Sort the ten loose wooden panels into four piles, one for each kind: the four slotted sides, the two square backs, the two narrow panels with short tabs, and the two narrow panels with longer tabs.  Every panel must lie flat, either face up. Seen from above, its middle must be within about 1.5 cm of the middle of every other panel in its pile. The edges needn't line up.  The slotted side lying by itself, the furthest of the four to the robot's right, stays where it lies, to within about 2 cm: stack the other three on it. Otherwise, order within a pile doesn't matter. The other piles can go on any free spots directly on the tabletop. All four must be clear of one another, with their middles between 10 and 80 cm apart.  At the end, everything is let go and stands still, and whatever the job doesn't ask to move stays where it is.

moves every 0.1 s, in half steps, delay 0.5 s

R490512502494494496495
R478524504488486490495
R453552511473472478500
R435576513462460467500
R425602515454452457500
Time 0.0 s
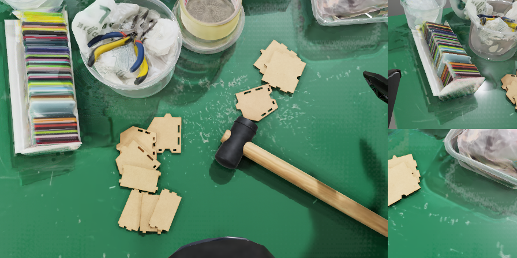C578 R567676309455561566584503554082e590668247 L439656251525525594597494476082e451662176

R428622512451452448500
R434624512455454442500
R442616511461456440500
R464584511473468450500
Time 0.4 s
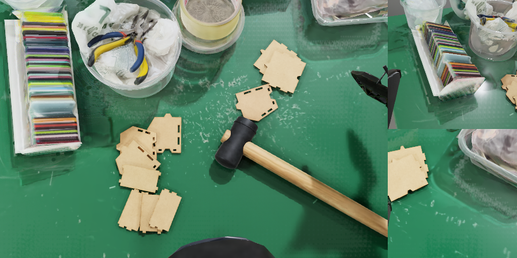C578 R558680311453571553575501566078e586665252 L439656251525525594597494476082e451662176

R482556509484478463500
R501524508495492481500
R500504506501496491500
R500492506
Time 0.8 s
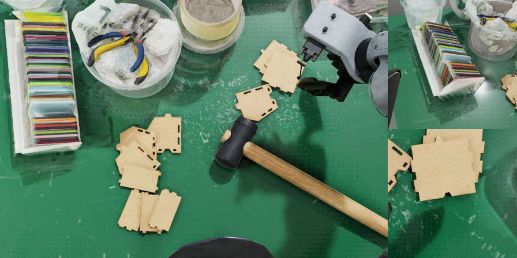C578 R542699313465592518550502586078e575662265 L439656251525525594597494476082e451662176

R496490506
R496490506
R496490506
R498494505
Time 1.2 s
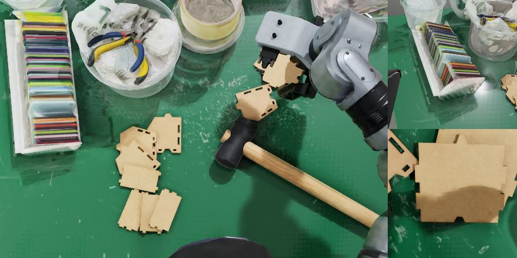C578 R540707314478597508542502591078e566662271 L439656251525525594597494476082e451662176

R499496503
hold
hold
hold
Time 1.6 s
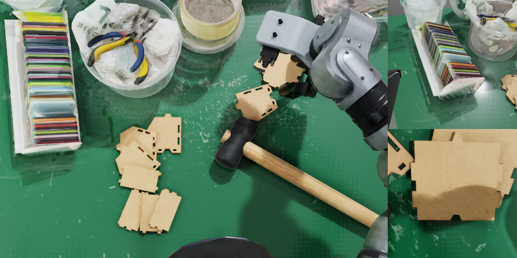C578 R540706314479597509542501591078e566662271 L439656251525525594597494476082e451662176

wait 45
R499508498
R499516496
R500522494499500503500
R498516494
R499516496
R497518499
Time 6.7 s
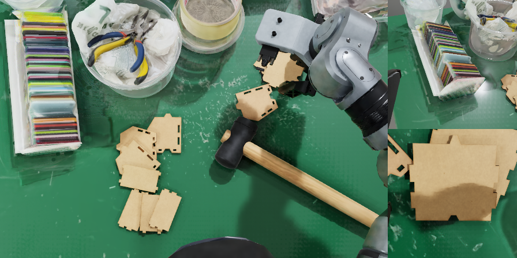C578 R540706314479597509542500591078e566662271 L439656251525525594597494476082e451662176

R499518498
R496514500
R497514499
R497514499e502496499
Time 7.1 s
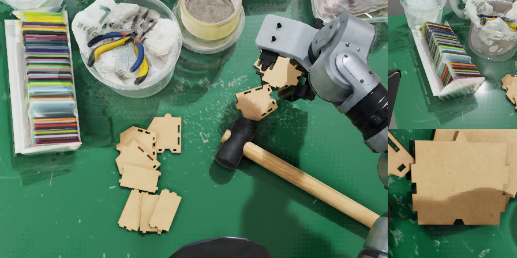C578 R540708314478597509542501591078e566664271 L439656251525525594597494476082e451662176

R500512500e504494499
R500510496
R503508497
R503506497
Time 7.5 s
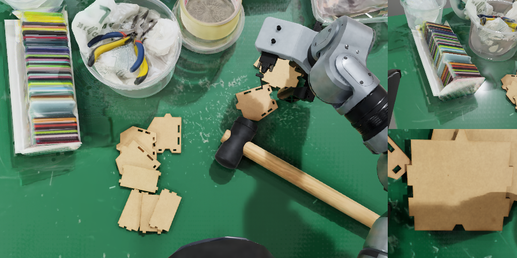C578 R540711314478597509542501591078e567665270 L439656251525525594597494476082e451662176

R503506497
R501506497
R501506497
R501506497
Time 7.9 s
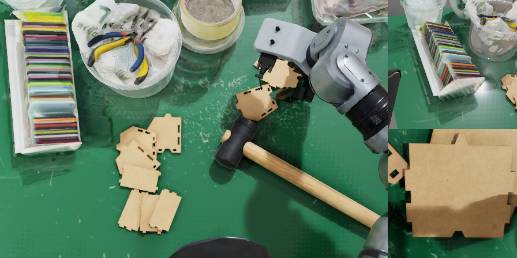C578 R540711314478597510542501591078e567664270 L439656251525525594597494476082e451662176

R501506497
R501506497500500500469
R501506497500500500469
R501504497500500500482
R501504497497500499490
R501496497497502499490
R501488497497502499490
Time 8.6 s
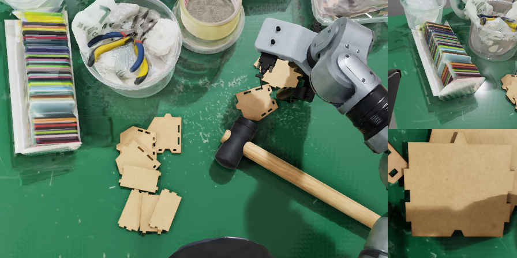C578 R540711314478597510542500591072e567664270 L439656251525525594597494476082e451662176

R508472497
R510458498
R509464501
R503482501
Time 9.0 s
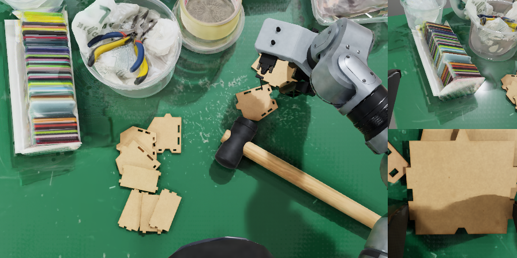C578 R540711314478597510542500591057e567664270 L439656251525525594597494476082e451662176

R499492503
R500492504
R500490504
R500492504
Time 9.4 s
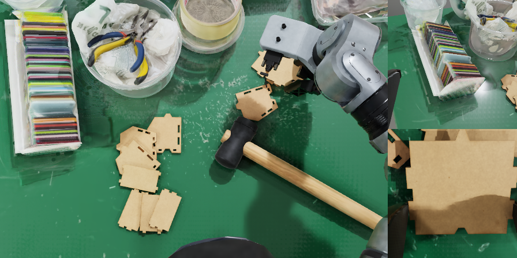C578 R542707313478597509543501590057e568662270 L439656251525525594597494476082e451662176

R499492503
R499494503
R499496503
hold
hold
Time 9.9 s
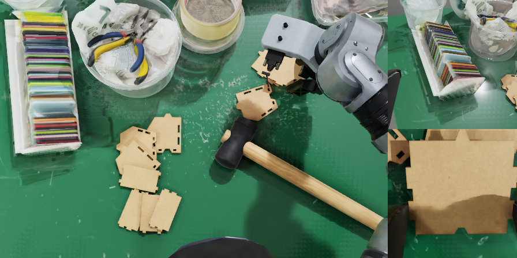C578 R542707313478597509543501590057e568661270 L439656251525525594597494476082e451662176

hold
R515492494
R534484489
R571496478497498497490
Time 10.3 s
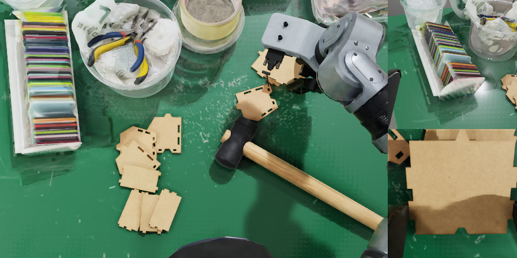C578 R542706313479597510542500591057e568661269 L439656251525525594597494476082e451662176

R595518469494498496490
R583532471494498496490
R556532477496496500490
R520526491499494503490
R509520497
R499514498
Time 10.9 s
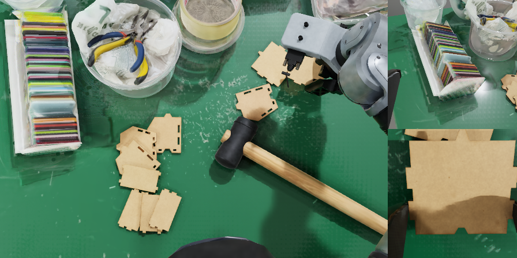C578 R554705311481598510544500590057e574660266 L439656251525525594597494476082e451662176

R499512498
R499508498e498492501
R499506498e498492501
R502508493
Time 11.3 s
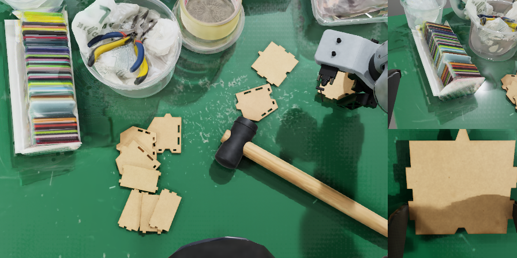C578 R561710308481598507541501591057e579661262 L439656251525525594597494476082e451662176

R504510494
R504506494
R501504497
R501504497
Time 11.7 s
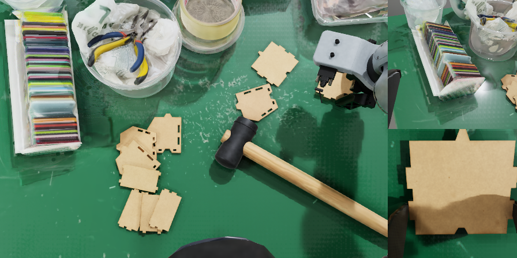C578 R560710309481598509541500591057e579661262 L439656251525525594597494476082e451662176

hold
hold
hold
hold
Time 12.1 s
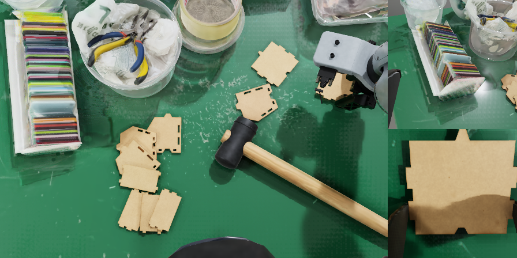C578 R560711308481598508541501591057e579660262 L439656251525525594597494476082e451662176

R500498500500500500514
R500494500500500500513
R500486500500500500509
R500478500
R485472506501506502500
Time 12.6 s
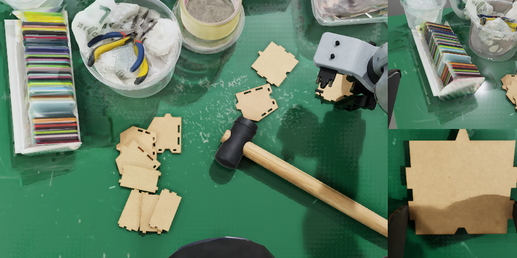C578 R560711308481598507541502591057e579660262 L439656251525525594597494476082e451662176

R471468513501508504500
R435476526505518507500
R409484538506526511500
R391494545509532514500
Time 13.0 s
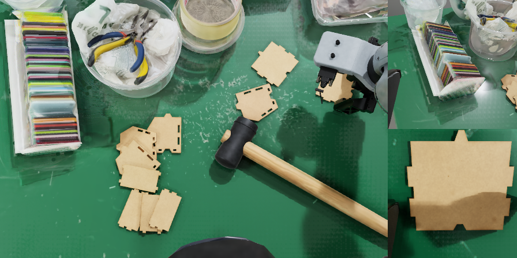C578 R560710308481598507542501591069e579660262 L439656251525525594597494476082e451662176

R393496546510534516500
R421496535509528512500
R446494526507520508500
R476492517506512504500
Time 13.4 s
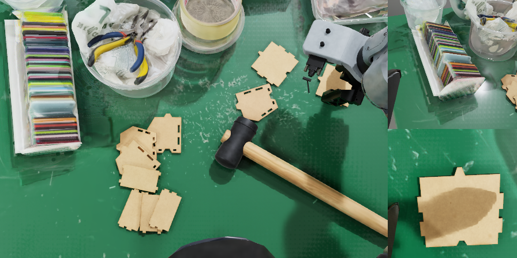C578 R550706312478597510548502588069e573659266 L439656251525525594597494476082e451662176

R488492509503504503500
R496490506
R495492504
R495492504
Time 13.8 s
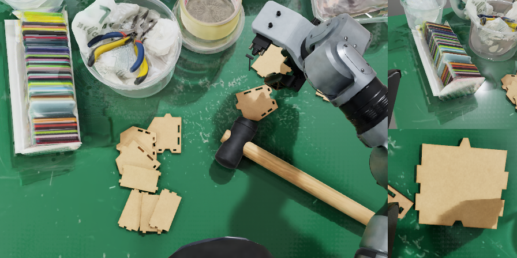C578 R535707317473595517560502580069e563662272 L439656251525525594597494476082e451662176

R494492502
R496494501
R496496501
hold
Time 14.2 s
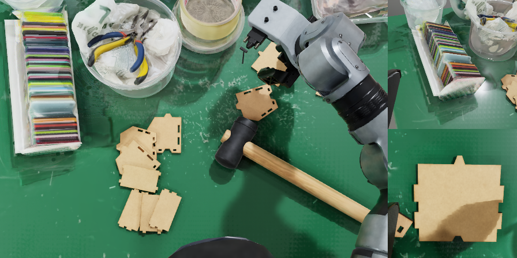C578 R534707319473594519564503577069e561663273 L439656251525525594597494476082e451662176

hold
hold
hold
hold
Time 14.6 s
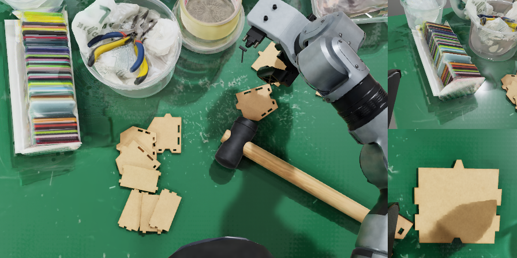C578 R533706319473594520563502577069e561662273 L439656251525525594597494476082e451662176

hold
R500508500
R498516501502502499500
R497518499
R497518499
R497518499
R497516497
R497514499
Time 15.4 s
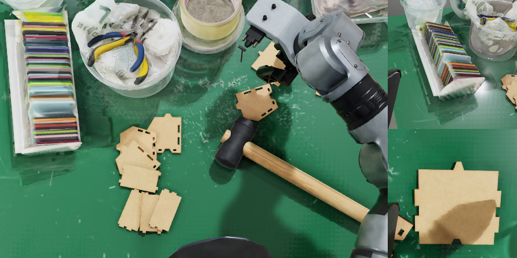C578 R533707319473594520563502577069e561663273 L439656251525525594597494476082e451662176

R500514500
R497510499
R497506499
R499506498
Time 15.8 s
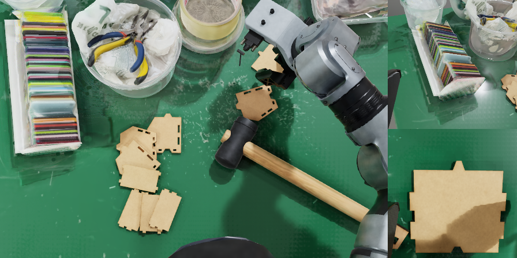C578 R533710319474594521564500577069e561665273 L439656251525525594597494476082e451662176

R499504498
R499504498
R500506496
R500504496
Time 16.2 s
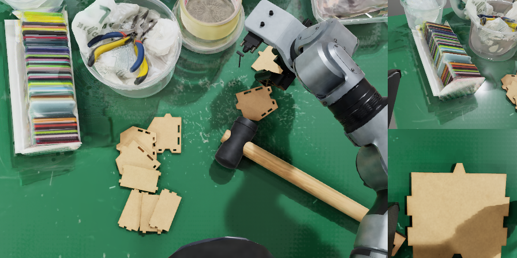C578 R533711319473594521564500577069e561666272 L439656251525525594597494476082e451662176

R500504496
R501504497
R501504497
R501504497
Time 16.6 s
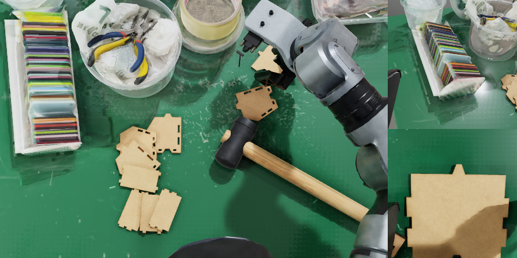C578 R533711320473594522564501577069e561666272 L439656251525525594597494476082e451662176

R501504497497500499478
R501504497497500499478
R504504499497502499487
R502504499499500498490
R502494499499500498490
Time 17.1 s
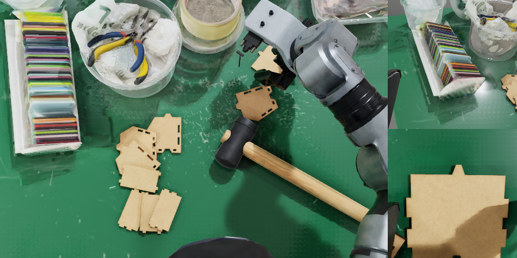C578 R533711320473594522564500577069e561666272 L439656251525525594597494476082e451662176

R502486499499500498490
R509472495
R512460498
R509466501
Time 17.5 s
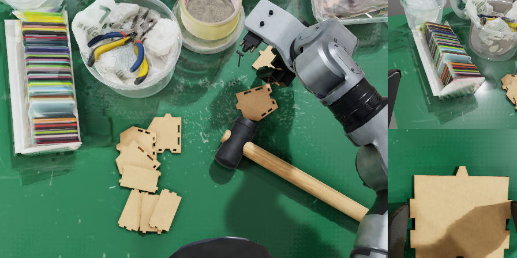C578 R533711320473594522564501577057e561666273 L439656251525525594597494476082e451662176

R501480502
R497488503
R497488503
R498488505
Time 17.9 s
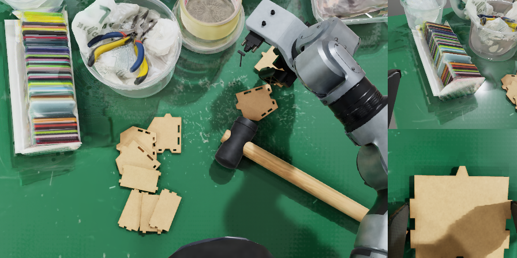C578 R535709319474594520565501576057e561664272 L439656251525525594597494476082e451662176

R498488505
R500492504
R499494503
R499496503
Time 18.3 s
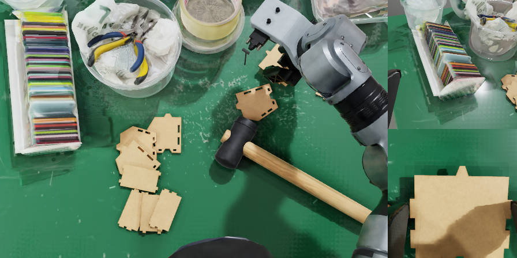C578 R535708318474595520564502576057e562663272 L439656251525525594597494476082e451662176

hold
hold
hold
R521492492500494500490
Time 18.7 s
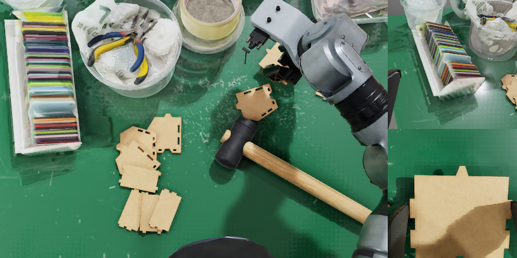C578 R535707319474594521564501577057e562662272 L439656251525525594597494476082e451662176

R541484485500486500490
R583494465499470498490
R607514450499456498490
R594526455499458498490
R554530467500462500490
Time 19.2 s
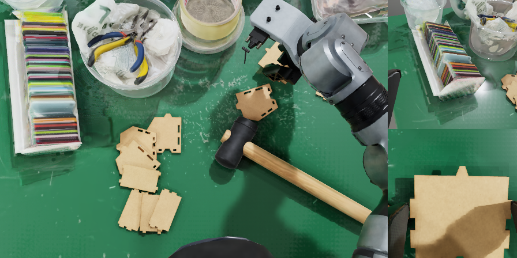C578 R535706318473594521564502577057e565662271 L439656251525525594597494476082e451662176

R518526485501476502490
R511522494500490500490
R501516497
R504514499
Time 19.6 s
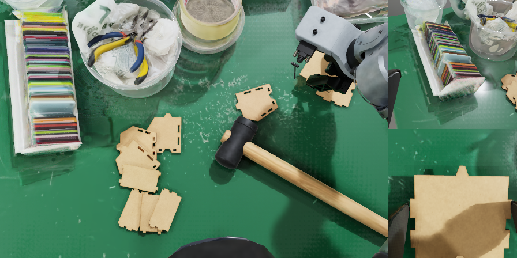C578 R554706312471594517550500587057e576660264 L439656251525525594597494476082e451662176

R506510498
R504508499
R504506499
R504506499
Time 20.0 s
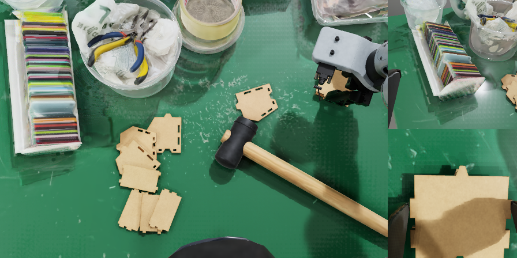C578 R555709310469594513539500592057e580661261 L439656251525525594597494476082e451662176

R503506497
R501506497
hold
hold
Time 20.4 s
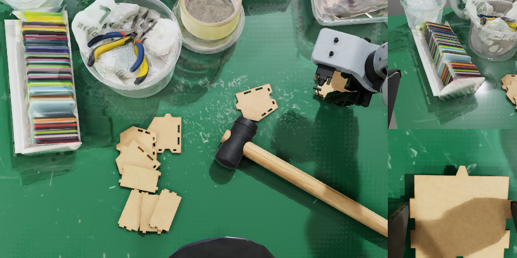C578 R556710310469594513539500592057e580661261 L439656251525525594597494476082e451662176

hold
hold
R500496500501500502520
R498494501501500502520
R500486500500500500514
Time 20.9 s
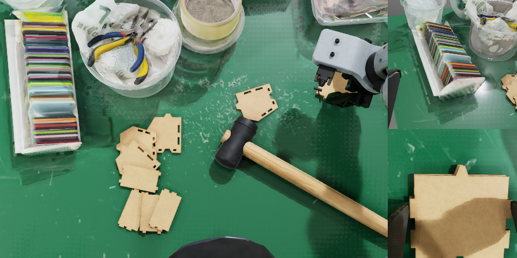C578 R556710310469594513540501592057e580662261 L439656251525525594597494476082e451662176

R500478500
R486470490499490498500
R475470479499480496500
R442464458498456490500
R418460439499440485500
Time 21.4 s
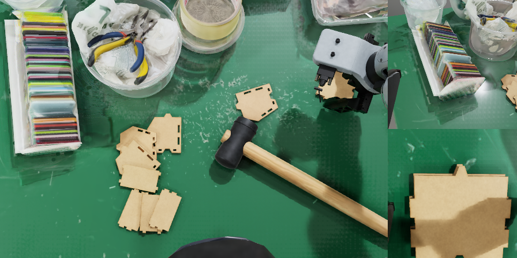C578 R556710310469594513540500591076e580661261 L439656251525525594597494476082e451662176

R398462425500426483500
R393472418498420482500
R390474417499418481500
R392474421504420482500
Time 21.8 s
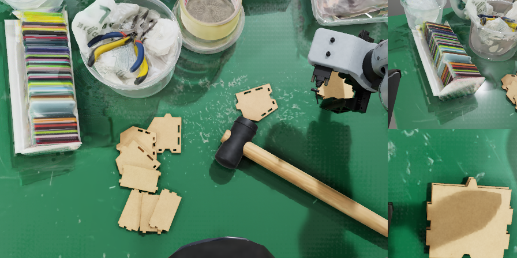C578 R551704307468594509530500596076e579659261 L439656251525525594597494476082e451662176

R394474422506420483500e427458533
R394474422506420483500e412452528
R397478417505422483500
R395482417505422485500
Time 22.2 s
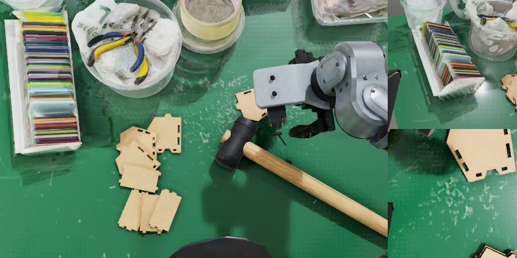C578 R533698296474597498488499599076e575655264 L439656251525525594597494476082e451662176

R395476424510424488500
R393470429513424489500
R395468434514426493500e388458469
R398468437514428497500e396462455
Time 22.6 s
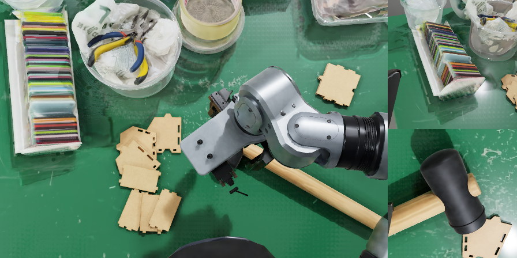C578 R513692282486599493441497581076e561648270 L439656251525525594597494476082e451662176

R425478453509448497500
R448488470506466498500
R476492492502486499500
R489494500
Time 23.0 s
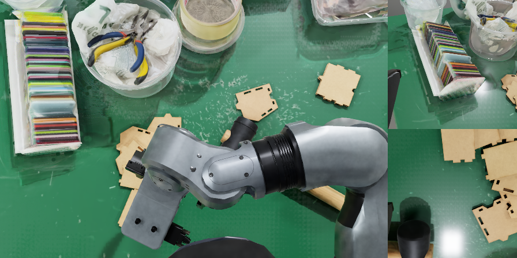C578 R491687265498600497407499536076e539643269 L439656251525525594597494476082e451662176

R496496506e500490494
R498498505
R501500504
R502500506
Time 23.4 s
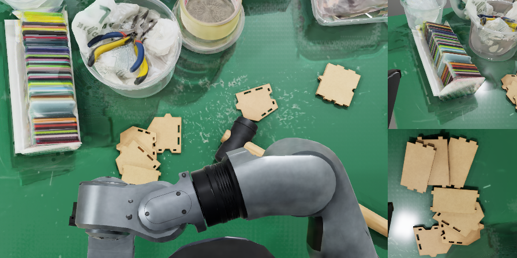C578 R481684257500600500401500511076e528639264 L439656251525525594597494476082e451662176

R501500504
hold
hold
hold
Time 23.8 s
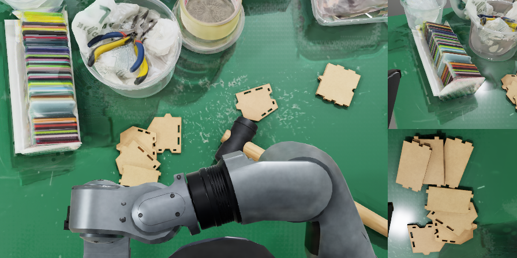C578 R480684257500600501400500509076e527638263 L439656251525525594597494476082e451662176

hold
hold
R503506501500488500500
R507512502500478500500
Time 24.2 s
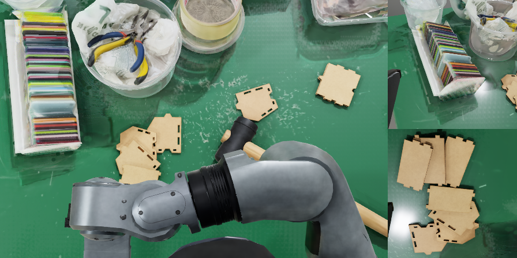C578 R480684258500600501401500510076e527638263 L439656251525525594597494476082e451662176

R517530505501450502500
R524544506503428501500e524514519
R529554504503410501500e523520521
R533558503502404499500
R533560503501400497500
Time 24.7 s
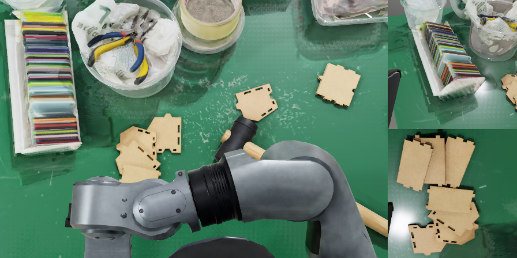C578 R481684258500600500400500508076e527638264 L439656251524525594597494476082e451662176

R534558505504400499500
R530554506504404500500e497528510
R532552505502406499500e494528507
R527542503501428497500
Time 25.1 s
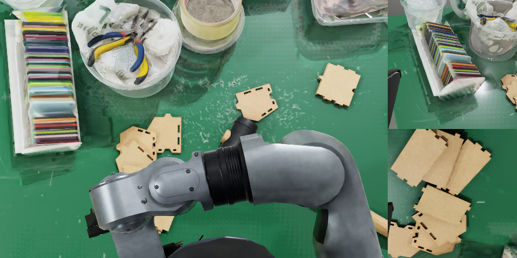C578 R484691259499600500405499468076e531642267 L439656251524525594597494476082e451662176

R520530501501448497500
R506512500502472499500
R501504497503486501500
R499500496
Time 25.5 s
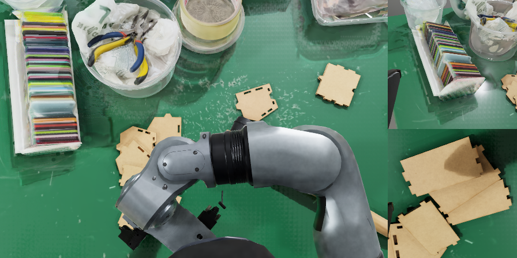C578 R490702261498600500443499418076e532649271 L439656251524525594597494476082e451662176

R500500494
R498500494
R500500494
R499500496
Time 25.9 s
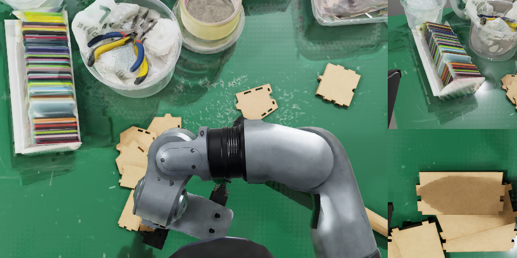C578 R493706262500600501461500408076e532652271 L439656251524525594597494476082e451662176

R499500496
hold
hold
hold
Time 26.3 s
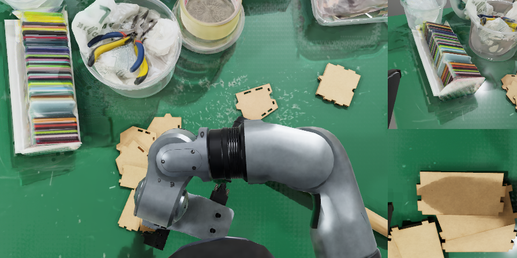C578 R493706262499600501462500408076e532652271 L439656251524525594597494476082e451662176

R501508497
R500516496
R500518494497500499500
R499518496
R500520500
R501520502
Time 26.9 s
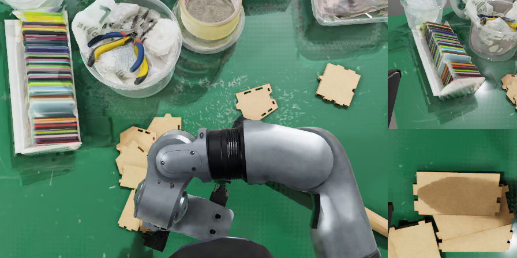C578 R493706261499600500462500407076e532652271 L439656251524525594597494476082e451662176

R501516502
R498514501
R500510500
R502510499
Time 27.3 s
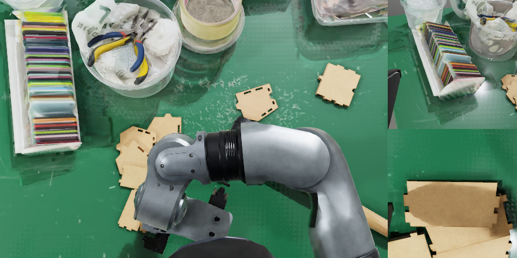C578 R493710260499600499462499407076e531655272 L439656251524525594597494476082e451662176

R504510499
R506510498
R506510498
R506510498
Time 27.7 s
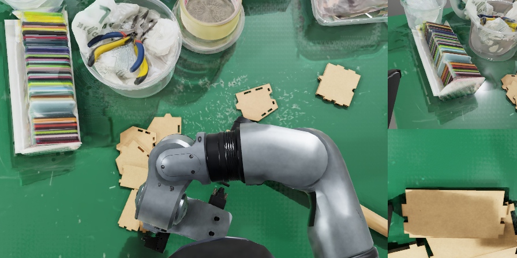C578 R492711261499600499462499407076e531657272 L439656251524525594597494476082e451662176

R506510498
R506510498
R506510498
R506510498
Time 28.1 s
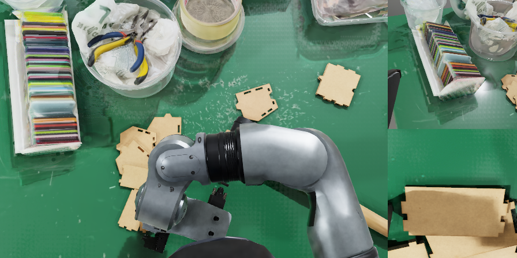C578 R492711261498600500463499407076e531657272 L439656251524525594597494476082e451662176

R506508498499502498471
R506508498499502498471
R505508496497500499482
R507508495497500497490
R505498496497500497490
R507490495497500497490
R512472493
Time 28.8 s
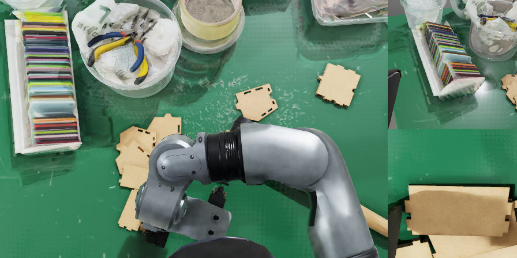C578 R492712261498600501462500408061e532657272 L439656251524525594597494476082e451662176

R513454495
R511464496
R507482495
R502496499
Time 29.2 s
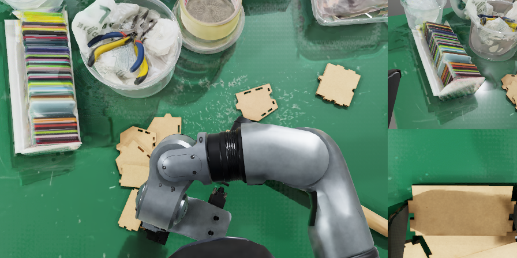C578 R492712261498600500461500408057e532656272 L439656251524525594597494476082e451662176

R501496502
R501496504
R501496502
hold
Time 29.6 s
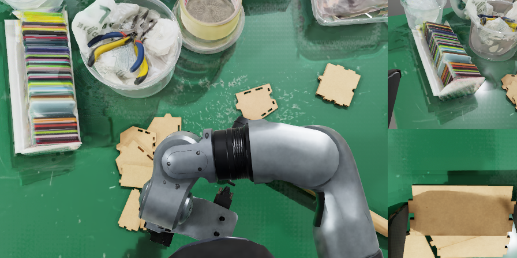C578 R494706260499600498462498408057e533652272 L439656251524525594597494476082e451662176

hold
hold
hold
R515492499500500496490
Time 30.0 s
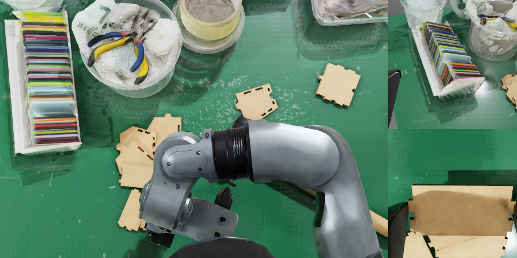C578 R494706260499600498462498408057e533652272 L439656251524525594597494476082e451662176

R531484497499500492490
R564496494496500484490
R587516487494498479490
R578530486495498481490
R557534487496498484490e521504505
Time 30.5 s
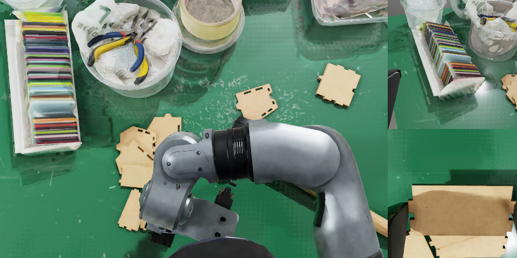C578 R495705260500600499461499408057e535651272 L439656251524525594597494476082e451662176

R529530491498498490490e505504502
R514526497
R502518499
R500512500
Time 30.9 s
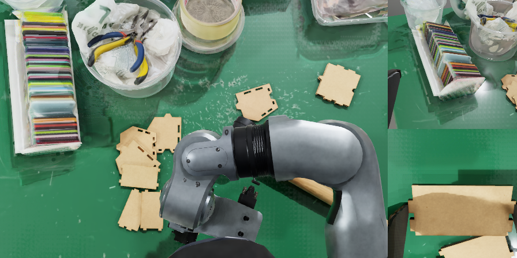C578 R505705260508600498461501408057e539649272 L439656251524525594597494476082e451662176

R500508500
R500506500
R500504500
R500504500
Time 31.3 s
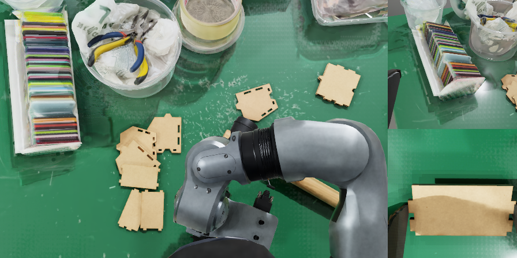C578 R510710259514599497462503408057e541650273 L439656251524525594597494476082e451662176

R500504500
hold
hold
hold
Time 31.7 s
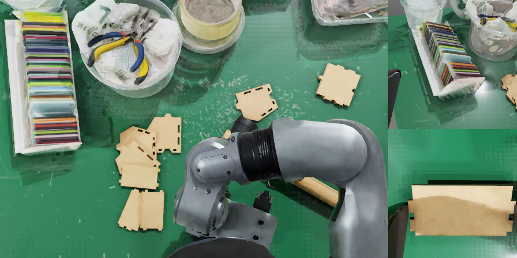C578 R510711259514599498462503408057e541651273 L439656251524525594597494476082e451662176

hold
R500498500500500500514
R500496500500500500511
R500486500500500500507
R500478500
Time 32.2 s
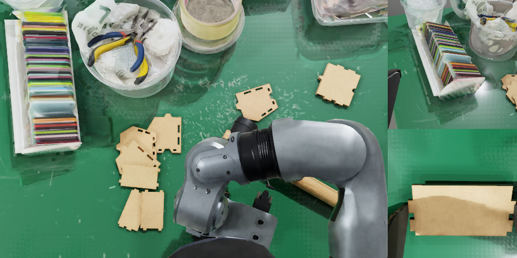C578 R510711259514599498462503408057e541651273 L439656251524525594597494476082e451662176

R496472500500510504500
R489470500500520506500
R475472503502540512500
R463478503504556516500
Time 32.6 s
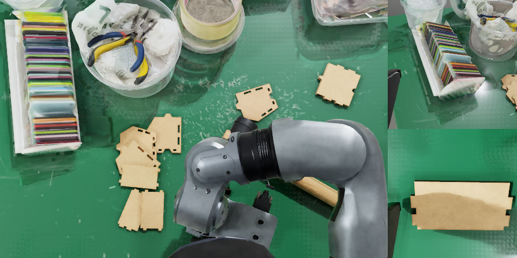C578 R510711259514599498462503407067e541650273 L439656251524525594597494476082e451662176

R456490508506570517500
R453498507509574518500
R452500509511576517500
R450500510513578517500
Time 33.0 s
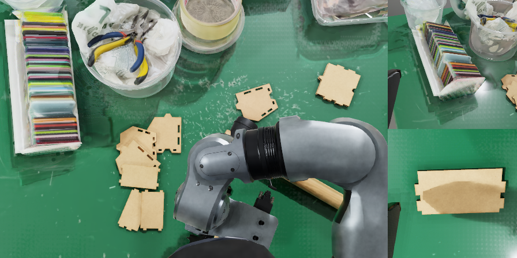C578 R509706259511599497455502410067e542647272 L439656251524525594597494476082e451662176

R451502512516580515500
R451502512517580513500
R454502515519578510500
R456500514519576510500
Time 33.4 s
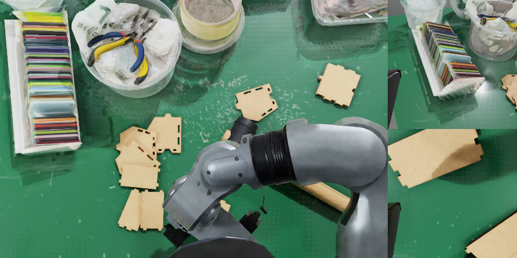C578 R501705260499600500421499438067e542644271 L439656251524525594597494476082e451662176

R466498512516558509500
R474496512511542507500
R485494512506524504500
R490492508503512503500
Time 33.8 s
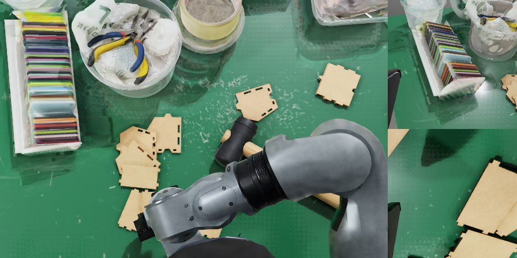C578 R492706261495599512402497478067e537643269 L439656251524525594597494476082e451662176

R496492506
R496494501
R496494501
R496494501
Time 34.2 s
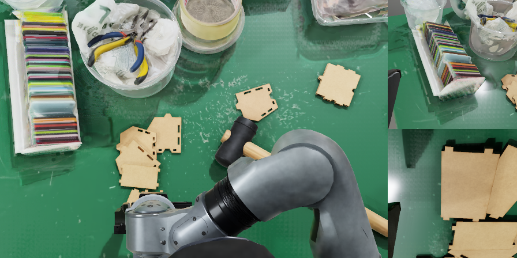C578 R488707262496598519400496503067e529643267 L439656251524525594597494476082e451662176

R496496501
hold
hold
hold
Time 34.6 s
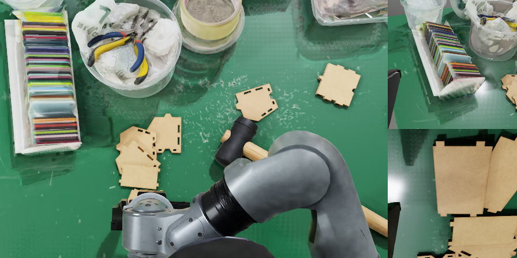C578 R488706262496598520400495507067e529643267 L439656251524525594597494476082e451662176

hold
R500508500500496500483
R500516500501494502483
R501516502500494500491
R503520501
R503522501
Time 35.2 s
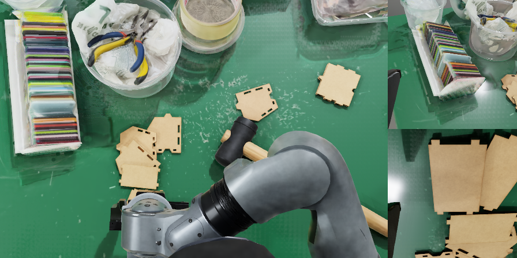C578 R487706262496598520400494507067e529643267 L439656251524525594597494476082e451662176

R501522502
R501520504
R503518503
R503512503
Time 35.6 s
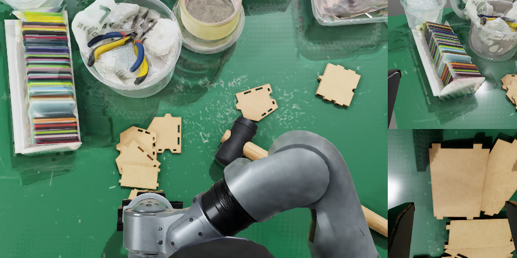C578 R487707262495598520400494505051e529643267 L439656251524525594597494476082e451662176

R503508501
R502506499
R502506499
R503506501
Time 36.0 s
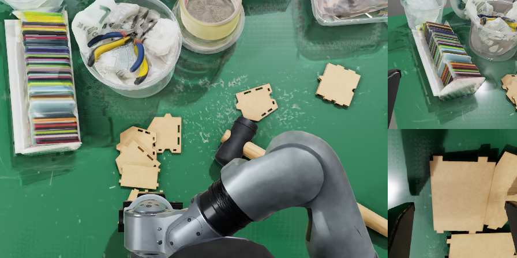C578 R487710262495598520400494504051e528645267 L439656251524525594597494476082e451662176

R503506501
R502504499
R504504499
R504504499
R504504499500500500470
R504504499499500498470
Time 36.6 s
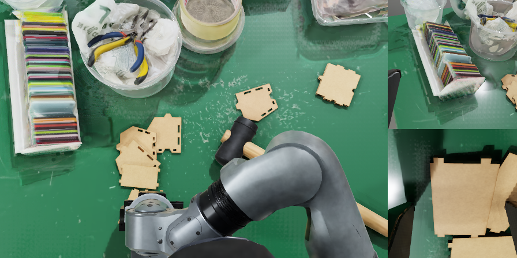C578 R487711263495598520400494505051e528645268 L439656251524525594597494476082e451662176

R502504499499500498482
R504502499499500498490
R504494499499500498490
R504484499499500498490
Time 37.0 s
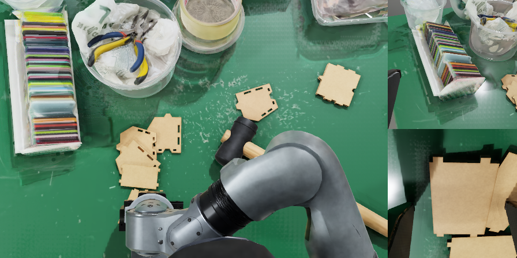C578 R487711263494598521400493504039e528645268 L439656251524525594597494476082e451662176

R497470499
R485458499
R483468500
R488480502
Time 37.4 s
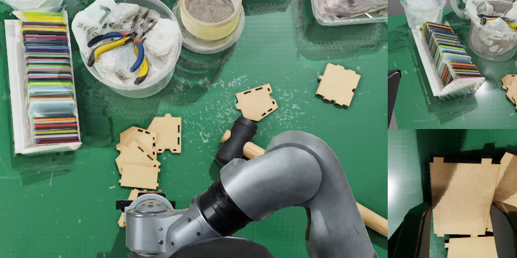C578 R487711263494598521400493504032e528645268 L439656251524525594597494476082e451662176

R492490501
R492492501
R492492501
R494492500
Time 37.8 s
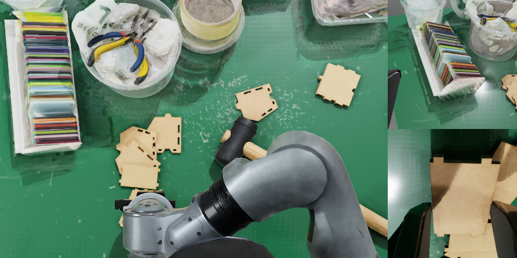C578 R487708263496598521400495504032e528644267 L439656251524525594597494476082e451662176

R496494500
R496496501
hold
hold
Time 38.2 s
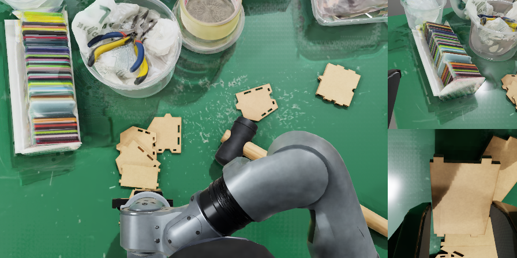C578 R486707263495598520400495504032e528643267 L439656251524525594597494476082e451662176

hold
hold
R487492500
R474484503499500498490
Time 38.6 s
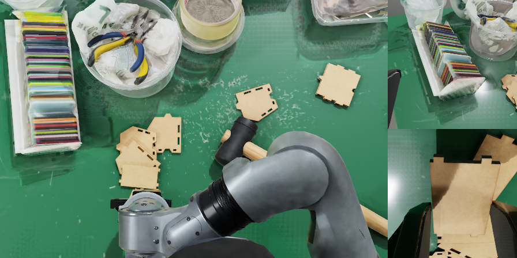C578 R486706263495598521400494504032e528643267 L439656251524525594597494476082e451662176

R443486506498500494490
R417492507495500491490
R402508511495500491490
R401516520497502492490
R425522521498504494490
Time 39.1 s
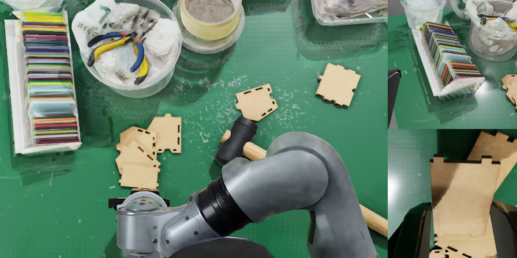C578 R484705263495598521400494504032e526644265 L439656251524525594597494476082e451662176

R449524523
R479518525
R494518519
R504512518
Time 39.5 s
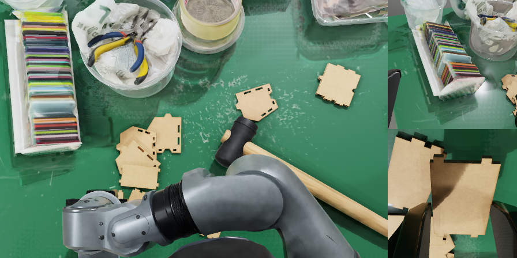C578 R468706262501599517400501502032e515649259 L439656251524525594597494476082e451662176

R505512509
R505508507
R504508505e496496495
R505506507
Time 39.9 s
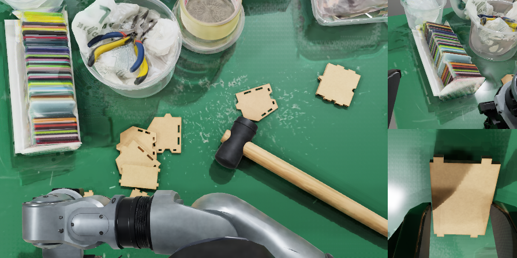C578 R462710264501599515400501504032e507657252 L439656251524525594597494476082e451662176

R503506503
R504506505
R504502505
R501500504
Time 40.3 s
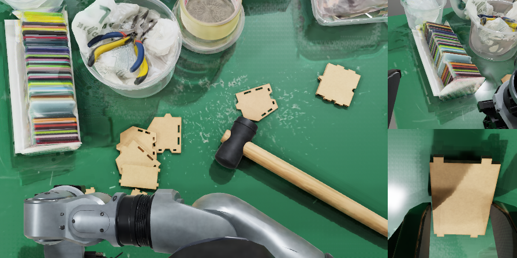C578 R462711265502599517400501504032e507657252 L439656251524525594597494476082e451662176

hold
hold
hold
hold
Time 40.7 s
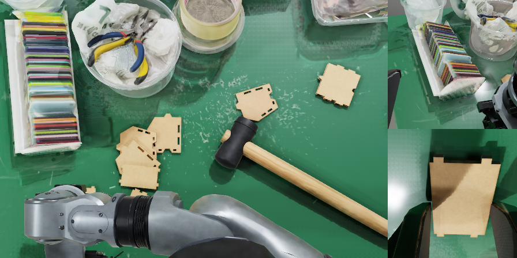C578 R462711265503599517400502504032e507657252 L439656251524525594597494476082e451662176

hold
R500498500500500500514
R500496500500500500514
R500488500499500498510
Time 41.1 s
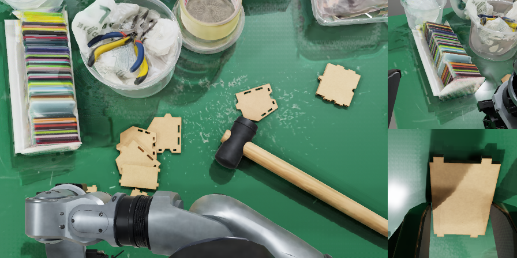C578 R462711265503599517400502505032e507657252 L439656251524525594597494476082e451662176

R502480499
R518472498494510500500
R535470491488518502500
R572480482479538506500
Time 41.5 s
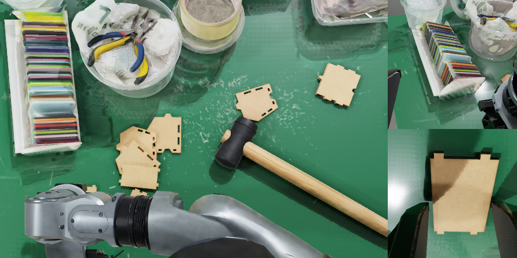C578 R462711265503598517400502504043e507656252 L439656251524525594597494476082e451662176

R595494469473552508500e581436558
R590504467475548507500e572452546
R569512466481532501500
R536512476489516500500
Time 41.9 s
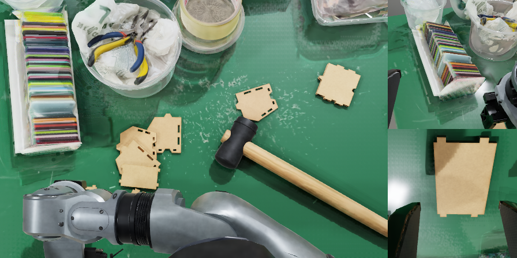C578 R464707266503599516400502508044e509653253 L439656251524525594597494476082e451662176

R512504487496506500500
R501500491
R496498495
R496498495
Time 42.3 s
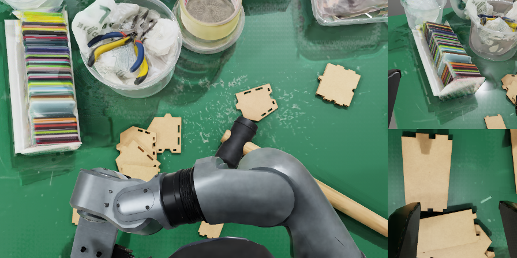C578 R479705263501600502407500537044e521644263 L439656251524525594597494476082e451662176

R496498495
R496498495
hold
hold
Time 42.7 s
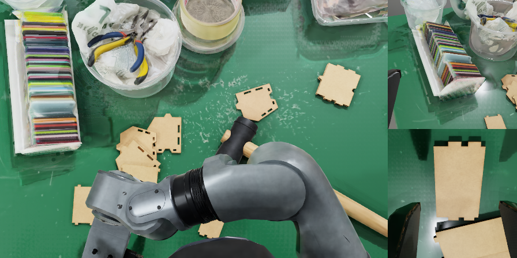C578 R481706262502600500408501540044e523643264 L439656251524525594597494476082e451662176

hold
hold
R502508499
R502516499
R502518499500498500500
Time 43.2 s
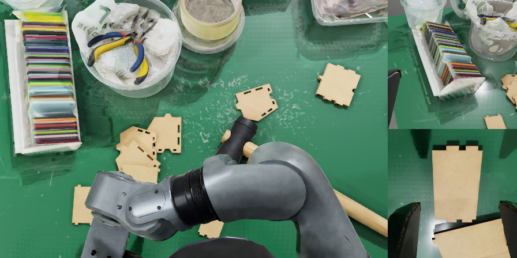C578 R480706262501600500408501539044e523643264 L439656251524525594597494476082e451662176

R503520503
R501522504
R501522504
R502520506
R503516508
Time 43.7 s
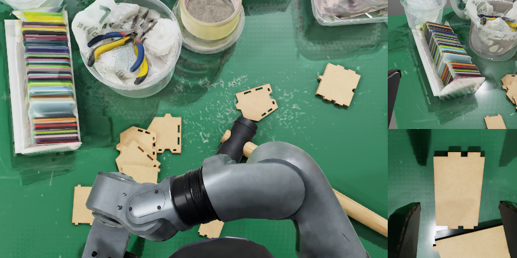C578 R481707261501600498408501539044e523644264 L439656251524525594597494476082e451662176

R503510508
R502504506
R504504505
R504504505
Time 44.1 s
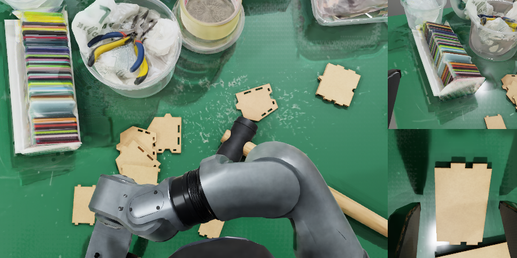C578 R481710261501600498408502538044e522646265 L439656251524525594597494476082e451662176

R504504505
R504504505
R503504503
R503504503
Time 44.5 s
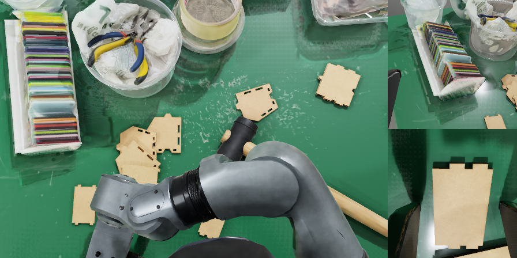C578 R481711261500600498408501538044e522647265 L439656251524525594597494476082e451662176

R503504503500502500475
R503504503500500500475
R504504500499500498485
R504504500501500497490
R504494500501500497490
R503486501502500499490
R508470499
R511454500
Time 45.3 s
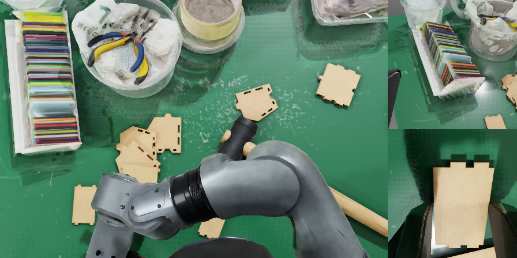C578 R480712262499600499408500539030e522646265 L439656251524525594597494476082e451662176

R508462497
R502480493
R496492495
R495492498
R496492500
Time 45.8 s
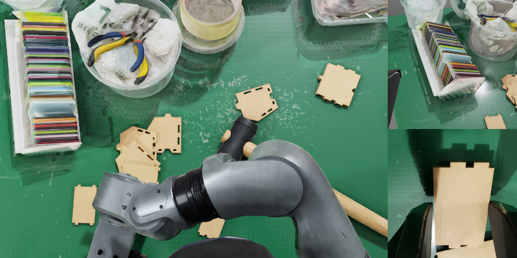C578 R482709262500600501408500539030e523645265 L439656251524525594597494476082e451662176

R496492500
R496494500
R498496501
hold
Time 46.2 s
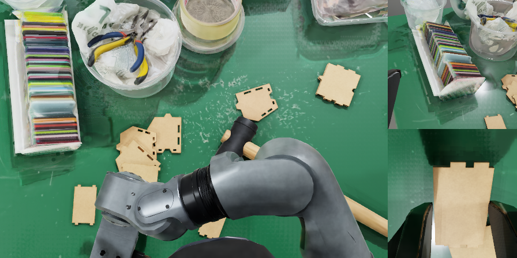C578 R483706262501600500408500539030e525643265 L439656251524525594597494476082e451662176

hold
hold
hold
R516494496
R530486495
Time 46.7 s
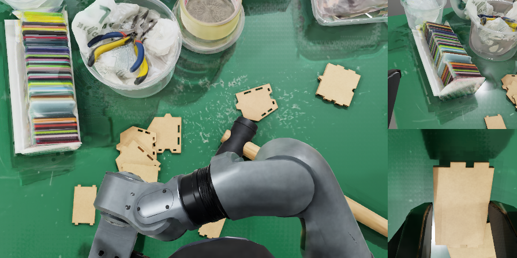C578 R482706262500600500408500539030e525642265 L439656251524525594597494476082e451662176

R566488488
R594496482497498499490
R613512477
R616524472497496497490
R591534475498496494490
R568538481498498494490
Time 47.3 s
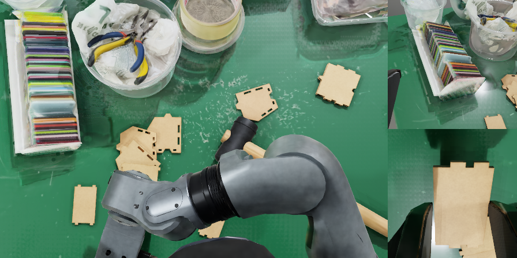C578 R486704262500600500408500539030e529640265 L439656251524525594597494476082e451662176

R534534489e511524513
R518528498e504522511
R504518500
R500512500
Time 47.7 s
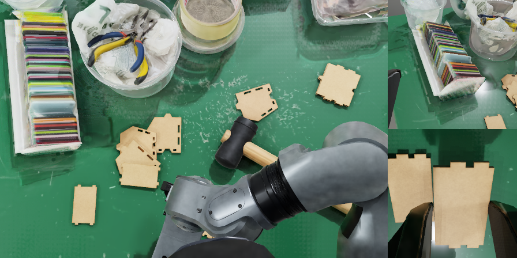C578 R505705259499600499408499539030e543638268 L439656251524525594597494476082e451662176

R504510499
R504508499
R504506499
R504506499
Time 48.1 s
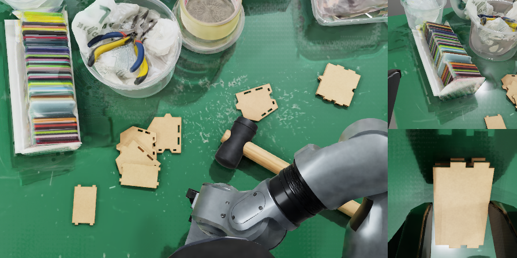C578 R509709258500600498408501539030e546640269 L439656251524525594597494476082e451662176

R504506499
R504506499
R502504499
hold
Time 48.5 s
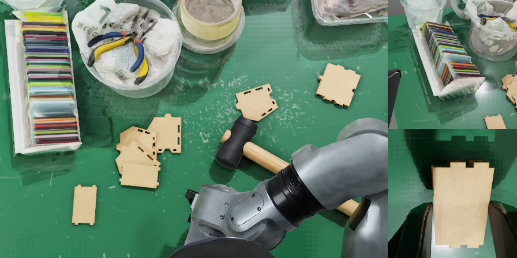C578 R509710258500600498408501539030e546640270 L439656251524525594597494476082e451662176

hold
hold
R500498500500500500540
R500494500500500500540
R500486500500500500532
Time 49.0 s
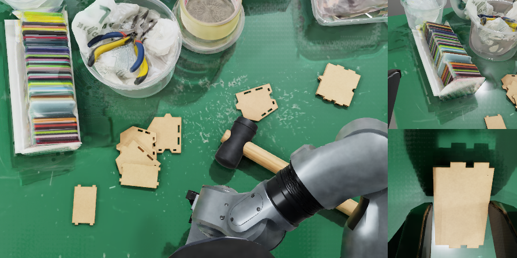C578 R510710257501600498408501539030e545640270 L439656251524525594597494476082e451662176

R498478501500500500512
R483470506500496500500
R467468514498492501500
R430476535499482503500
R400486552501472504500
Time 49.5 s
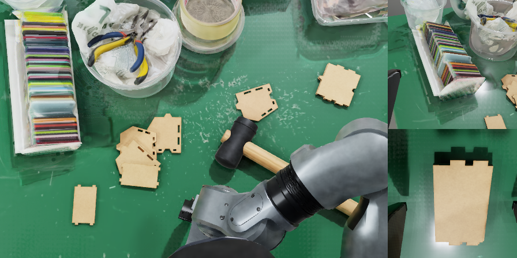C578 R510710258501600499408501539070e545640269 L439656251524525594597494476082e451662176

R382496563503468503500
R383498569503470503500
R408496557503478503500
R436492547504484505500
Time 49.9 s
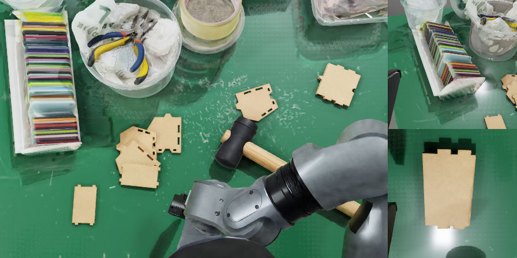C578 R507706259501600498407502536072e544639269 L439656251524525594597494476082e451662176

R470490528503494503500
R486492514
R495492504
R496494501
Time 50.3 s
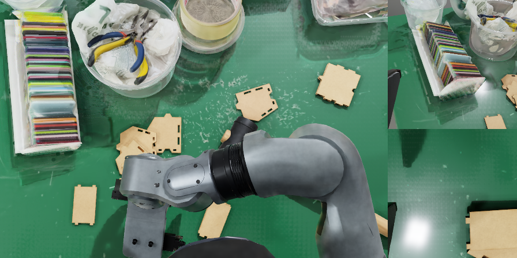C578 R486707268502600498401502516072e532645269 L439656251524525594597494476082e451662176

R498494501
R498494501
R498494501
R498496501
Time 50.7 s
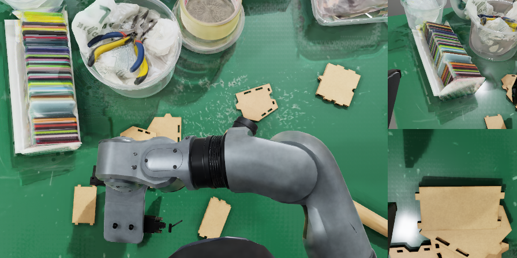C578 R482707272501600499401501513072e527648268 L439656251524525594597494476082e451662176

R498496501
hold
hold
hold
hold
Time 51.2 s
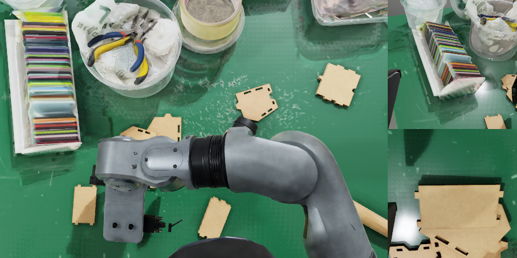C578 R482706272501600499401501513072e527648268 L439656251524525594597494476082e451662176

R501508502
R501516502501498502500
R501520502
R503524501
R503526501
R502526499
R504524500
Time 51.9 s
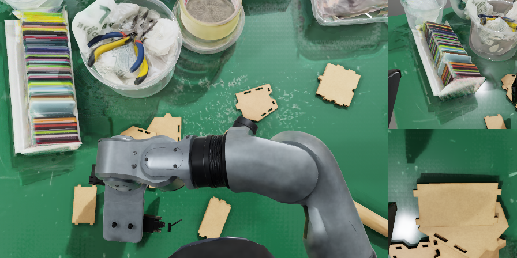C578 R482706272500600499401500513072e527648268 L439656251524525594597494476082e451662176

R505520502
R504516500
R504510499
R503508497
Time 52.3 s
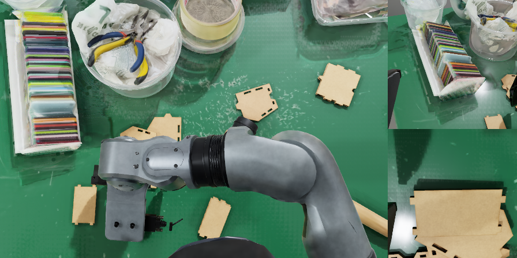C578 R482710272500600499401500512072e527649269 L439656251524525594597494476082e451662176

R503508497
R502506499
R502506499
R502506499
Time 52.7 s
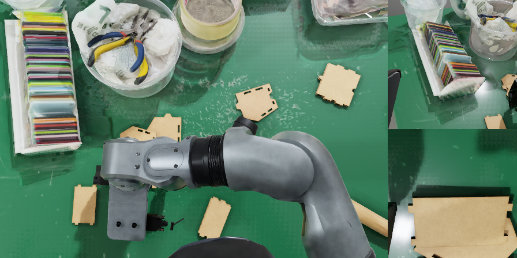C578 R482711272499600499401499512072e527650269 L439656251524525594597494476082e451662176

R502506499
R502506499499500498475
R502506499499500498475
R501506497500500500485
R501504497498500501490
R501496497497500499490
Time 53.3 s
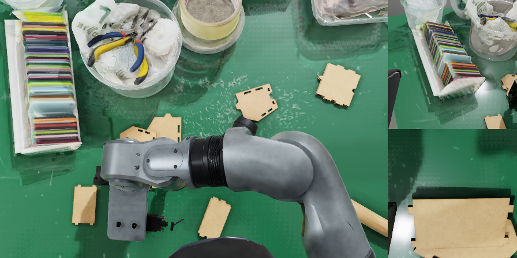C578 R482712272500600500401500512072e527651269 L439656251524525594597494476082e451662176

R501486497497498499490
R496470495
R489454493
R487462494
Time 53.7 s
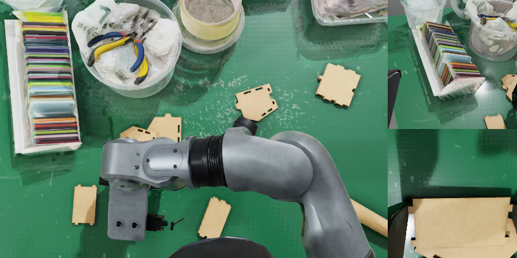C578 R482712273500600500401500512057e527650269 L439656251524525594597494476082e451662176

R492478495
R496490495
R497492497
R497492497
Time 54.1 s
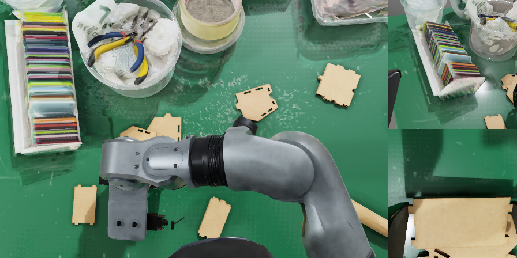C578 R482709273501600500401501512057e527650269 L439656251524525594597494476082e451662176

R497492497
R499494496
hold
hold
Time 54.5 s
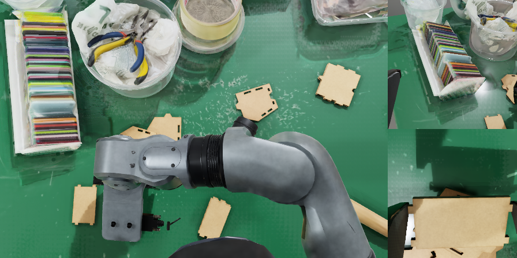C578 R481706272500600499401500512057e527648268 L439656251524525594597494476082e451662176

hold
hold
R482492492498504501490
R464484483495508504490
R424492466486516509490
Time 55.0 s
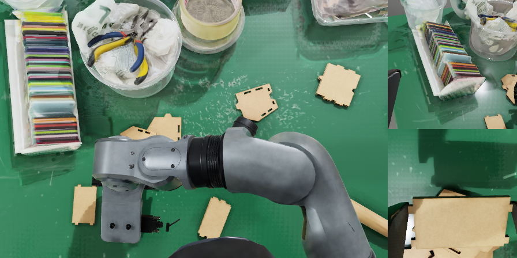C578 R481706272500600499401500511057e526648268 L439656251524525594597494476082e451662176

R397504453481524511490
R405518456481522511490
R434520477486520509490
R470520500493514505490
R488520502496506501490
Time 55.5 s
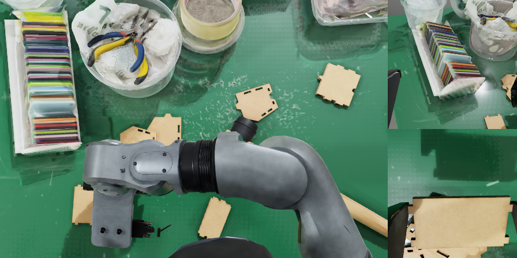C578 R477704269499600497401500514057e523649266 L439656251524525594597494476082e451662176

R500514506
R502512506
R504510505
R504510505
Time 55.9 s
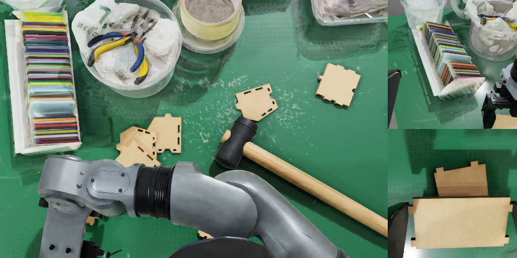C578 R462708261492599488403496524057e512656258 L439656251524525594597494476082e451662176

R506508504
R506508504
R503506503
R501504502
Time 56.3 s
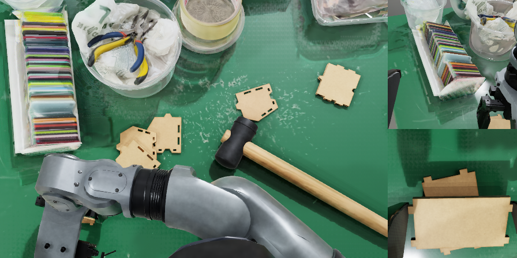C578 R461709261492599486404495526057e511657257 L439656251524525594597494476082e451662176

hold
hold
hold
R500498500502500499514
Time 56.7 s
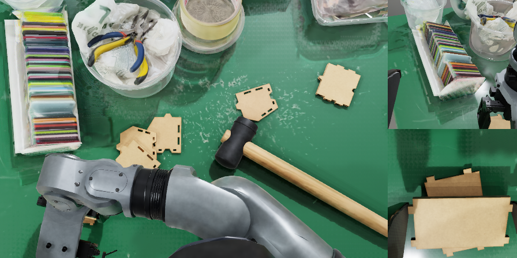C578 R462709261493599486403496526057e511658257 L439656251524525594597494476082e451662176

R500494500502500499513
R500486500500500500509
R500478500
R510470509504508500500
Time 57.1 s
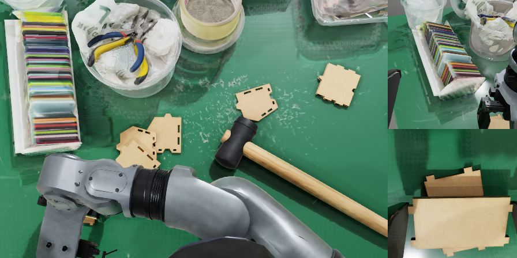C578 R462710262493599487403496526057e511658257 L439656251524525594597494476082e451662176

R518468515510516498500
R544480533520534491500
R560496542529548485500
R574506556533558479500
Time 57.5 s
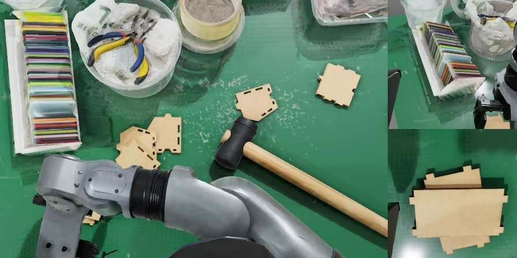C578 R462709262493599488404496526069e511657257 L439656251524525594597494476082e451662176

R575510558533558475500
R558508547527546480500e496484489
R541504536519534487500e494488489
R523502517508518493500
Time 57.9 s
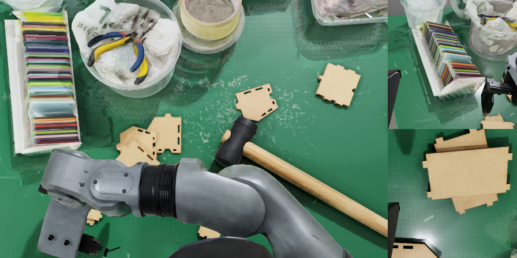C578 R466704267495600497407496538069e514651260 L439656251524525594597494476082e451662176

R512502508503508497500
R501498504
R499496503
R499496503
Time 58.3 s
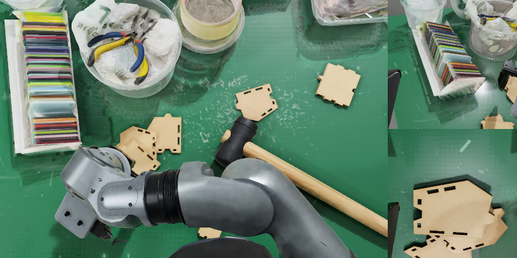C578 R478706276510598516424497564069e516647260 L439656251524525594597494476082e451662176

R498496501
hold
hold
hold
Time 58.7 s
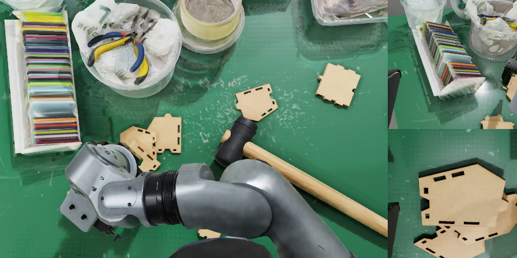C578 R480706277512598516426498567069e516647259 L439656251524525594597494476082e451662176

hold
R498508501
R499516503
R499516503
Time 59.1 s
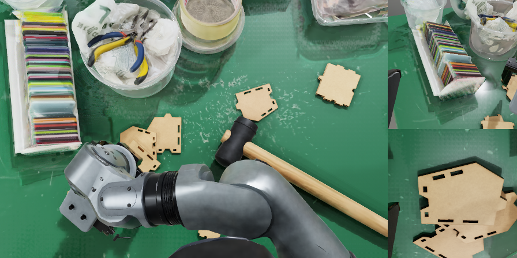C578 R480706277512598517426498567069e515647259 L439656251524525594597494476082e451662176

R500518504
R501520502
R501520502
R501516504
R503516503
R503510503
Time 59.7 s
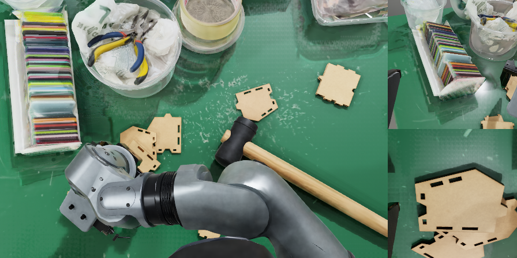C578 R479708277512598516426498567069e515648259 L439656251524525594597494476082e451662176

R503506501
R503504501
hold
hold
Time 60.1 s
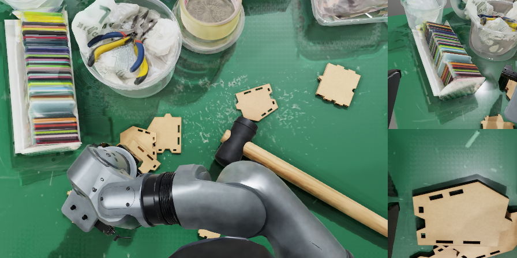C578 R479711277512598516426498567069e515650260 L439656251524525594597494476082e451662176

hold
hold
hold
R500504500500502500474
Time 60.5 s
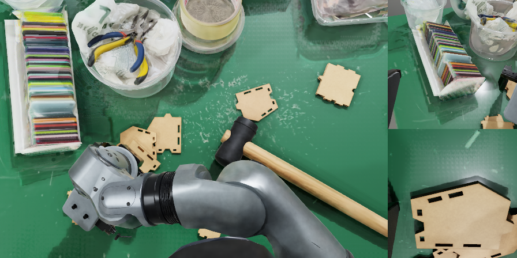C578 R479711277512598517426497567069e515650260 L439656251524525594597494476082e451662176

R500504500500502500474
R500504500500500500485
R500502500500500500489
R500494500500500500489
R500484500500500500490
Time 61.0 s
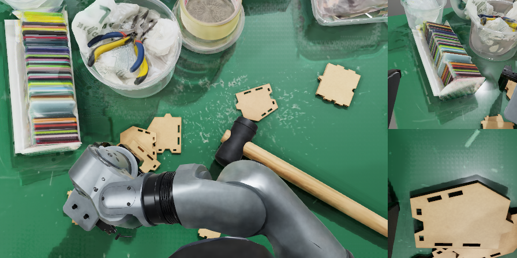C578 R480711277512598517426498567058e515650260 L439656251524525594597495476082e451662176

R505470502
R510458505
R508470499
R502486495
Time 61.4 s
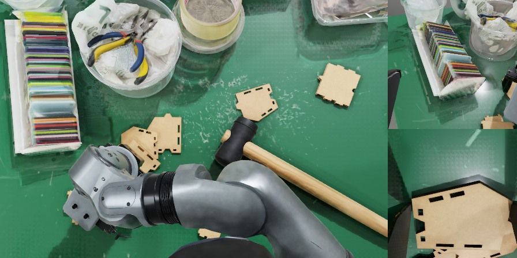C578 R480711277512598517426498568054e515650260 L439656251524525594597495476082e451662176

R500494494
R499494496
R499494496
R499494496
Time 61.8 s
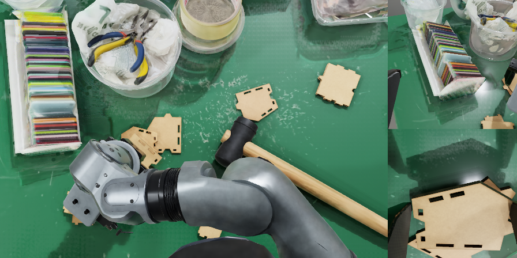C578 R481706279512598518426496568054e516647260 L439656251524525594597495476082e451662176

R499496496
hold
hold
hold
hold
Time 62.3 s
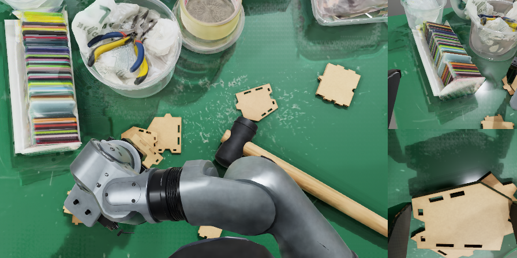C578 R481706279512598518426497567054e517646260 L439656251524525594597495476082e451662176

R519482510498502501490
R535464519496502501490
R578456539492506503490
R610464549488506502490
R635484561485508501490
R639504559483506500490
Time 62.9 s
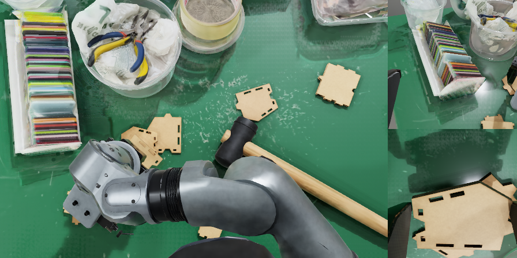C578 R481706278512598517426497568054e518645261 L439656251524525594597495476082e451662176

R637512560485504501490
R631508560487504500490
R598522545491500499490
R566534533494500500490
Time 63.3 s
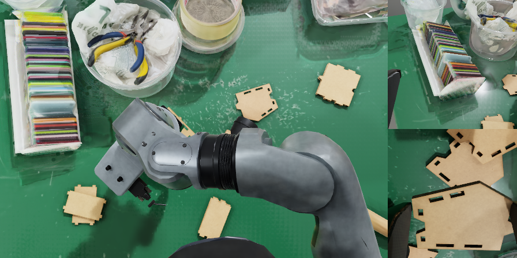C578 R499697289508599511433498574054e535639266 L439656251524525594597495476082e451662176

R530548517
R512552508
R499544503
R496534501
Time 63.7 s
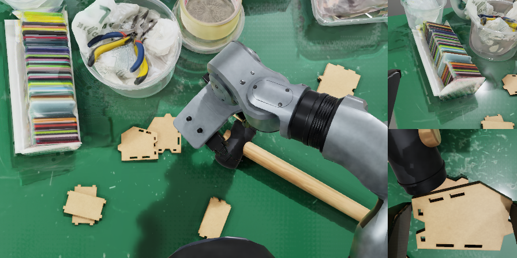C578 R522698299507600502437503578054e552641269 L439656251524525594597495476082e451662176

R496522500
R497516499
R497510499
R497508499
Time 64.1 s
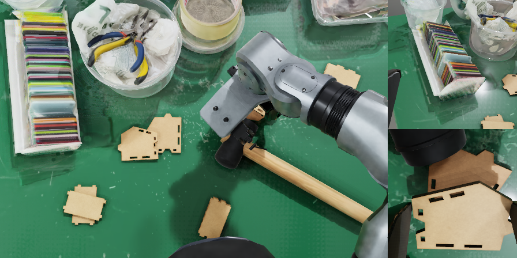C578 R526707301507600499437505578054e555645271 L439656251524525594597495476082e451662176

R497504499
R497504499
R497504499
R497504499
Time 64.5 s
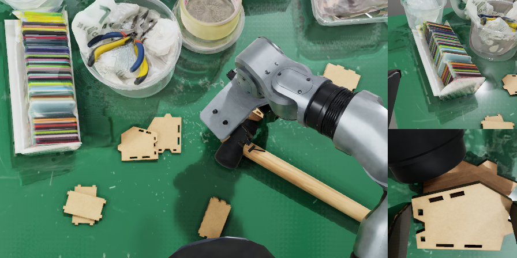C578 R526709301507600500437504578054e555646271 L439656251524525594597495476082e451662176

hold
hold
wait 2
R500498500500500500519
R500494500500500500519
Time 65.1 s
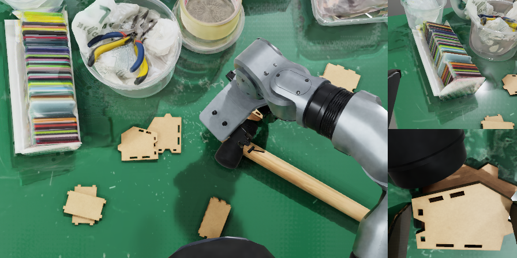C578 R526710301507600500437505577054e555646271 L439656251524525594597495476082e451662176

R500480500500500500514
R498464501
R483448489500490500500
R468442476499480503500
R428450454498456505500
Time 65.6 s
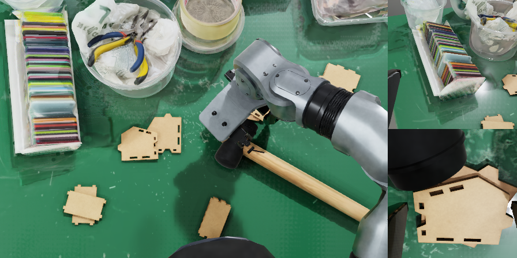C578 R526710301507600500437505577065e555646271 L439656251524525594597495476082e451662176

R398462437496436506500
R370482437493422505500
R360496443493418505500
R357510455494420507500
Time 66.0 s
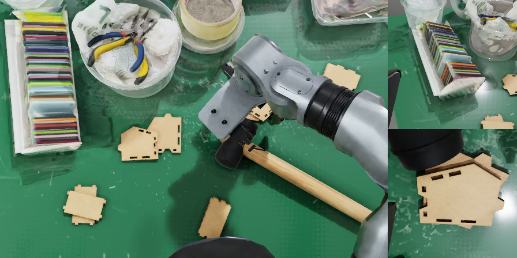C578 R525704301508600501434504575072e554644271 L439656251524525594597495476082e451662176

R366520460496424506500
R400526471498444505500
R432526484500462504500
R472512500500484504500
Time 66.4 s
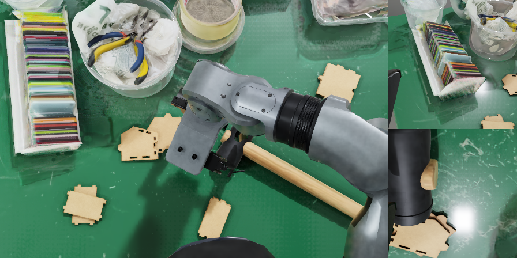C578 R504700289506600500408506538072e543643270 L439656251524525594597495476082e451662176

R488502502499494503500
R500494506
R501496502
hold
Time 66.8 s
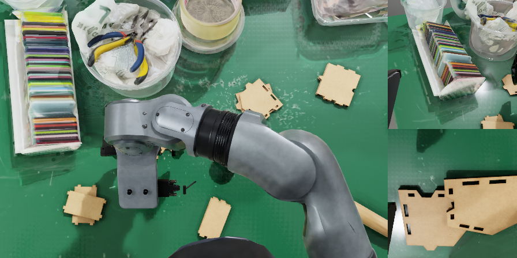C578 R486705282505600499400505502072e527650269 L439656251524525594597495476082e451662176

hold
hold
hold
R500508500
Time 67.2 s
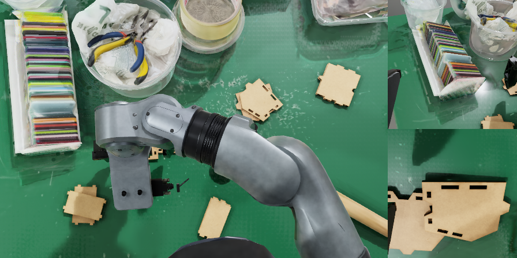C578 R483706282504600500400504497072e524652268 L439656251524525594597495476082e451662176

R497516499
R498516501
R500518500
R501520502
R500522500
R503520501
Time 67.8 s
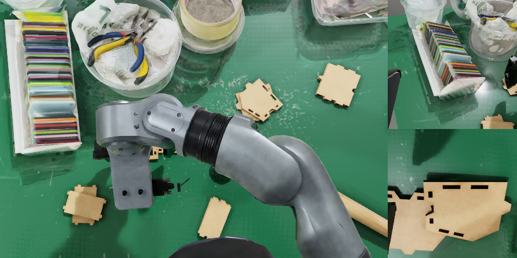C578 R483706282504600499400504497072e525652268 L439656251524525594597495476082e451662176

R503518503e497494497
R503512503e497492497
R502506499
R502506499
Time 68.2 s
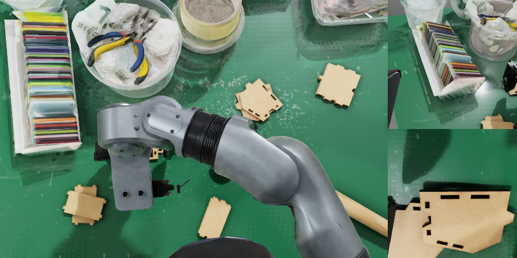C578 R483710282504600499400504497072e524654268 L439656251524525594597495476082e451662176

R502506499
R502506499
R502506499
R502504499
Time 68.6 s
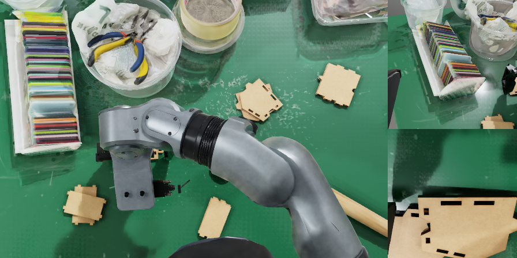C578 R483711282504600500400504497072e524653268 L439656251524525594597495476082e451662176

R502504499
R502506499500500500471
R502506499500500500471
R504504499499500498482
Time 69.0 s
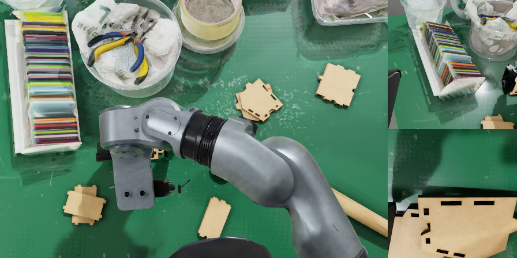C578 R483711282504600500400504497072e524653268 L439656251524525594597495476082e451662176

R506502498501500497489
R506494498501500497489
R504486499499500498489
R507470502
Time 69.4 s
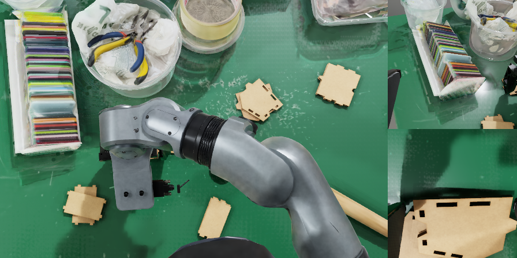C578 R483711282502600500400502498055e524653268 L439656251524525594597495476082e451662176

R508456505
R503462503
R497480499
R495490498
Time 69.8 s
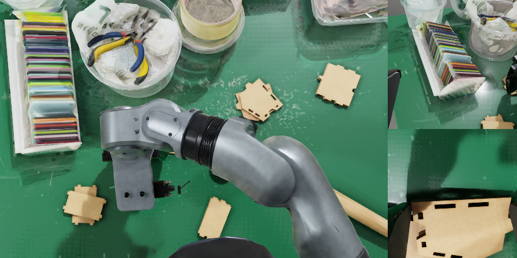C578 R483711282503600500400503498055e524653268 L439656251524525594597495476082e451662176

R494490500e496488495
R492490501e496488495
R494492502
R496496501
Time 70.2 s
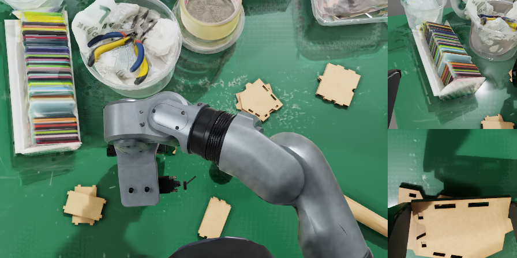C578 R486707283505600500400505498055e526650268 L439656251524525594597495476082e451662176

R496496501
R496496500
hold
hold
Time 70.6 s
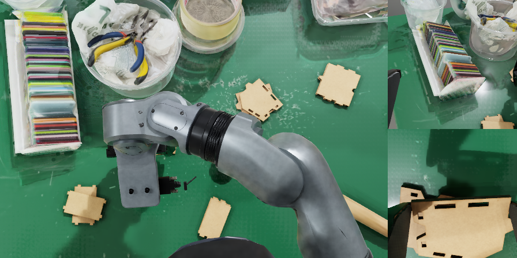C578 R486706283505600500400505498054e525649268 L439656251524525594597495476082e451662176

hold
hold
hold
hold
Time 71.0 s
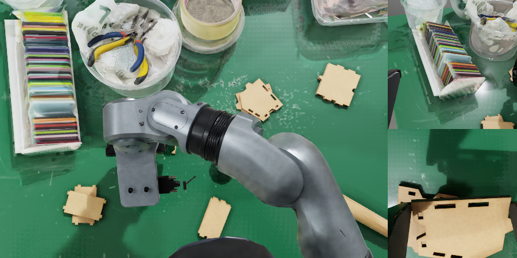C578 R485706283504600499400504498054e525649268 L439656251524525594597495476082e451662176

R517484506500506500490
R535466513501512502490
R574458526499528503490
R602462535497538503490
R623480540498546505490
R627498538498548505490
R625508537500546504490
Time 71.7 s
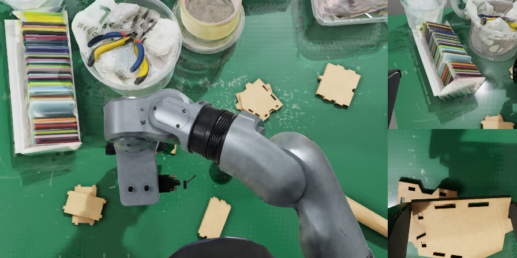C578 R487703285502600500400502501054e530646268 L439656251524525594597495476082e451662176

R619510539501544502490
R591528528500532500490
R563542520500522500490
R531554508500510500490
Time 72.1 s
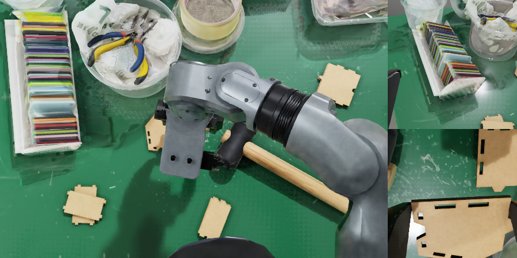C578 R507697293498600500404498529054e546640269 L439656251524525594597495476082e451662176

R514554503
R504546499
R500536500
R500524500
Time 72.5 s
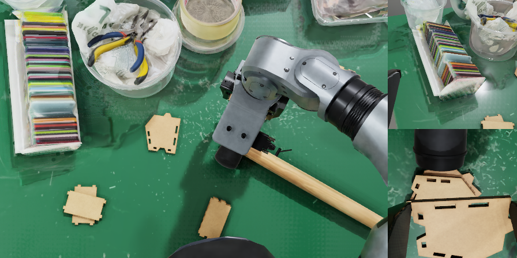C578 R524700298495600500413496550054e558640268 L439656251524525594597495476082e451662176

R501518497
R502510499
R501506497
R501504497
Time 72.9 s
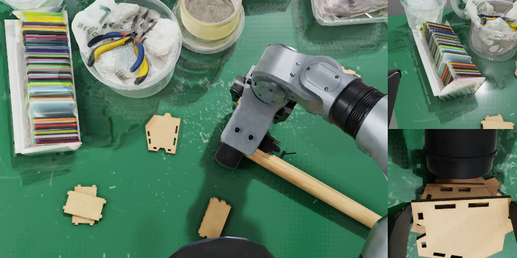C578 R526707299495600501415495552054e559642269 L439656251524525594597495476082e451662176

R501504497
R501504497
hold
hold
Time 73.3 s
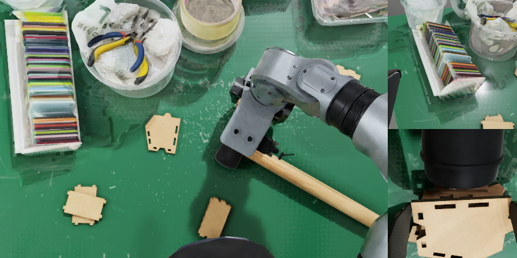C578 R526709299495600501415495552054e559643269 L439656251524525594597495476082e451662176

hold
hold
hold
R498498501500500500514
R498494501500500500510
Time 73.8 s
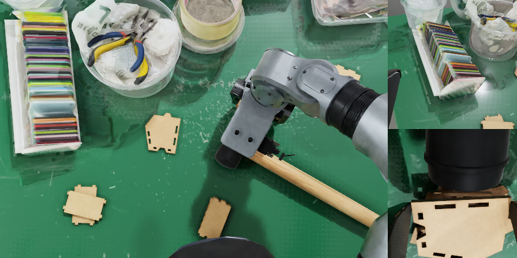C578 R526710299495600501414496552054e559643269 L439656251524525594597495476082e451662176

R500478500500500500506
R501460502
R480442499504494499500
R459436494505490496500
R411446479512476491500
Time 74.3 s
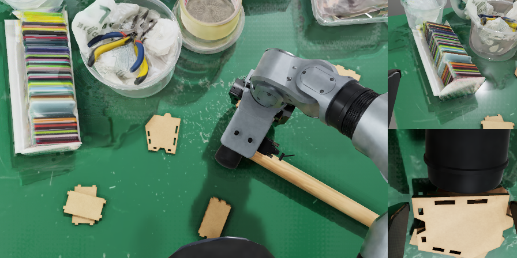C578 R526710299495600501414495551064e559643269 L439656251524525594597495476082e451662176

R378460470515466488500
R358494467519460487500
R358518473522462490500
R392538491519474495500e409540502
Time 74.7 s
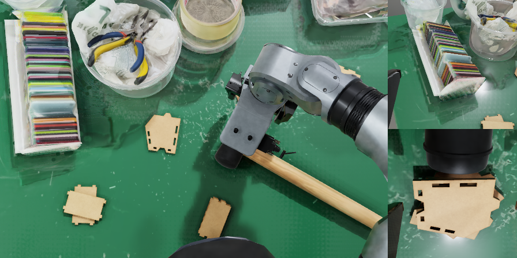C578 R523702298497600503412496547064e555640268 L439656251524525594597495476082e451662176

R425546504516484498500e437546504
R465528515511494502500
R485506512509498501500
R499492513505502502500
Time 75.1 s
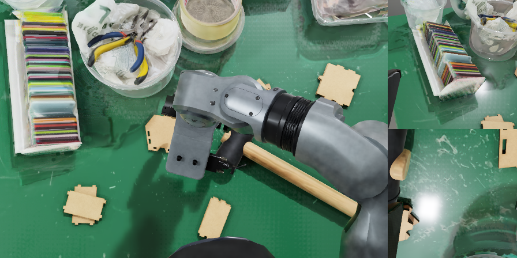C578 R500700291505599512403502524064e540639268 L439656251524525594597495476082e451662176

R501494508
R501496508
R502496506
R502496506
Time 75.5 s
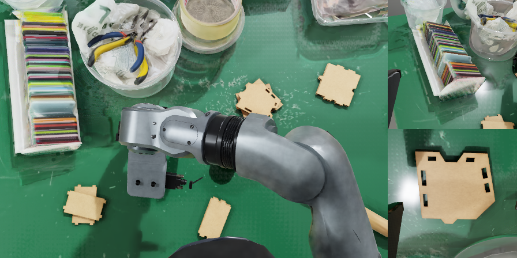C578 R490707291504598518401501515064e530645268 L439656251524525594597495476082e451662176

R501498504
hold
hold
hold
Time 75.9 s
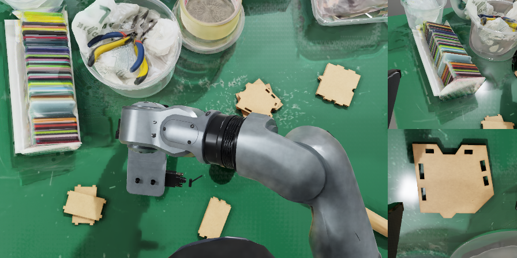C578 R490706291504598519401501516064e530645268 L439656251524525594597495476082e451662176

hold
R501508502
R501516502
R501518502
R503520501
R502522499
R502524499
R501522497
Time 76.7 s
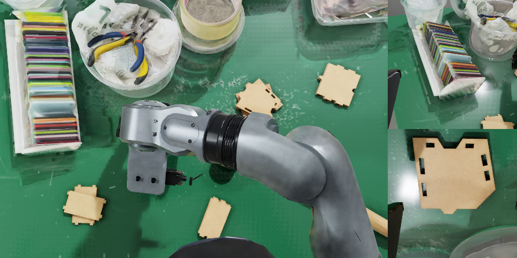C578 R490707292504598520401501516064e530645268 L439656251524525594597495476082e451662176

R504520499
R502514499
R501510497
R501506497
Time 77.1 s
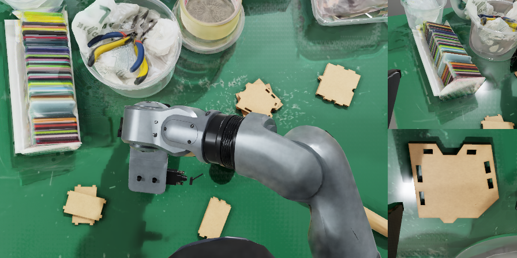C578 R490709292504598520401500516064e530646269 L439656251524525594597495476082e451662176

R500506496
R500506496
R500506496
R500506496
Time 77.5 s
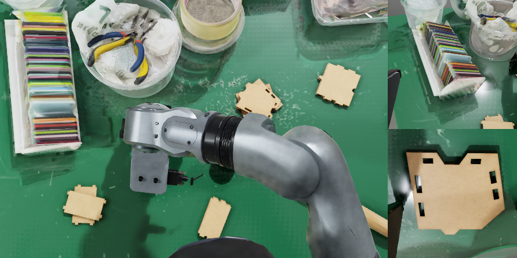C578 R491712293504598520401500516064e530647269 L439656251524525594597495476082e451662176

R500506496
R500506496497500499476
R500506496497500499476
R500506496497500499486
R502504495497500499489
R502496495497500499489
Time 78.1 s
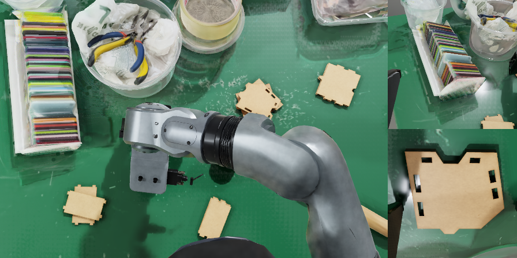C578 R490712293504598520401500517064e530647269 L439656251524525594597495476082e451662176

R502488495497500499489
R506472498
R510456503
R506462504
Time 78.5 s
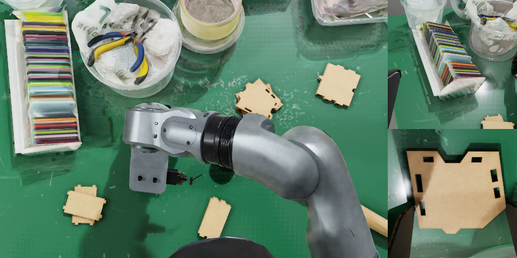C578 R490712293504598521401500517051e530647269 L439656251524525594597495476082e451662176

R502478499
R497490497
R496490500
R496490500
R496490501
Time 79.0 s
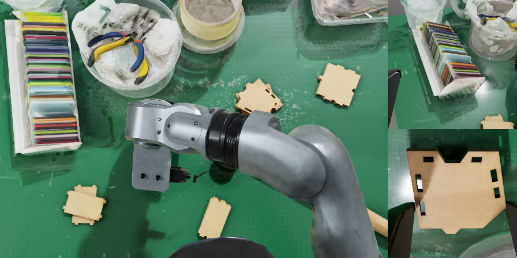C578 R492707293505598520401501517051e531645269 L439656251524525594597495476082e451662176

R496494501
hold
hold
hold
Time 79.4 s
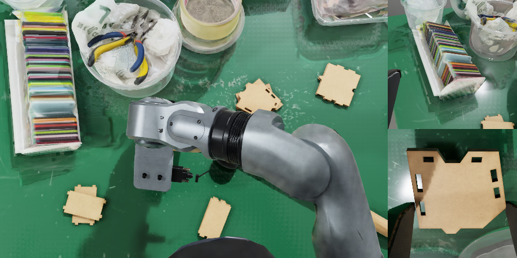C578 R492707293505598519401501516051e532645269 L439656251524525594597495476082e451662176

hold
R516482503500504500490
R531464503500510500490
R567456509500520500490
R593462510499528498490
R614480520499534498490
R618500525497536497490
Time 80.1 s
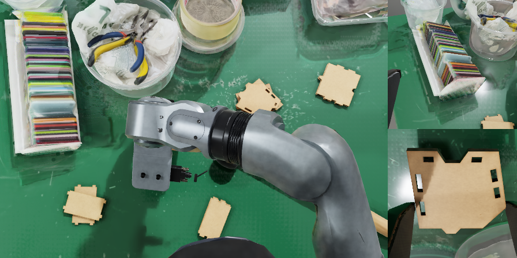C578 R492705293504598520401500517051e534643269 L439656251524525594597495476082e451662176

R613510535497536497490
R608512543499534496490
R582528536499524496490
R558540530500518496490
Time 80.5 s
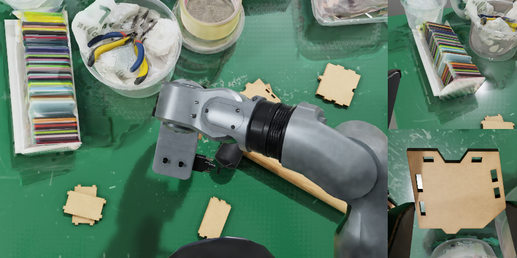C578 R507697297505598520406498533051e544638268 L439656251524525594597495476082e451662176

R529550515500508496490
R514550508
R505542502e502526512
R504536499e502524512
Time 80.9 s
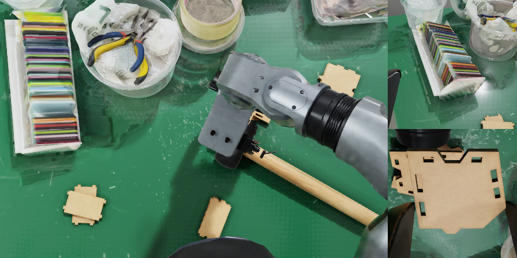C578 R523697302509598517414499551051e554637267 L439656251524525594597495476082e451662176

R498522501
R496514501
R497510499
R499508498
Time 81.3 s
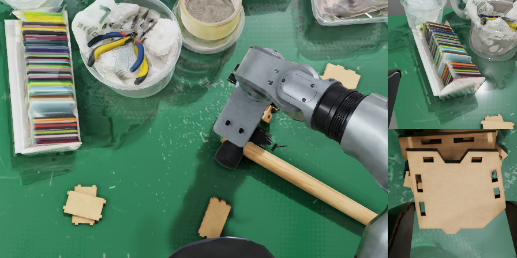C578 R528706305512598516417501556051e556641269 L439656251524525594597495476082e451662176

R499506498
R499504498
R499504498
R499506498
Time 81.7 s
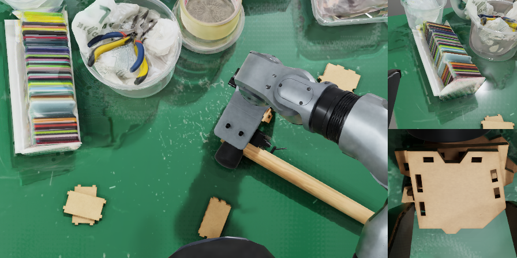C578 R528708305512598517417500556051e556643270 L439656251524525594597495476082e451662176

R500504500
hold
hold
hold
R500498500500500500532
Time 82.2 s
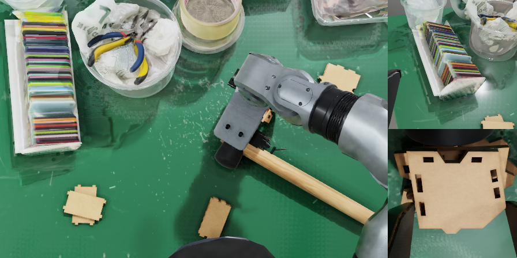C578 R528709305512598517417500556051e556644270 L439656251524525594597495476082e451662176

R500496500500500500532
R500480500500500500523
R500464500500500500505
R498450488
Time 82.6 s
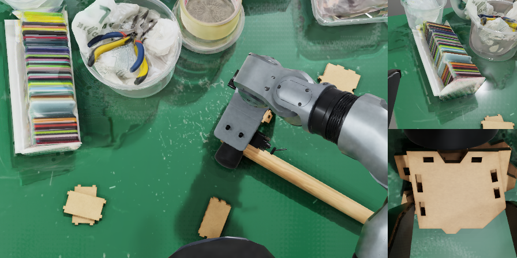C578 R528709305512598517417501555051e556644270 L439656251524525594597495476082e451662176

R494444472
R490438438
R486434416
R490420421
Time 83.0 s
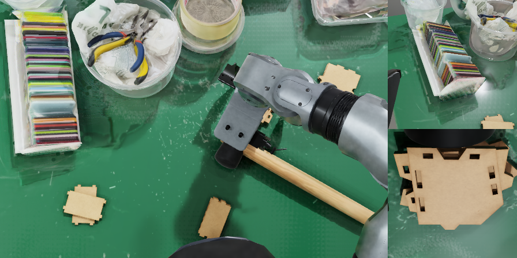C578 R528708305512598517416500555081e556643270 L439656251524525594597495476082e451662176

R492408439493500498500
R498436467494502500500
R498472482
R502498493
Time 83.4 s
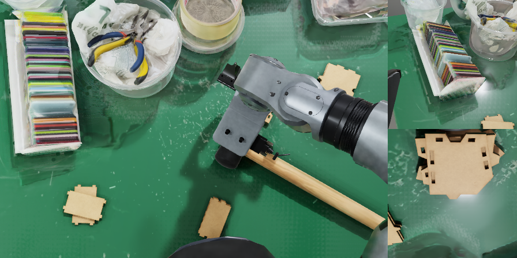C578 R527696300511597519416499555081e558637266 L439656251524525594597495476082e451662176

hold
hold
hold
hold
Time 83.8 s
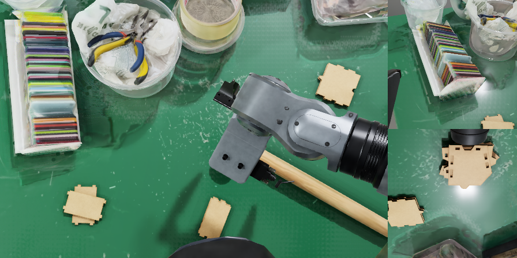C578 R526683291512598518416500555081e561630260 L439656251524525594597495476082e451662176

hold
hold
hold
hold
hold
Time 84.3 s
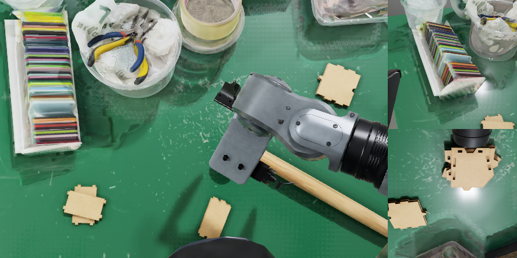C578 R526683290512598517417500555081e561630260 L439656251524525594597495476082e451662176

hold
hold
hold
hold
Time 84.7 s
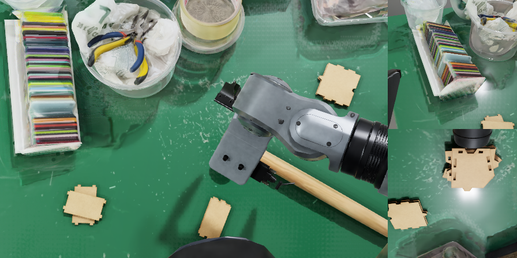C578 R526683290512598517417500555081e561630260 L439656251524525594597495476082e451662176

done
